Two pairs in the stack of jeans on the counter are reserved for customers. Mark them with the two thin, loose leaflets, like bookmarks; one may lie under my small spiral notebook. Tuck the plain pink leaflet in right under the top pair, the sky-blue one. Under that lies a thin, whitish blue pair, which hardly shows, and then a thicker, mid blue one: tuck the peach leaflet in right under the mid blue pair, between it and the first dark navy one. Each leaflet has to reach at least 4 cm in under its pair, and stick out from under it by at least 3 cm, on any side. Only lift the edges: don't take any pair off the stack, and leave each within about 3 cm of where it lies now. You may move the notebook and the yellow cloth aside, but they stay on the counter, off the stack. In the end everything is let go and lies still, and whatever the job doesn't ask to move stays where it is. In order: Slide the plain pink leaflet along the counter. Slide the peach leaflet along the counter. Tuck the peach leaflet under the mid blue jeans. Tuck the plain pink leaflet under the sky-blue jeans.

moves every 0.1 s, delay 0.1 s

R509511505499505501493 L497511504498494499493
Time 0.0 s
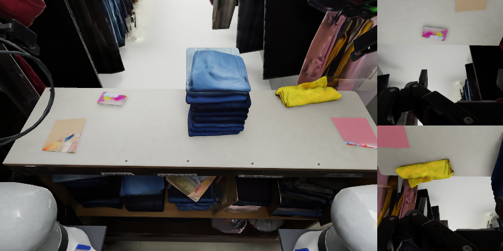C551 R604577362502588548400502502088e585534213 L401576368502586550400501502088e410534216

R518522510497511503493 L493522508497489497493
R522526513496512502495 L492526511497488498495
R520523513497511502493 L493524510497488498493
R519522512497512502493 L494524509497487497493
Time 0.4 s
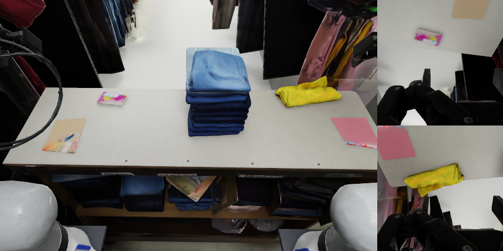C551 R611585366505590544401498515080e583528220 L399584370498588547401504487081e413530221

R520523511497511502495 L493523510497488497493
R520524513497511502494 L493524510497489498494
R521523512497512502493 L493524509496488498493
R519523511497511502493 L493523509497488498495
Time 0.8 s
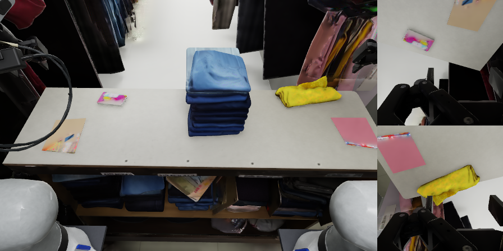C551 R620596370509592538406495534067e581519233 L395595374493591540406507467067e417522231

R520523513497511502493 L493524511497488497493
R520523513497512503493 L493524510497487497493
R520523512496512502495 L494523510497489497494
R519523513496512502493 L493522511497489498493
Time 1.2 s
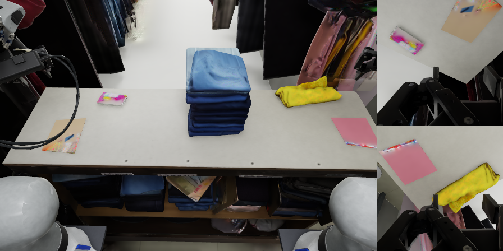C551 R627605374511594532413494548059e582513245 L393604377491593535413509452060e419516241

R520523513497512502493 L493523510497487497493
R520522511497511502495 L493523510497488498493
R520523512497511502494 L494523511497489498493
R520523513497512503493 L493524510496488497493
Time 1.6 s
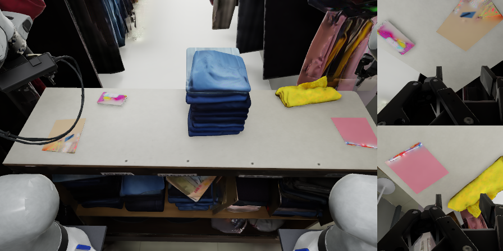C551 R636615379512596525424493564052e586508263 L390615381489595528424510436051e420510255

R520523512497511502493 L493523510496488497494
R520524512497511502493 L493523511497488497494
R519523513496512502493 L493523511497488497493
R519523512496511502495 L493523510497489498495
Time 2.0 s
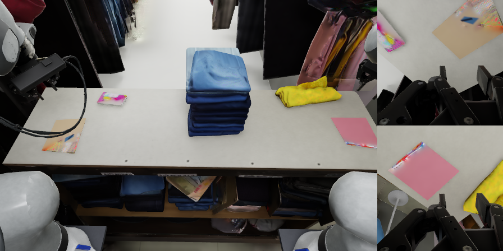C551 R643624383512597519435494575041e590507276 L387624384489597522436510424041e418508268

R520524513497511502493 L493524511497488498493
R520523512497512503493 L493524510497487498493
R520522511497511503495 L493523509496489498494
R520524513496511503493 L493523511496489497493
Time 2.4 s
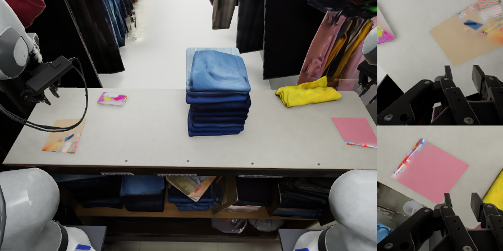C551 R651634388511599512449495586031e597509290 L384634387490598515451508413032e415507281

R519525512496513503493 L493523511496486497493
R516522511497511502493 L495520508497489498493
R515523511497512503500 L495523509497488498496
R513525510496514504500 L495526509496485497500
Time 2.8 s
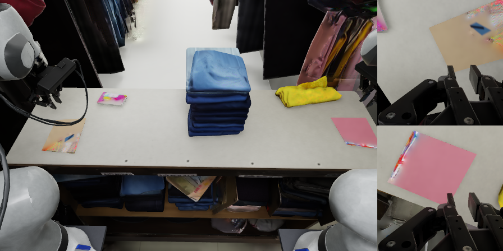C551 R658645392509599505467498594024e605515304 L382644391492599508470505405024e409509296

R510520508497510503500 L495522508496490497500
R506519508497509502500 L498519508497491498500
R501516503497510502500 L499515504498489498500
R503518504497510502500 L500519503497490497500
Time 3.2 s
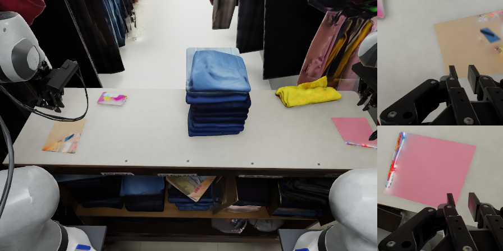C551 R661652394506600500480501598024e608519312 L380652393495600502485501401021e405512304

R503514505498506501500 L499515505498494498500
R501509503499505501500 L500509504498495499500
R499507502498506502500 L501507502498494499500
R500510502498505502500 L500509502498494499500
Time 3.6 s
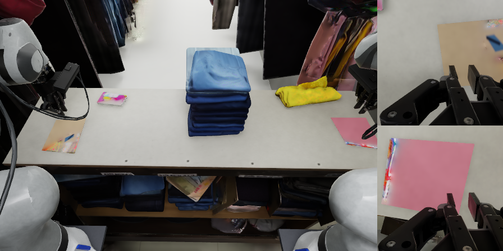C551 R662658396503600497490503599024e610522316 L380658394497600499495498400021e403515310

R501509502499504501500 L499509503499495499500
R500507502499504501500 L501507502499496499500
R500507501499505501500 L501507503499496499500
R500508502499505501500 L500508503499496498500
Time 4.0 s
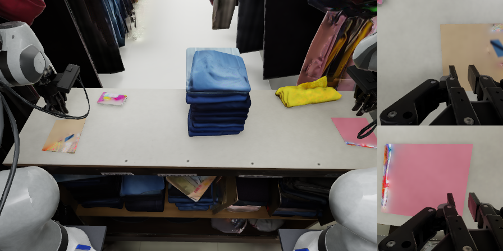C551 R662661396501600495497505600024e611524319 L380661394499600496502496400021e401516313

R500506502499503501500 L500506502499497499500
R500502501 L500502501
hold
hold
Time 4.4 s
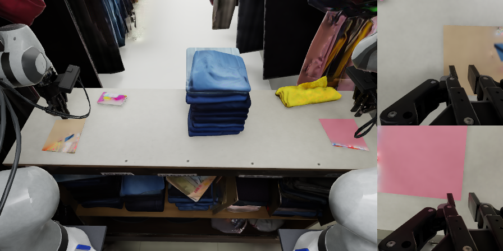C551 R662663396500600494500506600024e612526321 L380663395500600496506496400021e401517315

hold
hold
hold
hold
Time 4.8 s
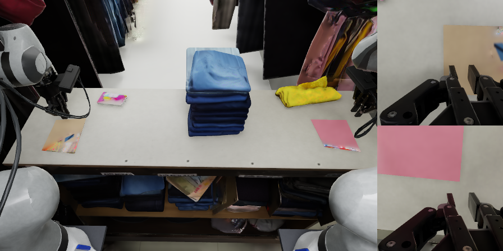C551 R662663396500600494500506600024e612526321 L380663395500600495506495400021e401517315

hold
R485502500
R470504500
R467503500501501499500
R470502499
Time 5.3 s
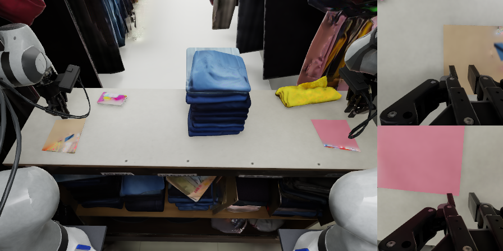C551 R652664397500600494500506600024e609525321 L380663395500600495506495400021e401517315

R472502498500502500500
R472503499
R482505501 L499508506
R492508499 L499513511500501500500
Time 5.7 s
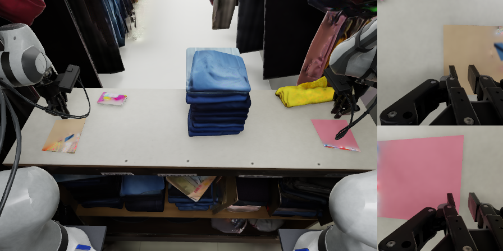C551 R643666397500600494502506600024e606523320 L380663395500600495506495400021e400518315

R495509499 L498517514
R495506501 L498510509
R498505501 L499507503
R500507500 L500508500
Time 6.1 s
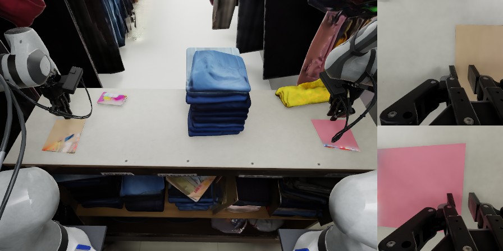C551 R641668396500600494502506600024e605524321 L380668399500600495505495400021e399521320

R500509500 L501511500
R500508501 L500511501
R500504501 L500506501
R500503501 L500504501
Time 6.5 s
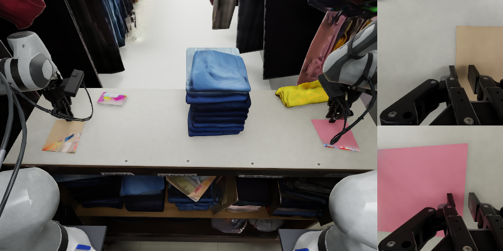C551 R641671396500600494502506600024e606525323 L380671398500600495505495400021e398522322

R500503501 L499504501
R500504501 L499505501
R500504502 L500505502
R500504502 L500505501
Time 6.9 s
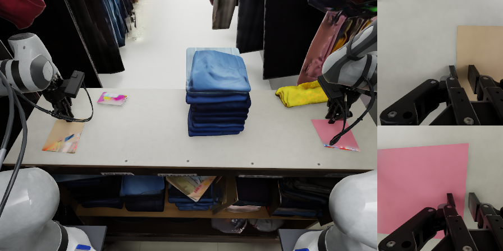C551 R641672396500600494502506600024e606526323 L380672398500600495505495400021e398523323

R500504501 L500505501
R500504501 L500504501
R500504501 L500503501
R500504501 L500503501
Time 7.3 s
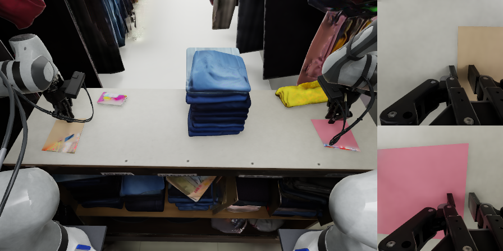C551 R641673396500600494502506600024e606526323 L380673398500600495505495400021e398523323

R500504501 L500503501
R500504501 L500503501
R500504501 L500502501
R500504501 L500502501
R500504501 L500502501
R500504501 L500502501
R500504501 L500502501
R500504501 L500502501
R500504501 L500502501
R500504501 L500502501
R500503499 L500502499
R500502497 L499502497
R500502489501501500500 L499502491
R500502481 L498502485500499500500
R500502475500502500500 L498502480500498499500
R499503476 L499502479499497499500
R499502478 L500502480
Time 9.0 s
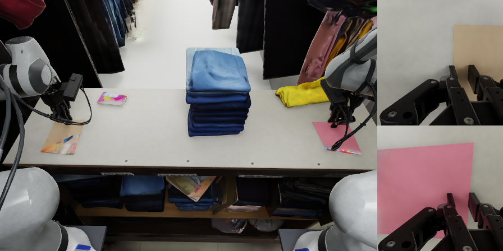C551 R641672390500600495504505600024e606524320 L379673395500600496507496400021e398522321

R499502477499501500500 L500502481499498500500
R500502476499502500500 L500502481500497500500
R500502477 L499502481
R500502477500502500500 L500502480499498499500
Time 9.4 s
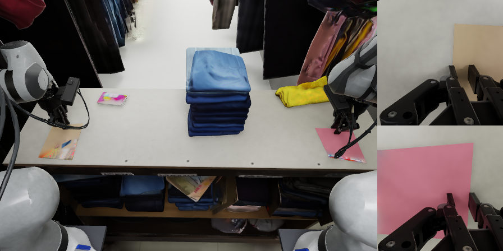C551 R641672381500600494506506600024e605521316 L378673388500600496511496401021e399520318

R499502477 L500502480499497499500
R499502477500502500500 L500502480
R499502477 L500502481500498500500
R500502477500502500500 L499502481499497499500
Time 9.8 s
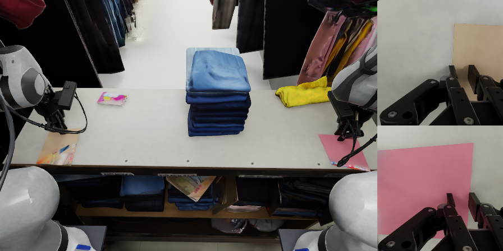C551 R642672374500600495509505599024e605519313 L378673383500600496513496401021e399518316

R500502477 L499502481499497499500
R499494485 L499502480
R499487493 L500502480500498500500
R499488501 L501502486
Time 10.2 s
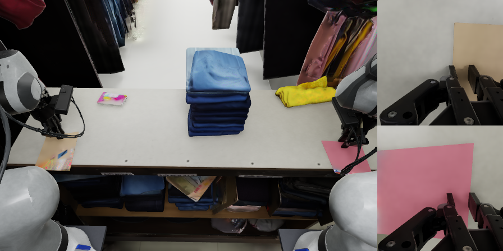C551 R642671367500600495510505599024e604516308 L377673377500600496517496402021e399517313

R499487500 L501495492
R500487499 L502487496
R500488499 L501484497
R500494499 L501487498
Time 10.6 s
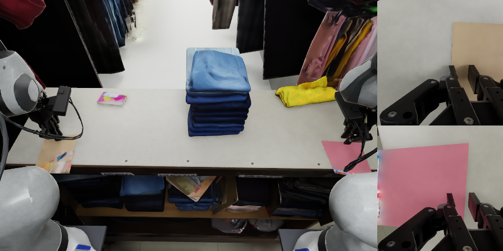C551 R642666367500600495510505599024e603515305 L377670375500600496518496402021e400515311

L502493498
L502493499
L502491499
L502494498
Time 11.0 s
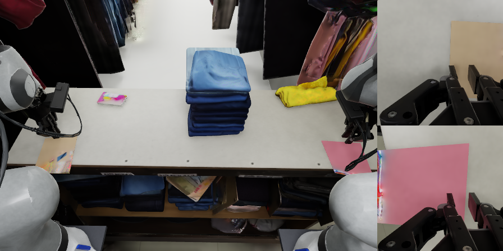C551 R642666367500600495510505599024e603514304 L377667375500600496518496402021e402514307

L502498498
hold
hold
hold
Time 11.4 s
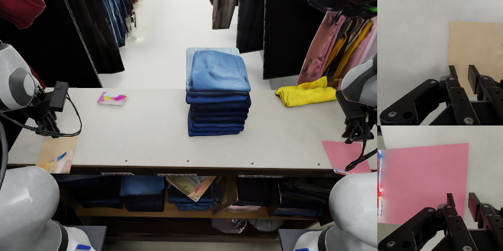C551 R642666367500600495510505599024e603514304 L377666375500600496518496402021e402513306

hold
hold
hold
hold
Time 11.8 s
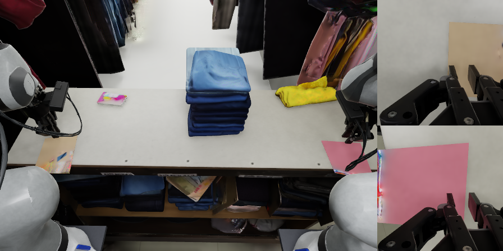C551 R642665367500600495510505599024e602514303 L377666374500600496518496402021e402513306

hold
R485494500503498503500 L498498497503503497500
R471488501505495506500 L496496493507506495500
R462484500507494507500 L494495490510506494500
R478490499505496505500 L498497493507504497500
R479492500505496505500 L500498496507504497500
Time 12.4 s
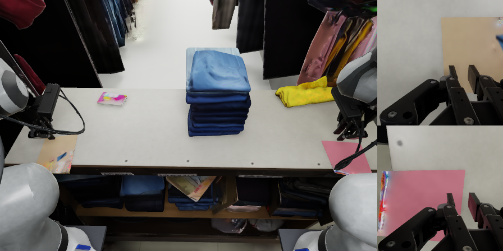C551 R631661368493600501504499600024e599511297 L375665372506600505511504401021e403512302

R473490502506495506500 L498497496508505496500
R463484502507494507500 L495496491510506494500
R475489499505496505500 L497497494506505496500
R478491499505496505500 L499497497506505496500
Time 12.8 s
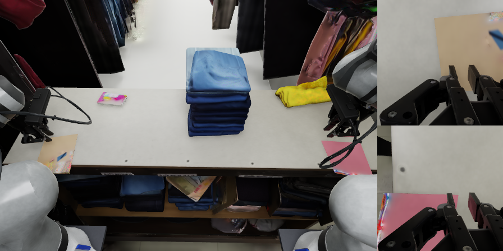C551 R620656368486599508497491600024e595509290 L374663369513598515504514401021e404511299

R473490501506495506500 L497497495508505496500
R463485502507494507500 L495495492510506494500
R476489500505496505500 L498496494507504496500
R478492499504496505505 L497496496506504496500
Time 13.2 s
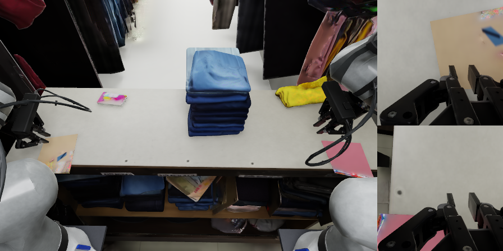C551 R609652369477596514491483598024e592508283 L373662367520595524498525403021e404510296

R473490500506495506505 L497497495508506496500
R463485501508494507500 L495496491510507494500
R476490499505496505500 L496497494506504496500
R478492499504496505500 L497498495506504496500
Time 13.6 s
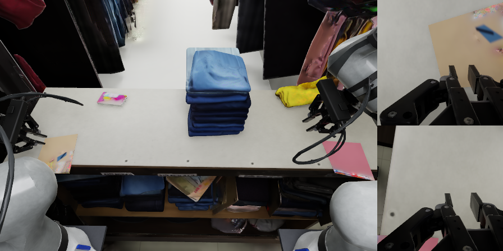C551 R598647369469593520485475596029e590507276 L372660364528590532492536407021e403510294

R473491500506495506500 L497497495508506496500
R463487500508494507500 L494497491510506494500
R476492498505496504500 L495498494506504496500
R478493499504496505505 L497499496506504497500
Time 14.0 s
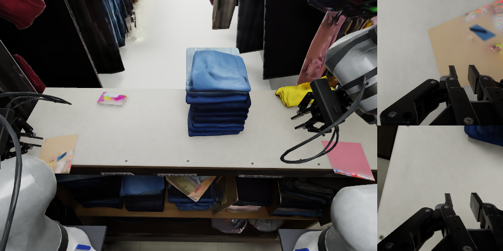C551 R586643369460588525480466592029e589507270 L371659361537584540488547413021e400510293

R472492499506495506505 L496500495507505496500
R463489498508494508500 L493500491509506494500
R477493497505497505500 L494500494506504496500
R478495497505497505500 L496500495506505496500
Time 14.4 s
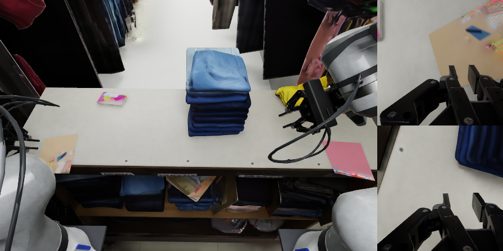C551 R575640368452583528477458588034e590507266 L369658359544577545485556419021e397510293

R471493498507495505500 L497500492507506496500
R461491496509494507500 L492501488509507494500
R478495497506497504500 L493502492505505496500
R479496497506497504500 L496502494505505496500
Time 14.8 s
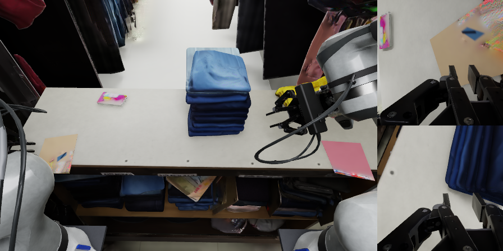C551 R563637367443576532475448581034e591508263 L368658355553568550483566427021e390512294

R472495497508495505500 L496502493507506496500
R462493495510494507500 L493502487510507494500
R479497496507497504500 L493503491506504496500
R479497496507497504500 L495503493505504496507
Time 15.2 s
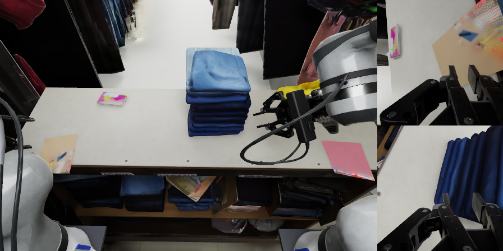C551 R552635365436569535474438574034e592508262 L366658352560560553482574436021e383515296

R472496495508495505500 L497503493506506496507
R462495493510494507500 L493504488509507494505
R479498496506497504500 L493504491505505496500
R479500496506497504500 L495503492505505496500
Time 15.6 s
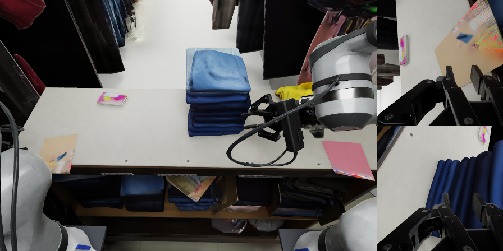C551 R541634363429560537474429565034e592508263 L365659349567551554482582445028e375520298

R471498494508495505500 L496503492507506496500
R462499492510495507500 L493506487509507494500
R478501496506497504500 L494506489505505496500
R478499497506497504500 L496503493505505496506
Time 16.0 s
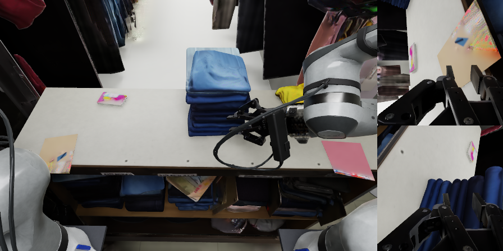C551 R529633360422550538476420555034e590507267 L363661346575540553484589456028e366527300

R471497495508496505500 L497503493507506496506
R463499491510495506500 L494507488509507494500
R478502495506497503500 L494507490505505496500
R478499497506497504500 L496505494505505496500
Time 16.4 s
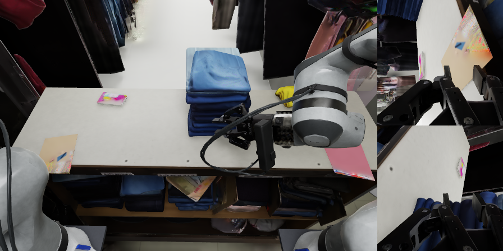C551 R517633357417541537478413545034e587507272 L361662343580529552487594467034e358534301

R471497495509495505500 L498504495507507496500
R462500491510495507500 L496509491508508494500
R477502497506497504500 L495508492505505496500
R477499497506497504500 L498508495505505497500
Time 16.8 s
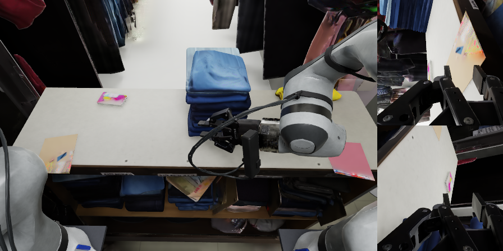C551 R507632354412531536481408534034e584507279 L360663341585520548489597477034e352541302

R472496495508496505500 L500511496507506496500
R463499491510495507500 L499518494508508494500
R477502496506497504500 L498514494505505495500
R478500498506497504500 L499511497505505496500
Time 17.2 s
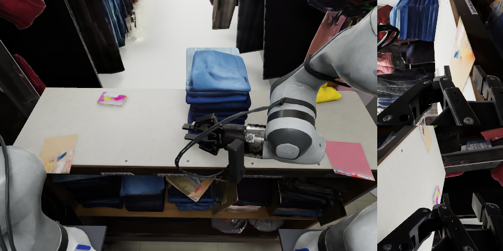C551 R495631351408521532486404523034e579509287 L361668340590510543494599489034e346551302

R472497495509496504500 L501511498507506496500
R465499492509495506500 L501519498508508495500
R476503496506497504500 L500516498505505496500
R482499499505498503500 L498505498502503498500
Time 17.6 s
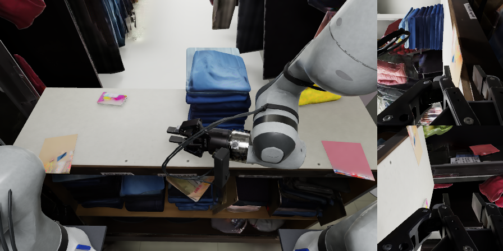C551 R484630348405512528492401513034e573511295 L361673340593501537499600499034e341562303

R483498497505498503500 L499499497
R482499496505498503500 L500501497
R487502499504499503500 L501502497
R490500500503499502500 L501502497
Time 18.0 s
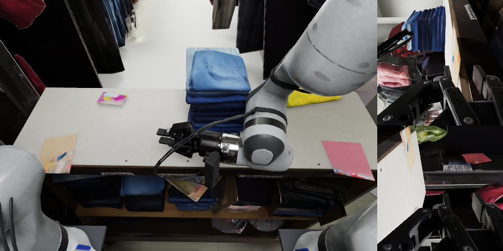C551 R477630347403506525496400506034e570514300 L361673340593499536500600501034e340564303

R490499499503499501500 L500502498
R492500499503499501500
R493500500
R493501500502499502500
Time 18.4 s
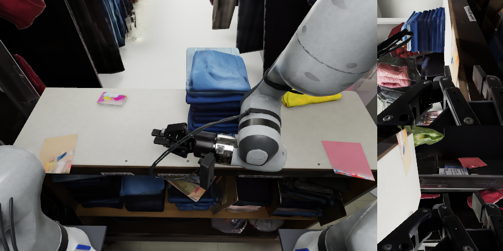C551 R473630346403503523498400502034e568515303 L361673339594500535500600500034e340564303

R492500499502499502500
R495501500
hold
hold
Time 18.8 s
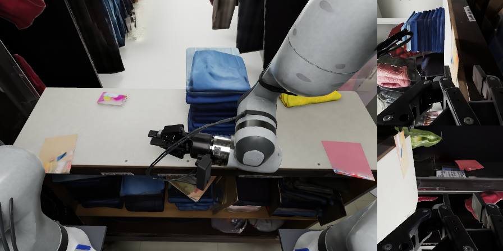C551 R471630346402501522499400501034e567516305 L361673339594500535500600500034e340564303

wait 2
L510500504
L519500507
L525500510
L522499510
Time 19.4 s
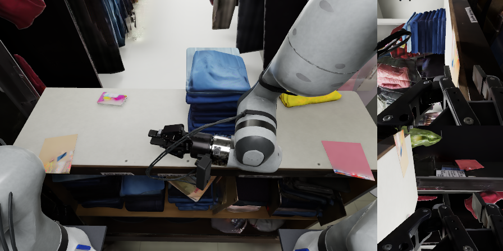C551 R471630346402501522499400501034e567516305 L367674341594499535501600500034e341563304

L519499508500499501492
L520500508500499501492
L513500505500499501469
L505499503500499501475
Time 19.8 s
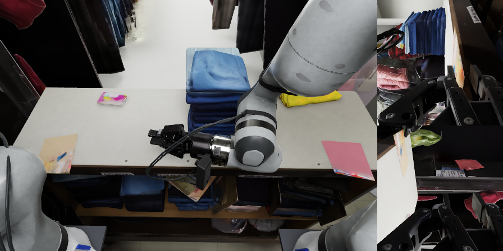C551 R471630346402501522499400501034e567516305 L373673344594499535501600500024e342561306

L499499500500499501477
L500500500500499500487
hold
hold
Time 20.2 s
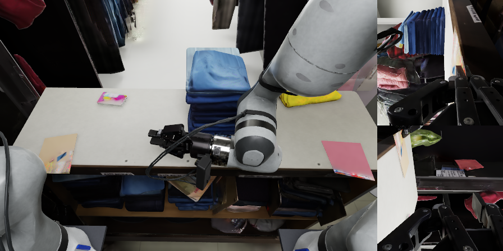C551 R471630346402501522500400501034e567516305 L374673344594500535500600500003e343560306

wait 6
L501488500
L503476500
L517462500499502500498
L531460499499504500498
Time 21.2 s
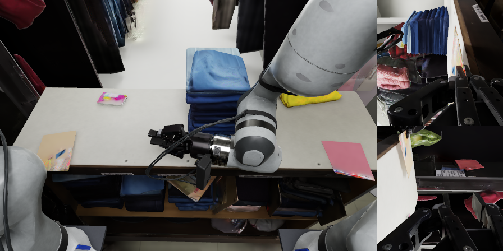C551 R471630346402501522500400501034e567516305 L376665344594500535500600500003e347552306

L543460499500505500498
L542461500500504501498
L541462500500503500498
L543464501500504500498
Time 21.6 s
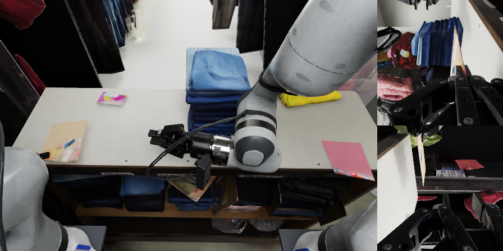C551 R471630346402501522500400501034e567516305 L391651344596500529500600500003e357538306

L539474503500503500498
L534480504499502501498
L530483503499501500498
L518489502
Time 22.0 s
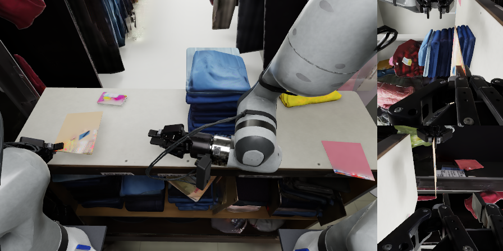C551 R471630346402501522500400501034e567516305 L406640345597500526500600500003e368527305

L519492504
L525491505
L536486506
L524491505
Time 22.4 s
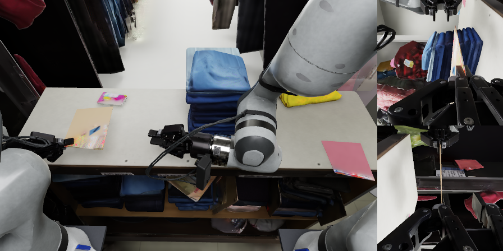C551 R471630346402501522500400501034e567516305 L419635347597500525500600500003e375522304

L521494506
L525495507
L535493508
L525494506
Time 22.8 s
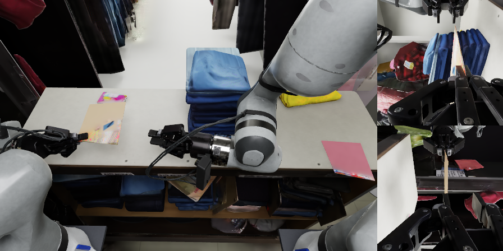C551 R471630346402501522500400501034e567516305 L427633349597500525500600500003e381519304

L517495505
L515496504
L519496504
L515497504
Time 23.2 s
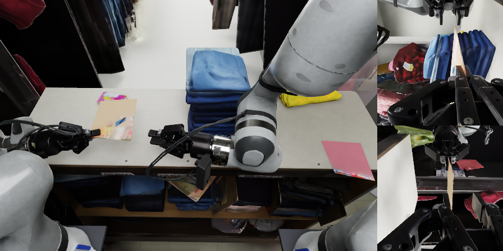C551 R471630346402501522500400501034e567516305 L436631351597500525500600499003e386517304

L510497503
L508498503
L508498503
L507498502
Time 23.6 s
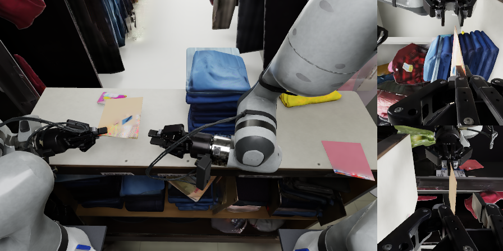C551 R471630346402501522500400501034e567516305 L440630352597500525500600499003e389516304

L507497502
L507497502
L506498502
L502499501
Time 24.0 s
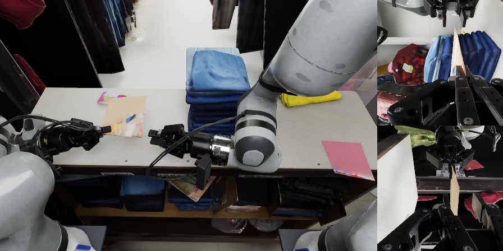C551 R471630346402501522499400501034e567516305 L443630352597500525500600500003e391515304

hold
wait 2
R490499502501499500500
R482499504501498500500
R483501504
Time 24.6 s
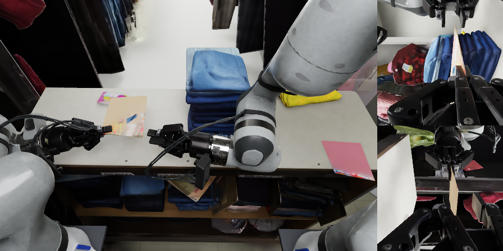C551 R469629346402500521500400500034e566516305 L443630353597500525500600499003e391515304

R487504503
R489502503
R486501503
R491502502
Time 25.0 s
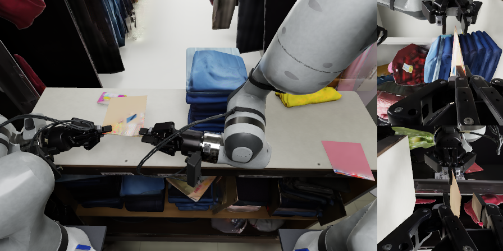C551 R464629347402500520500400500034e564518306 L443629353597500525500600500003e391515304

R494502501499500500491
R494502502499500500491
R491501502500500500494
R491502502
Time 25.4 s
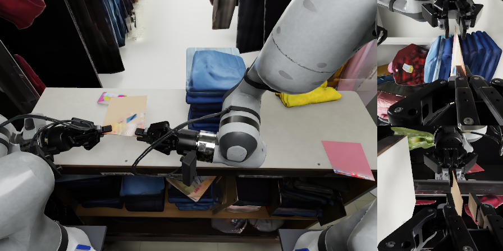C551 R461629348402500520500400500025e563518307 L443629353597500525500600500003e391515304

R492502502
R494502502
R496502501500500500475
R498502500500500500475
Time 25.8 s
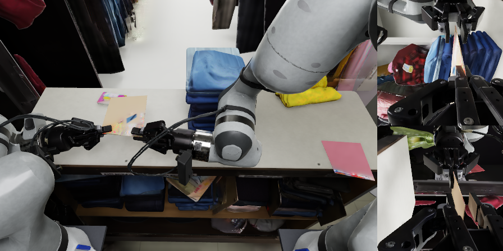C551 R459629349402500520500400500023e562519308 L443629353597500525500600500003e391515304

R499502500500500500478
R499501501500500500489
hold
hold
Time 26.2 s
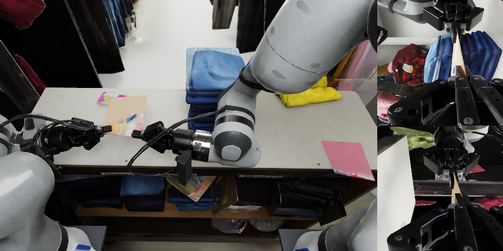C551 R459630349402500520500400500002e562519308 L443629353597500525500600499003e391515304

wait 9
L501500500500501500533
L501500500500501500533
L500500501500500500530
R501498498 L497502503500499501522
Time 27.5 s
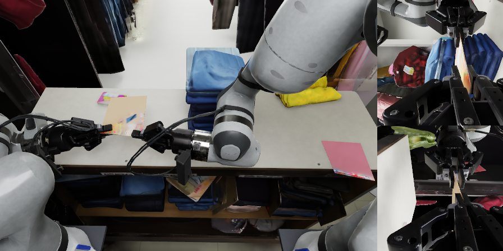C551 R458630349402501521499400500002e562520308 L444629352597500524500600500023e391515304

R501498498 L498501502500499501513
R501499499 L499501501
hold
hold
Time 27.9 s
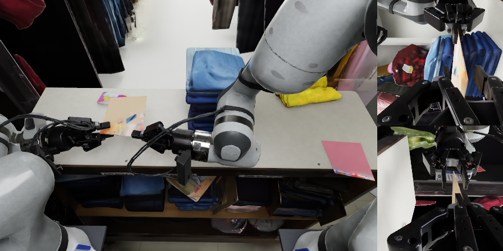C551 R458630349402500520500400500002e562519308 L443629353597501525499600500036e391515304

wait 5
R514502495501498501498 L495500503500500500512
R528504489502496501498 L491500507500500500512
R531504489502497502498 L490500508500501499510
R529503490502497502498 L495499513500501499511
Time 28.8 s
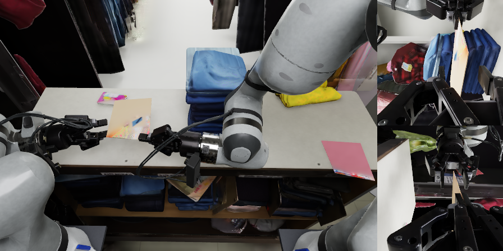C551 R465631346402499518501400498002e564519309 L441629355597501525499600499048e391515304

R527504488502496502498 L499498518500501499510
R528505491502496501498 L501498518500501500508
R528504494502497502498 L509497523500502500507
R525504493502497501498 L513497528500502499507
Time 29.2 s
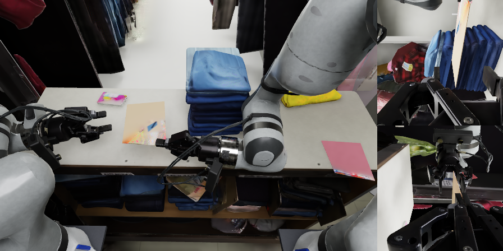C551 R478632342401496513503400495002e567519312 L441628362597501524499600499059e391516307

R529505493502497502498 L518496534500502500505
R519504496 L510499522
R517504498501498501498 L509498520500501500506
R520505497502497501498 L511496525500501499507
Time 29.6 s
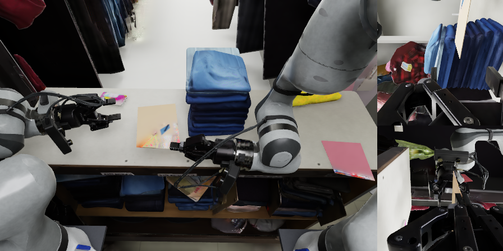C551 R487634340401494510505400493002e571520315 L446627372597501522499600499065e392517311

R529504497502497501498 L517495535500502499506
R520504499 L512499523
R517504498501497501498 L509499520500501499507
R521504497502496501498 L511497525500501499507
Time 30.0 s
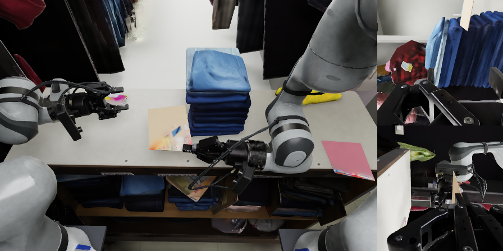C551 R495635339400493507507401492002e574522318 L451626382598500520500600499072e393519314

R532506501502497502498 L518495535500503500505
R535506500502497502498 L520497534500503500506
R532506498502496502498 L518497531500502500507
R528506499502497501498 L516498526500501499507
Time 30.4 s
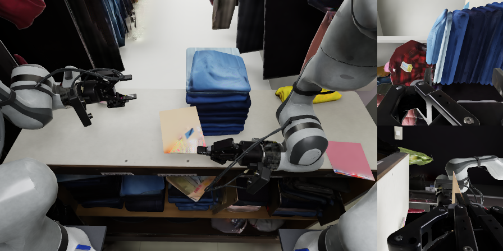C551 R507637339400491502509401489002e578524323 L458624394599500517500600500082e393521319

R516503500 L520497525
R503501499 L523498525500501500500
R497500499 L526498527
L515499518
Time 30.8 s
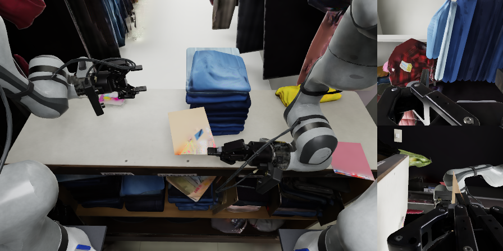C551 R513638338401490500510401488002e580526326 L467622404599500516500600500085e395524324

R500501502 L517500513500501499500
L522500512
L532498518
L523500514
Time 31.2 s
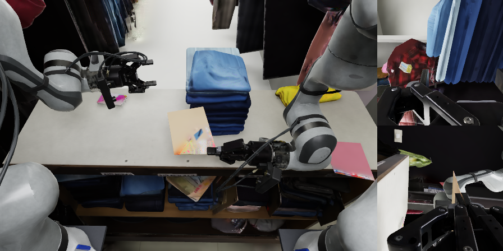C551 R513638339401490500510401488002e580526326 L476622410599500514500600500085e396527328

L515499509
L512500507500501499500
L517500508
L514501508
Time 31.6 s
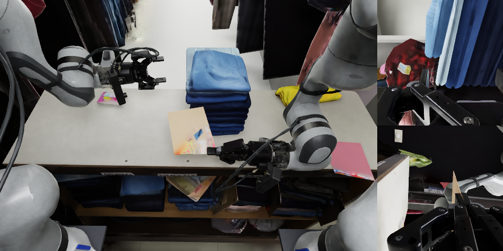C551 R513638339401490500510401488002e580526326 L484622413599500513500600499085e399529331

L509500506
L506500504
L507500505
L507500505
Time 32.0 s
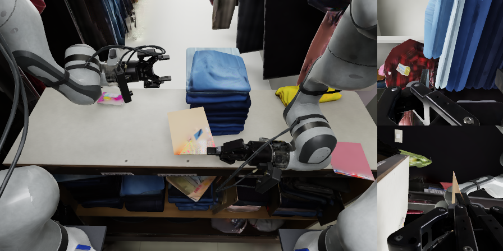C551 R513638339401490500510401488002e580526326 L487622415599500513500600499085e400530332

L507500505
L507500504
L504501503
L501501502
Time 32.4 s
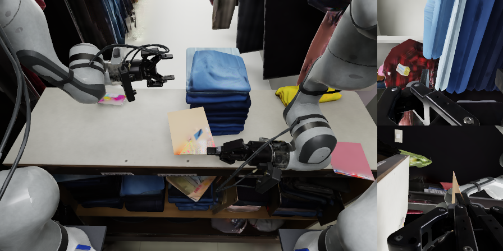C551 R513638339401490500510401488002e580526326 L490622416599500513500600499085e401530333

L499500502
hold
hold
hold
hold
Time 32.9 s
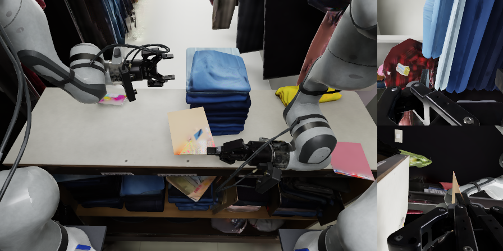C551 R513638339401490500510401488002e580526326 L490622416599500514500600499085e401531333

hold
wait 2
L512501501
L525501503
L533502505
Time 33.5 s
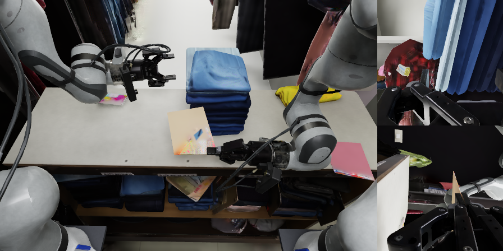C551 R513638339401490500510401488002e580526326 L493622416599499513501600500085e401531334

L529501506
L516500504
L510501503
L510501502
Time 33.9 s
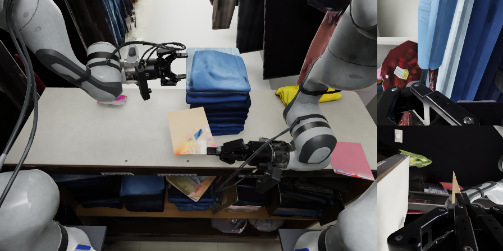C551 R513638339401490500510401488002e580526326 L502622418599499513501600499085e405533336

L508501502500500501460
L504500502500500501460
L499500501500500500460
L499500500500500500469
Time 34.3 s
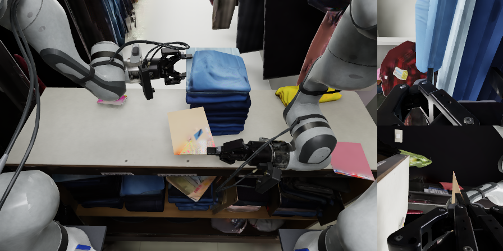C551 R513638339401490500510401488002e580526326 L505622418599500513500600500068e406533337

L500501499500500500479
L501500499500500500488
L502500499500500500494
L502500499
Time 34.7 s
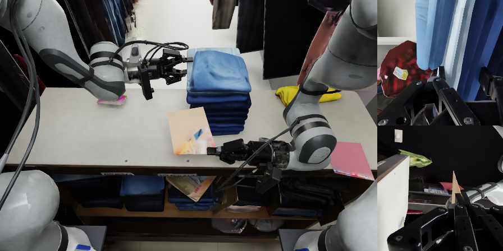C551 R513638339401490500510401488002e580526326 L504622418599500513500600500046e406533337

hold
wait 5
L500493500
L500487500
L500482501
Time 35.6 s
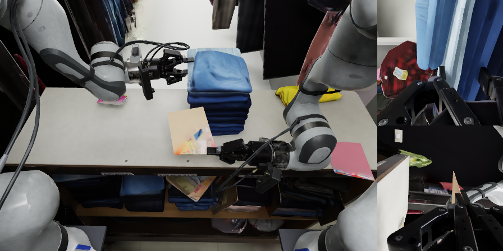C551 R513638339401490500510401488002e580526326 L505621418599500513500600500044e406533336

L500481501
L498488502
L497493502
L497496503
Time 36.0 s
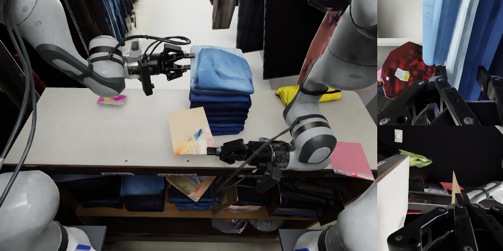C551 R513638339401490500510401488002e580526326 L505617418599501513499600500043e407530334

L498496503
L498496503
L498497503
L499498502
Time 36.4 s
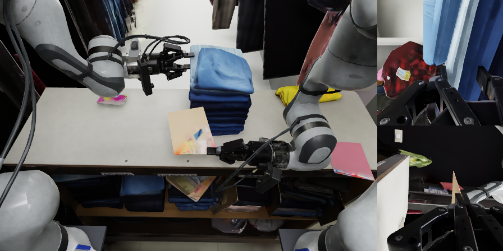C551 R513638339401490500510401488002e580526326 L505616418599500513500600500042e407530333

hold
hold
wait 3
R505500507
R510500514501500500498
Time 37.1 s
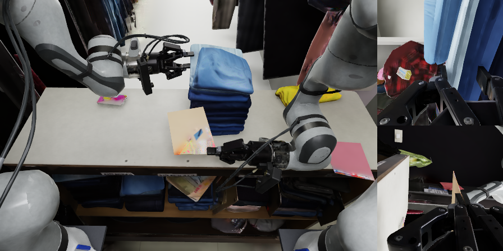C551 R513638339401490500510401488002e580526326 L505616418599500513500600500042e407530333

R512500520
R510499519
R508499518
R509498518
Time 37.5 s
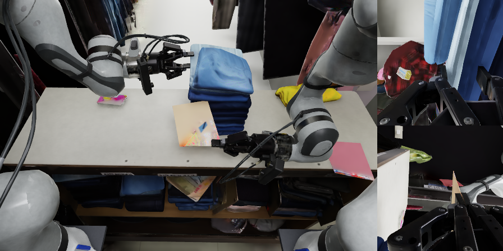C551 R517638347401490501510401487002e582527327 L505616418599500513500600500042e407530333

R511498520
R511499521
R510499521
R510499521
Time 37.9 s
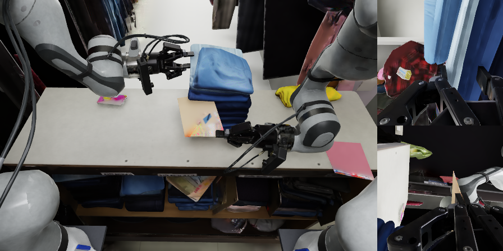C551 R521637355401490501510401487002e584528328 L505616418599500513500600500042e407530333

R506499512
R506499510
R506499510
R507499514
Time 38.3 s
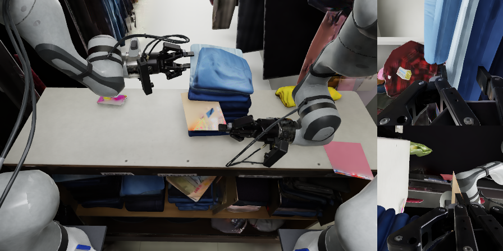C551 R523637361401490501510401487002e585529329 L505616418599500513500600500042e407530333

R504499508
R503499505
R503499505
R504499508
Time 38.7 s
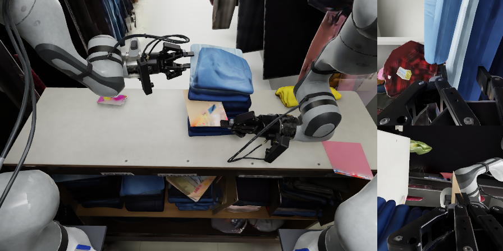C551 R525637364401490501510401487002e586529330 L505616418599500513500600500042e407530333

R504499507
R504499507
R504499506
R503500504
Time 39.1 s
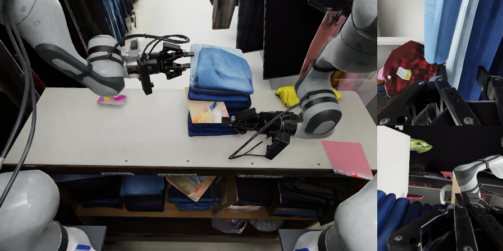C551 R526637367401490501510401487002e586530331 L505616418599500513500600500042e407530333

hold
hold
hold
hold
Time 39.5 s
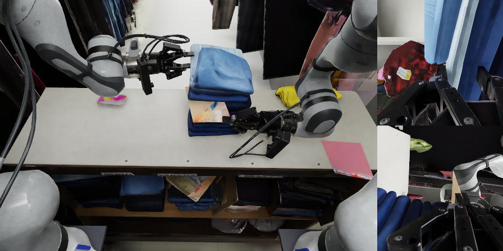C551 R527637368401490500510401487002e587530331 L505616418599500513500600500042e407530334

R500500500500500497498 L500504500
R500502500500500494498 L500509500
R499501499500500495498 L500512500
L500512500
R500501499500500500523 L501508499500501501528
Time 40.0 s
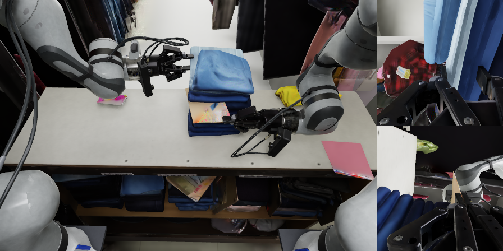C551 R527637368400495500505401487002e586528328 L505619419599499514501600500042e406532335

R500501500500500500523 L501505498500501501528
R500501500500500500520 L501503498500501501526
R500501500500500500511 L500504498500501501517
L500504498500501501508
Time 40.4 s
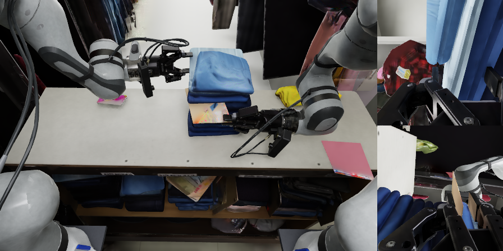C551 R527637368400495500505401487025e586528329 L505619419599499513501600500070e406532336

L500504498
L501503498
L501502499
hold
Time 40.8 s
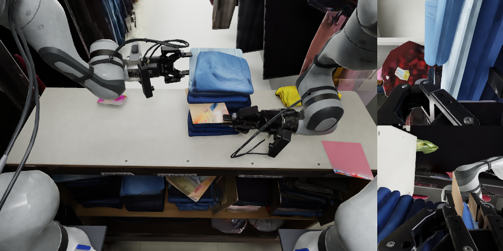C551 R527637368400495500505401487025e586528329 L505620418599499513501600500071e406532336

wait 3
R511500492
R522501484
R533500480500502500500
R534498482
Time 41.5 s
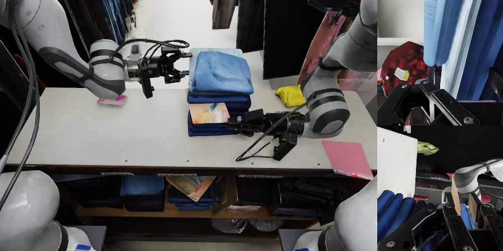C551 R534638363400495501505401488025e589528328 L505620418599500512500600500071e406533336

R525498486500502500500
R525498488499502500500
R529499487499503500500
R536498487499504500500
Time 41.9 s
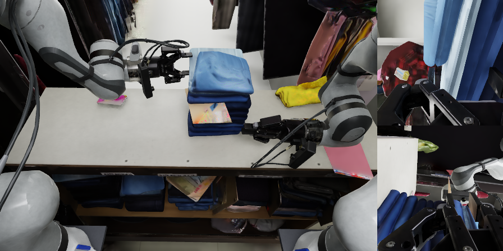C551 R545638358400495505504401489025e594527327 L505620418599500512500600500071e406533336

R524498491499503500500
R521498490499502499500
R524499489499502499500
R536499487499505499500
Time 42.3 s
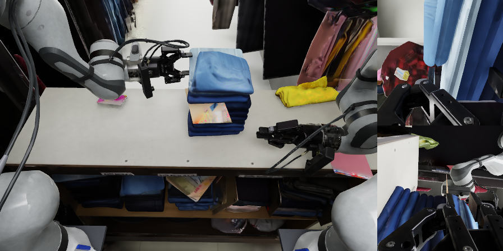C551 R556638354400497509503401490025e600526326 L505620418599500512500600500071e406533336

R526497490500504501500
R522499489500502500500
R524500489499501500500
R536500487498504499500
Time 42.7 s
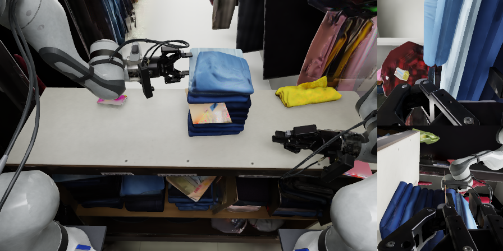C551 R566638351401496513502400491025e604526324 L505620418599500512500600500071e406533336

R526498491499503500500
R522499491500502500500
R524500490499502500500
R536500487499504500500
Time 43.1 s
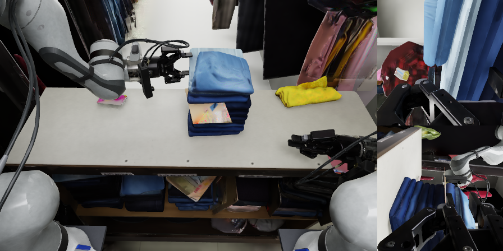C551 R577638347402497518501400493025e610527323 L505620418599500512500600500071e406533336

R526498490500503500500
R522500492499502500500
R524502491499502500500
R536503488499504500500
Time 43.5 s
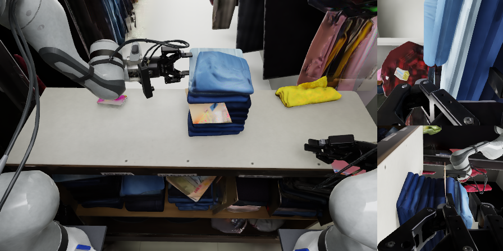C551 R588638343403498522501400494025e615528322 L505620418599500512500600500071e406533336

R526500491499503500500
R522502494499502500500
R524504494499502500500
R537505491499503500500
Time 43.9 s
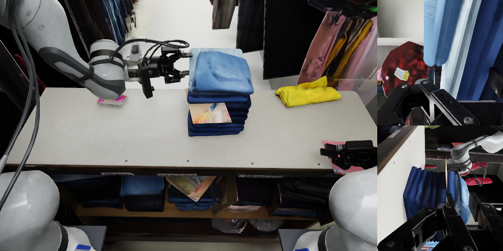C551 R600639340404499527500400496025e621531322 L505620418599500512500600500071e406533336

R526502492
R522503495500501500500
R524506495
R536509493499502500500
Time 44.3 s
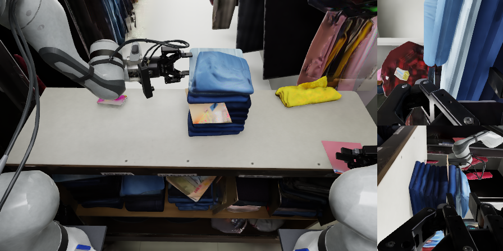C551 R611641338405499530500400497025e627535322 L505620418599500512500600500071e406533336

R526504494
R522505496500502501505
R524508497500500500505
R536511495499502500500
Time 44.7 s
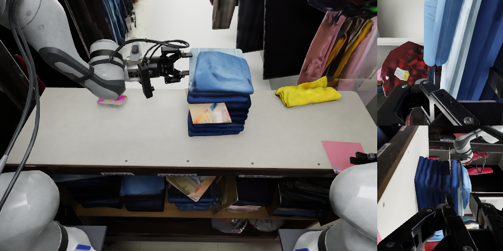C551 R622643336405500532500400498029e634540322 L505620418599500512500600500071e406533336

R526506495
R523505497
R525509498500500500500
R535512497500502500500
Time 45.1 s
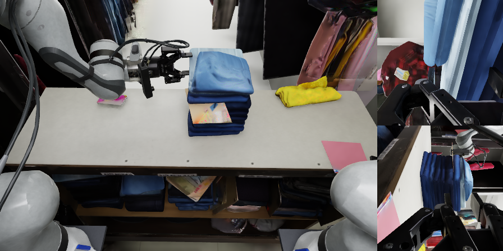C551 R633647334406500534499400499030e640546321 L505620418599500512500600500071e406533336

R525507496
R524506498499502501500
R527509499
R536513497500502500500
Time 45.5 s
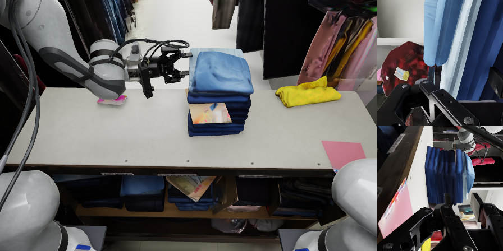C551 R644650333407501537499400500030e647553319 L505620418599500512500600500071e406533336

R524508496
R519511498500502500505
R520518501499500500505
R519518501
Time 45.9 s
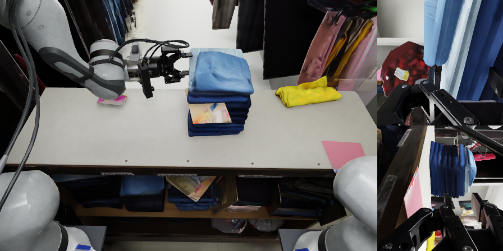C551 R655655332408501539499400500034e653560316 L505620418599500512500600500071e406533336

R511519498
R505518499
R503520502
R502518502
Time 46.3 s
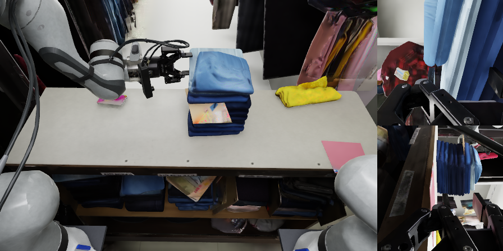C551 R659664331408500539500400500035e657569314 L505620418599500512500600500071e406533336

R502513500
R501510500
R500509501
R500508501
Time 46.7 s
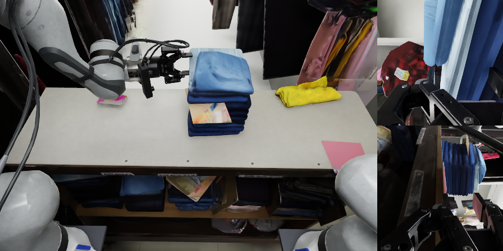C551 R659669331408500539500400500035e658573314 L505620418599500512500600500071e406533336

R501507501
R501507500
R501508501
R501505501
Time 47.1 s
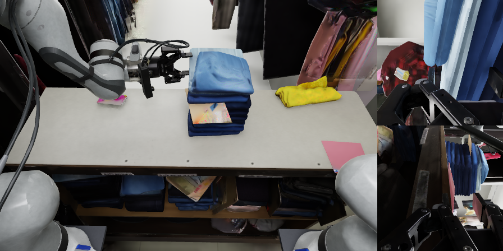C551 R658672331408500539500400500035e659575314 L505620418599500512500600500071e406533336

R501502501
hold
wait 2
R492499504 L502502498499500507506
R482499508 L505504496498500513506
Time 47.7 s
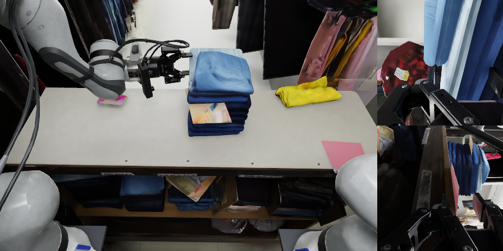C551 R658673332408500539500400500035e659576314 L505621418599501512499600500071e407532335

R476500510500501499495 L508502494498500517511
R477501510500500499495 L508502493498500516506
R481500509500500499491 L505506495498500515510
R482500508500500500495 L504505495498500515505
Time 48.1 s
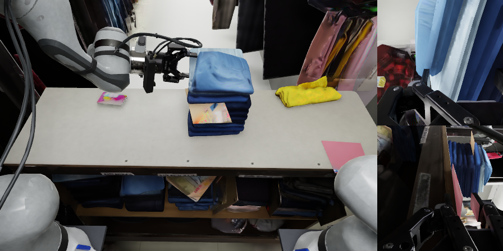C551 R650673335408500539500400500030e656572317 L508622417597523512477597497083e412526329

R488500505500501500471 L502502496498500509505
R495500501500501499475 L501500497499500503500
R501500499500501499478 L498502499
R501499499500500500489 L498501500
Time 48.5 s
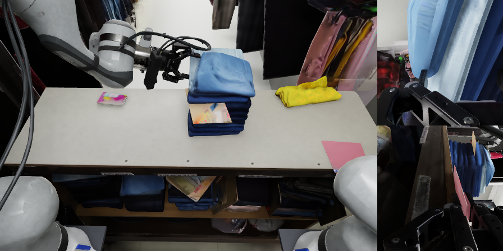C551 R646673337408500540500400500007e654570319 L509623416593533512467594496088e415523326

hold
hold
hold
hold
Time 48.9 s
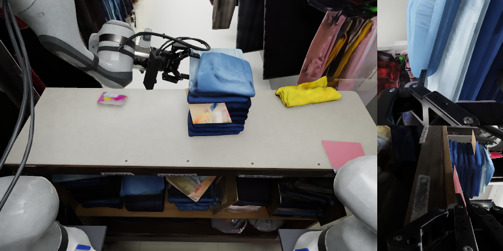C551 R646673337408500540500400500002e654570318 L509623416594533512467594496088e415523326

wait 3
R500490500 L486498495501500495500
R499480500 L472496490501500490500
R498480501 L471497490501500490500
R488479501499499499498 L477498489501500492500
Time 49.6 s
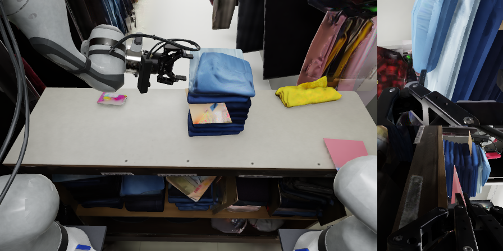C551 R646668337408500540500400500002e653566318 L502622414596525512475597496088e412522325

R479478501500498500498 L484497487502500492500
R477475501500497499498 L479497486502500491500
R479474501500497499498 L479498479501501493489
R478475500499497499498 L487499472500502497489
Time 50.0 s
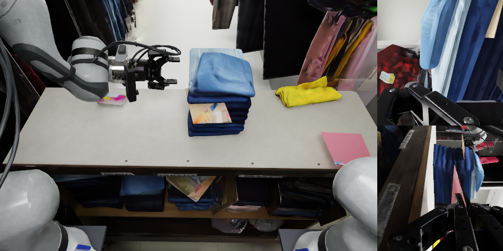C551 R639659337407500536500400500002e648556319 L493621408598513513487599498087e408522324

R474474500 L489499465500502499491
R474474501500497499498 L487497465501501498490
R474474501 L488498465501501497490
R475477501500497499498 L491500464500502497492
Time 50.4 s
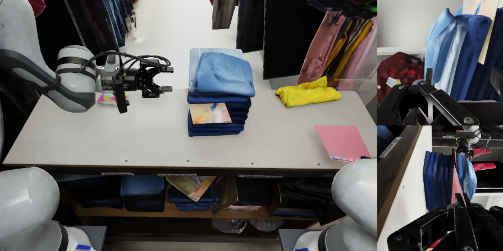C551 R630648338405500533500400500002e641544318 L488620395599510510490600499071e408518318

R484486500 L494500478
R484486500499498499498 L493499478500501499489
R480485501499498500498 L492500472501502498489
R472479502500497500498 L490499462501502498491
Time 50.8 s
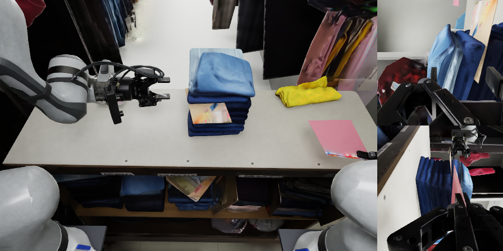C551 R623641338404500530500400500002e635537316 L486620384599507509493600499060e408516313

R481486502 L492499476
R481488501 L496499478500501499490
R475488501500500500498 L497500473500502498490
R467483504 L495501465500502497492
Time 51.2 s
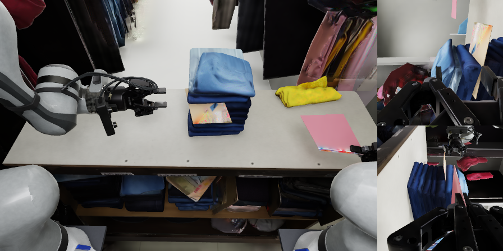C551 R614635338404500527500400500002e628529313 L484620373600504507496600499050e409513308

R466485507 L499500470500502497490
R467488506 L505500475500502498490
R465490505 L509501476501502498492
R464491507 L514500479
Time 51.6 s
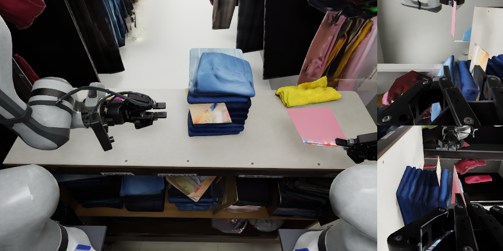C551 R601628340404500526500400500002e620521307 L484620361600500504500600500035e410512305

R464492508 L519501481500498500500
R464494507 L521502483
R463495507 L526502486500497501500
R463494508 L530502491
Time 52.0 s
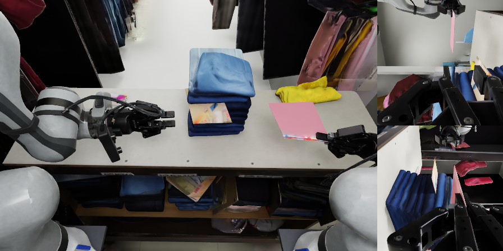C551 R586625343404500526500400500002e613516301 L491620353600500506500600500035e415511301

R463494508 L534503492500497501500
R478497504 L535504493
R493500501 L535504494500497500500
R503500500 L537503496
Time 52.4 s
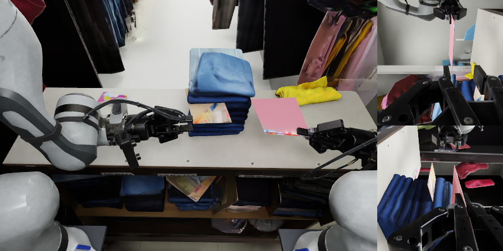C551 R575623345404501526499400500002e607512297 L504621350600500510500600500035e419510300

L524503498500498500500
L524503498
L528502496500498501500
L540503494500498501500
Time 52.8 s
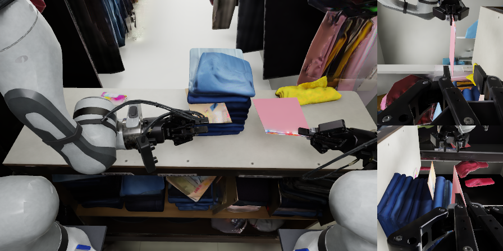C551 R576623345404501527499400500002e607513297 L517621348599500513500600500035e423511302

L527503496
L523503498500498500500
L527503498500497500500
L538503494
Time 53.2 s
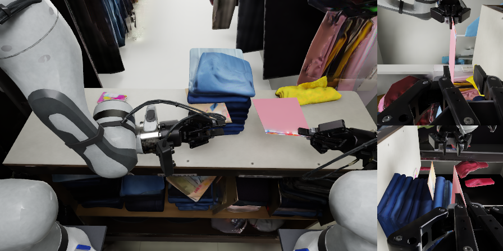C551 R575623345404501527499400500002e607513297 L527622347599500515500600500035e425512304

L527502496
L518502500500499500500
L516503499500498500500
L521502496
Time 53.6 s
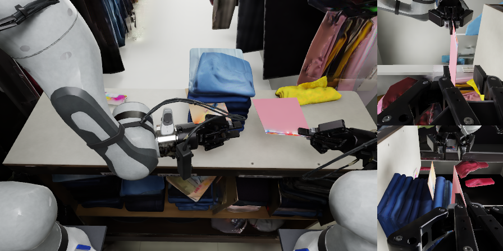C551 R575623345404501527499400500002e607512297 L537622346598500517500600500035e428514308

L517501497
L512501499
L509502499499499500500
L509502499
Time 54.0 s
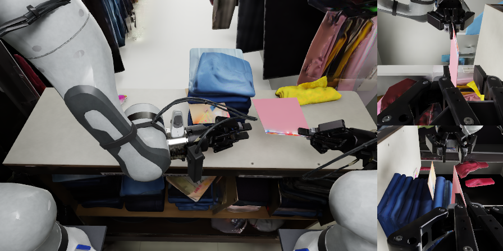C551 R575623345404501527499400500002e607512297 L542623345598500519500600500035e429516310

L509501498
L510501499
L510501499
L507501499
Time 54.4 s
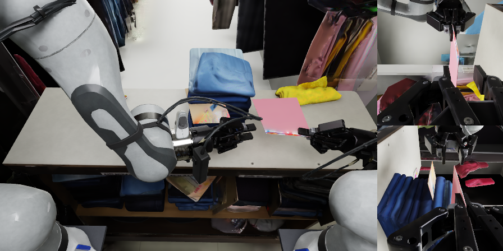C551 R575623345404501527499400500002e607512297 L545623345598500519500600499035e430517312

L503501499
hold
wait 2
L512500500
L521500501
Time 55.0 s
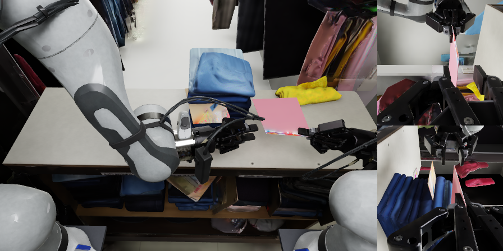C551 R575623345404501527499400500002e607512297 L547623344598500519500600499035e431517313

L519500501
L514501502500499500495
L511500502501500499495
L515500502
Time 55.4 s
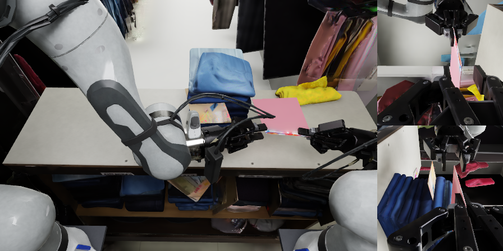C551 R575623345404501527499400500002e607512297 L553623345598500520500600500032e432519316

L509501503
L506500502500500501495
L507500500500500501495
L509499501e500504507
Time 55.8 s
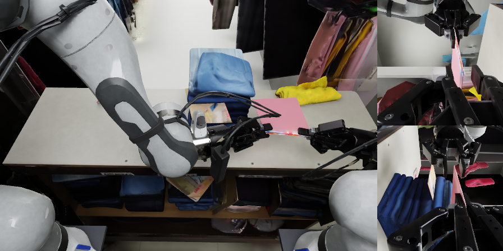C551 R575623345404501527499400500002e607512297 L557623346598500520500600500027e433521319

L509500501e500506509
L508501503
L508500501
L505500500500501500475
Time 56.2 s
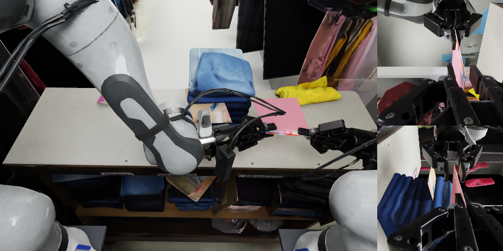C551 R575623345404501527499400500002e607512297 L560623346598500520500600500025e434523321

L502500501500500500475
L500501500500500500478
L501500500500500499487
hold
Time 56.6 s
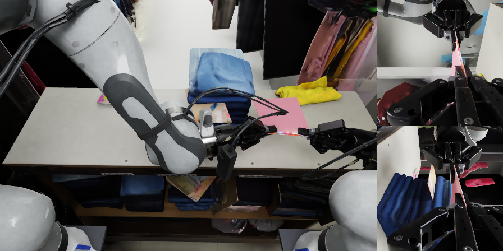C551 R575623345404501527499400500002e607512296 L561623346598500520500600500003e434523321

hold
hold
hold
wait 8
R499501500500499500533
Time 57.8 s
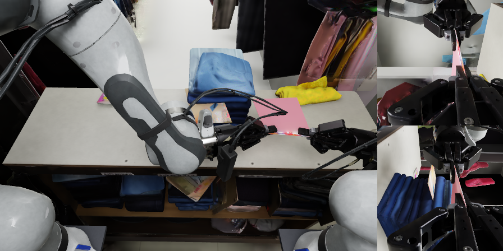C551 R576623345404501527499400500002e607512296 L561623346598500520500600500003e434523322

R499501500500499500533
R500501500500499500530
R503500501500501500520 L497502500
R502500501500501500510 L498501500
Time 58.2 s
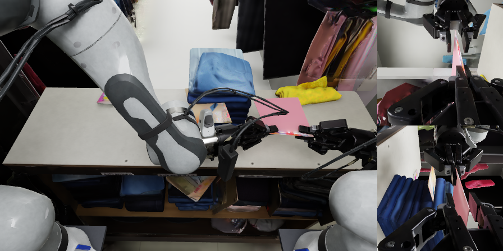C551 R575623345403501526499400500030e607513297 L561623346598499520501600500003e434523322

hold
hold
hold
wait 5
R505500504500500500513 L485501499501502501498
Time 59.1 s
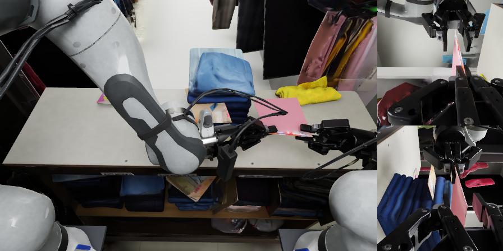C551 R575623345404501527499400500035e608513297 L561623346598499520501600500003e433522321

R510500507500500500513 L470501497503503502498
R511500508499500500510 L466501497503504502498
R504498511499500500512 L468500496503504501498
R499496514499501499511 L470502497503504501498
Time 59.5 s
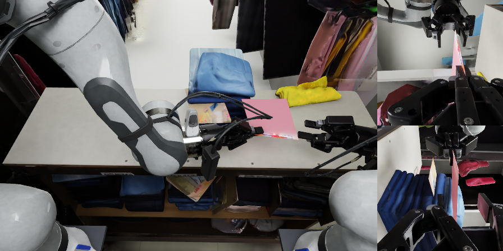C551 R578623349404501527499400500051e608513298 L549624345599502515498600505003e430519316

R497495516500501499509 L468502499503504501498
R490494520499503498509 L468501499503504501498
R483492525498504497509 L469501500503504501498
R479492524499503496506 L470501500502503501498
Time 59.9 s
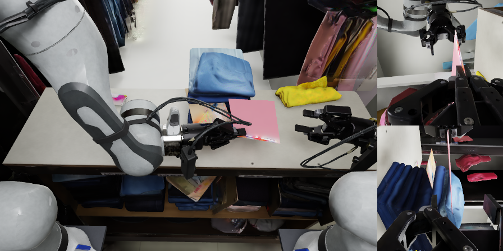C551 R576621356404503529497400501066e606512297 L538625345599503511496600509003e427516311

R480491524499503496509 L469501500502503501498
R482493525498504497509 L469501500502504501498
R481493524498503497509 L470501501502504501498
R479493523499503497512 L468502502502503501498
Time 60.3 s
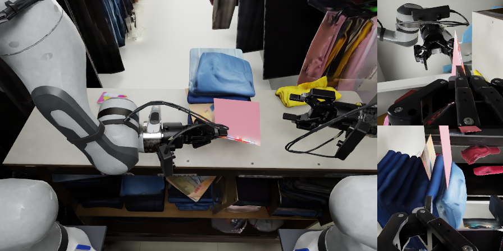C551 R568618366406509533492400503077e599509290 L525625345600504507495599513003e424513307

R479493522499505497509 L467502502503503501498
R479495518498504497506 L469500501503503501498
R477496514499502497500 L484500500
R477498512
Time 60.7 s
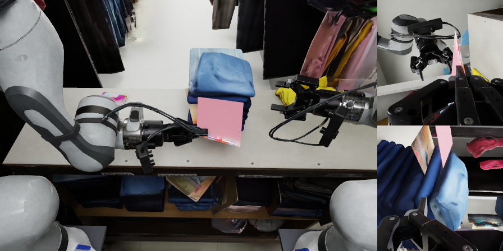C551 R559615374408513537487401505087e595508285 L513626346600505504494598517003e421512304

R471501508 L503500499
R469502505
R470502503
R471501503
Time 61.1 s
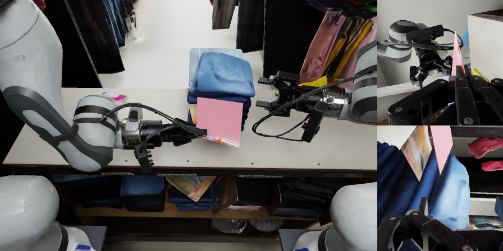C551 R545615378408514537487401505086e592508285 L513626346600505504494598517003e421512304

R479501507
R487501510
R495501515
R495501515
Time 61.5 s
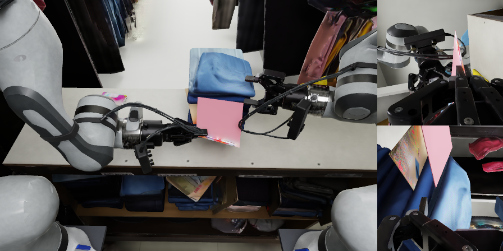C551 R539615380408514538487401505086e590508287 L513626346600506503494598517003e421512304

R495501516
R494500515
R497494510500500502500
R501487504501501504500
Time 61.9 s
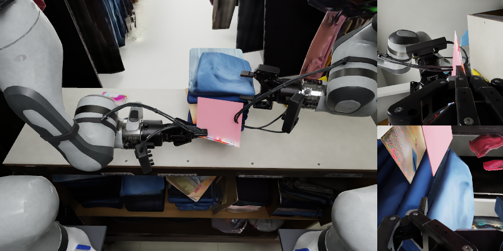C551 R537616386408514537487401505087e590509290 L513626346600506503494598517003e421512304

R503481501502501505500
R503480501502501505500
R502483500502500504500
R502486499502500504500
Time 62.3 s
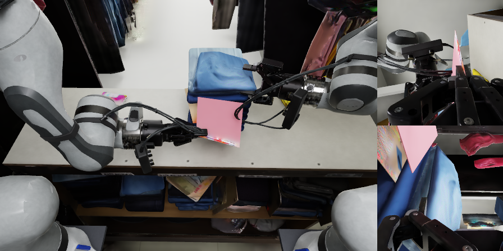C551 R537609387408508538493400503087e590508289 L513626346600506503494598517003e421512304

R503489499501500503500
R502493499
R501493500501500502500
R501492499
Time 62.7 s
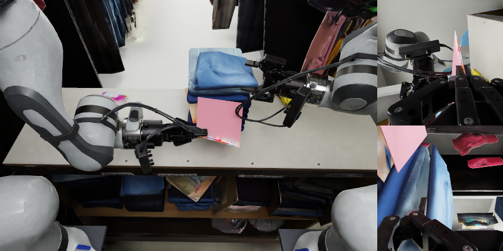C551 R538606386408504538496400502087e591508287 L513626346600506503494598517003e421512304

R502491500501500503500
R503490500501500503500
R502492500
R502496500
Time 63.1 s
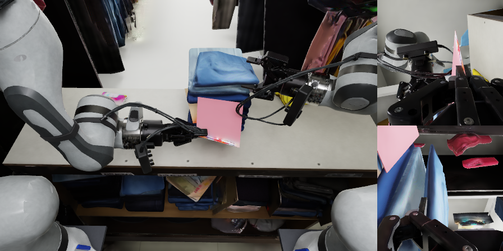C551 R538603386408501538499400500087e591508287 L513626346600506503494598517003e421512304

R501498499
hold
hold
R501498500
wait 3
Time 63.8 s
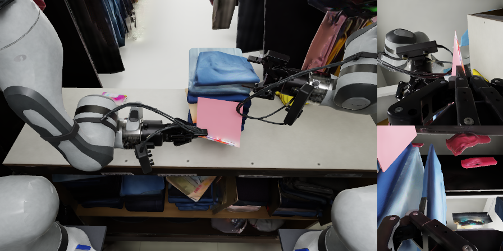C551 R538602386408501538500400500087e591508286 L513626346600506503494598517003e421512304

hold
L499498510
L497497520499498500498
L498497526
L499498523499498499498
L501498524500497499498
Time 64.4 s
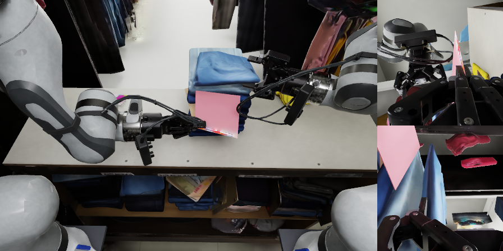C551 R538602386408501538500400500087e591508286 L512625353600505506494599516003e420513306

L500498526500497499498
L501498524500497500498
L501498521
L500498516500499500498
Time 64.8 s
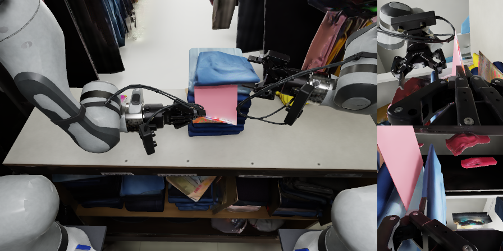C551 R538602386408500538500400500087e591508286 L512624364599505510494599516003e418514311

L500499509
L499500507500499500498
L500499507
L500498509
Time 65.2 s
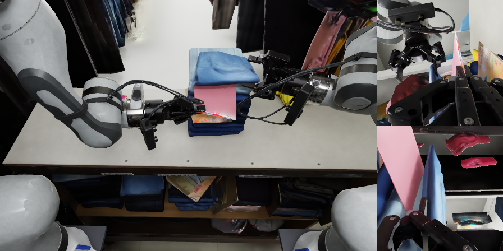C551 R538602386408500538500400500087e591508286 L512624368599505511494598516003e418515313

L501499508500499499498
L500500507
L500499508
L499498507500499500498
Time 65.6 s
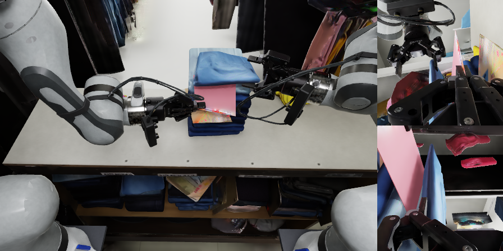C551 R538602386408500538500400500087e591508286 L513624371599504512494598516003e417516314

L500499503
hold
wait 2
R499509500499500498500 L500500500
R498518500499500496500 L500501500499500501498
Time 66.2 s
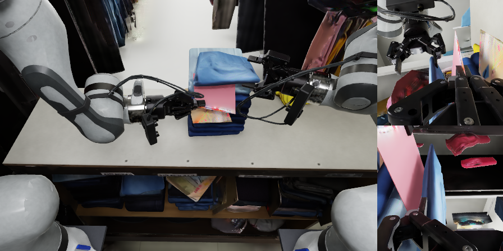C551 R538603386408501538499400501087e591508287 L513624372599504513494598516003e417516314

R497524500498500495500
R496523501498500495500
R497522501498500494500
R497522501498500494500
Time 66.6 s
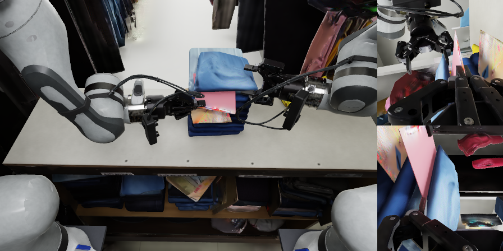C551 R538611386408508538493400503087e591509290 L513624372599505513493599516003e417516314

R503515491499500497500 L499500500500500500516
R508507482 L499500500500500500516
R518501477 L490500493500500500514
R523499479 L481501485500500500505
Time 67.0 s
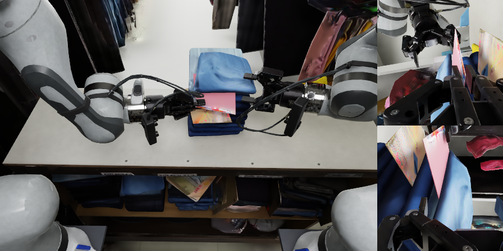C551 R541616381408512538489401504087e591509289 L512624372599505513493599515019e417515313

R529498487499500499500 L475499483501500500505
R533498491 L476497487501500500505
R532497494 L482496490
R532497493 L478493491500501499521
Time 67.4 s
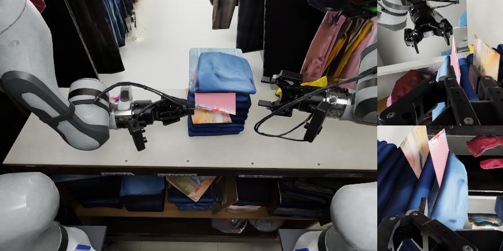C551 R552614377409513538488401505087e593508285 L503624367599505514492598516024e416513308

R530498494500500499500 L475491493500501499521
R528498495 L475490495500500500519
R518499496 L485493496500500500510
R506500498 L489494495500501500522
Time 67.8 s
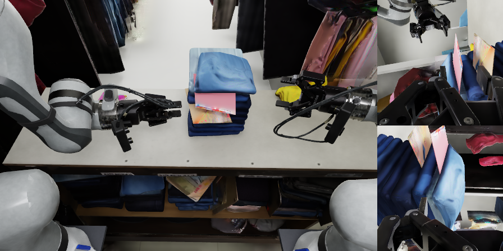C551 R564613375409513539488401505087e595508283 L494621364599505514493598516044e416511302

L487495497500501499521
R499502500 L485495497500500499518
R499502500 L489495496500500500509
R499502500 L493496497
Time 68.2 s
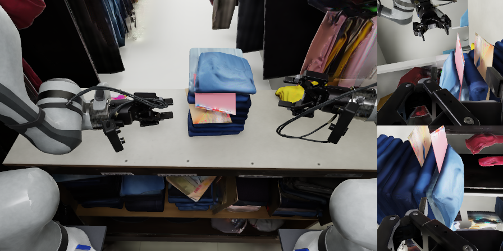C551 R565613375409513538488401505087e596508283 L489619363599505514493599516065e416510299

L493496498
L493497498
L492497498
L493496498
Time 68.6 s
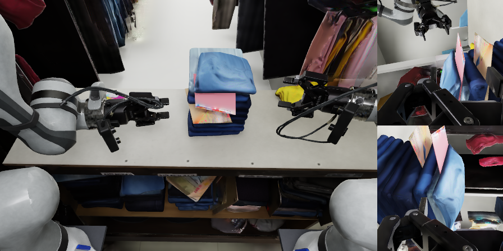C551 R565613375409514538487401505087e596508284 L487618363599505514493598516066e416509296

L496497498
L499499498
hold
hold
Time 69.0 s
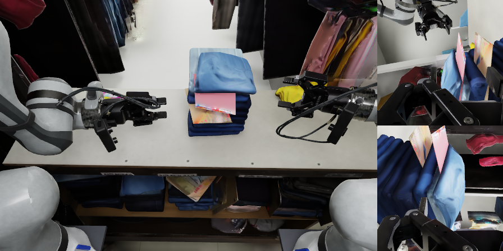C551 R565613375409514538487401505087e596508284 L485618362599505514493598516066e416509295

hold
hold
hold
hold
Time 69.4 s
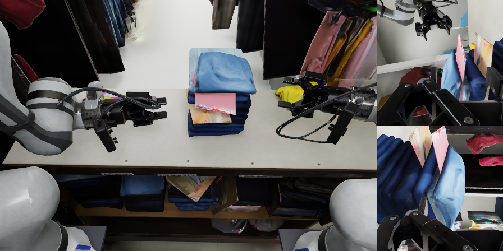C551 R565613375409514538487401505087e596508284 L485618362599505513493598516066e416509295

hold
hold
hold
hold
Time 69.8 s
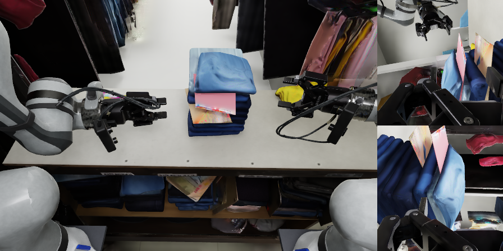C551 R565613375409514538487401505087e596508284 L485617362599505513493598516066e416509295

hold
hold
hold
hold
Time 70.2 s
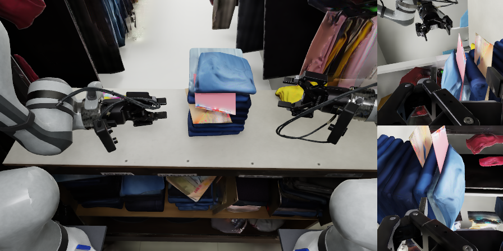C551 R565613375409514538487401505087e596508284 L485618362599505513493598516066e416509295

done
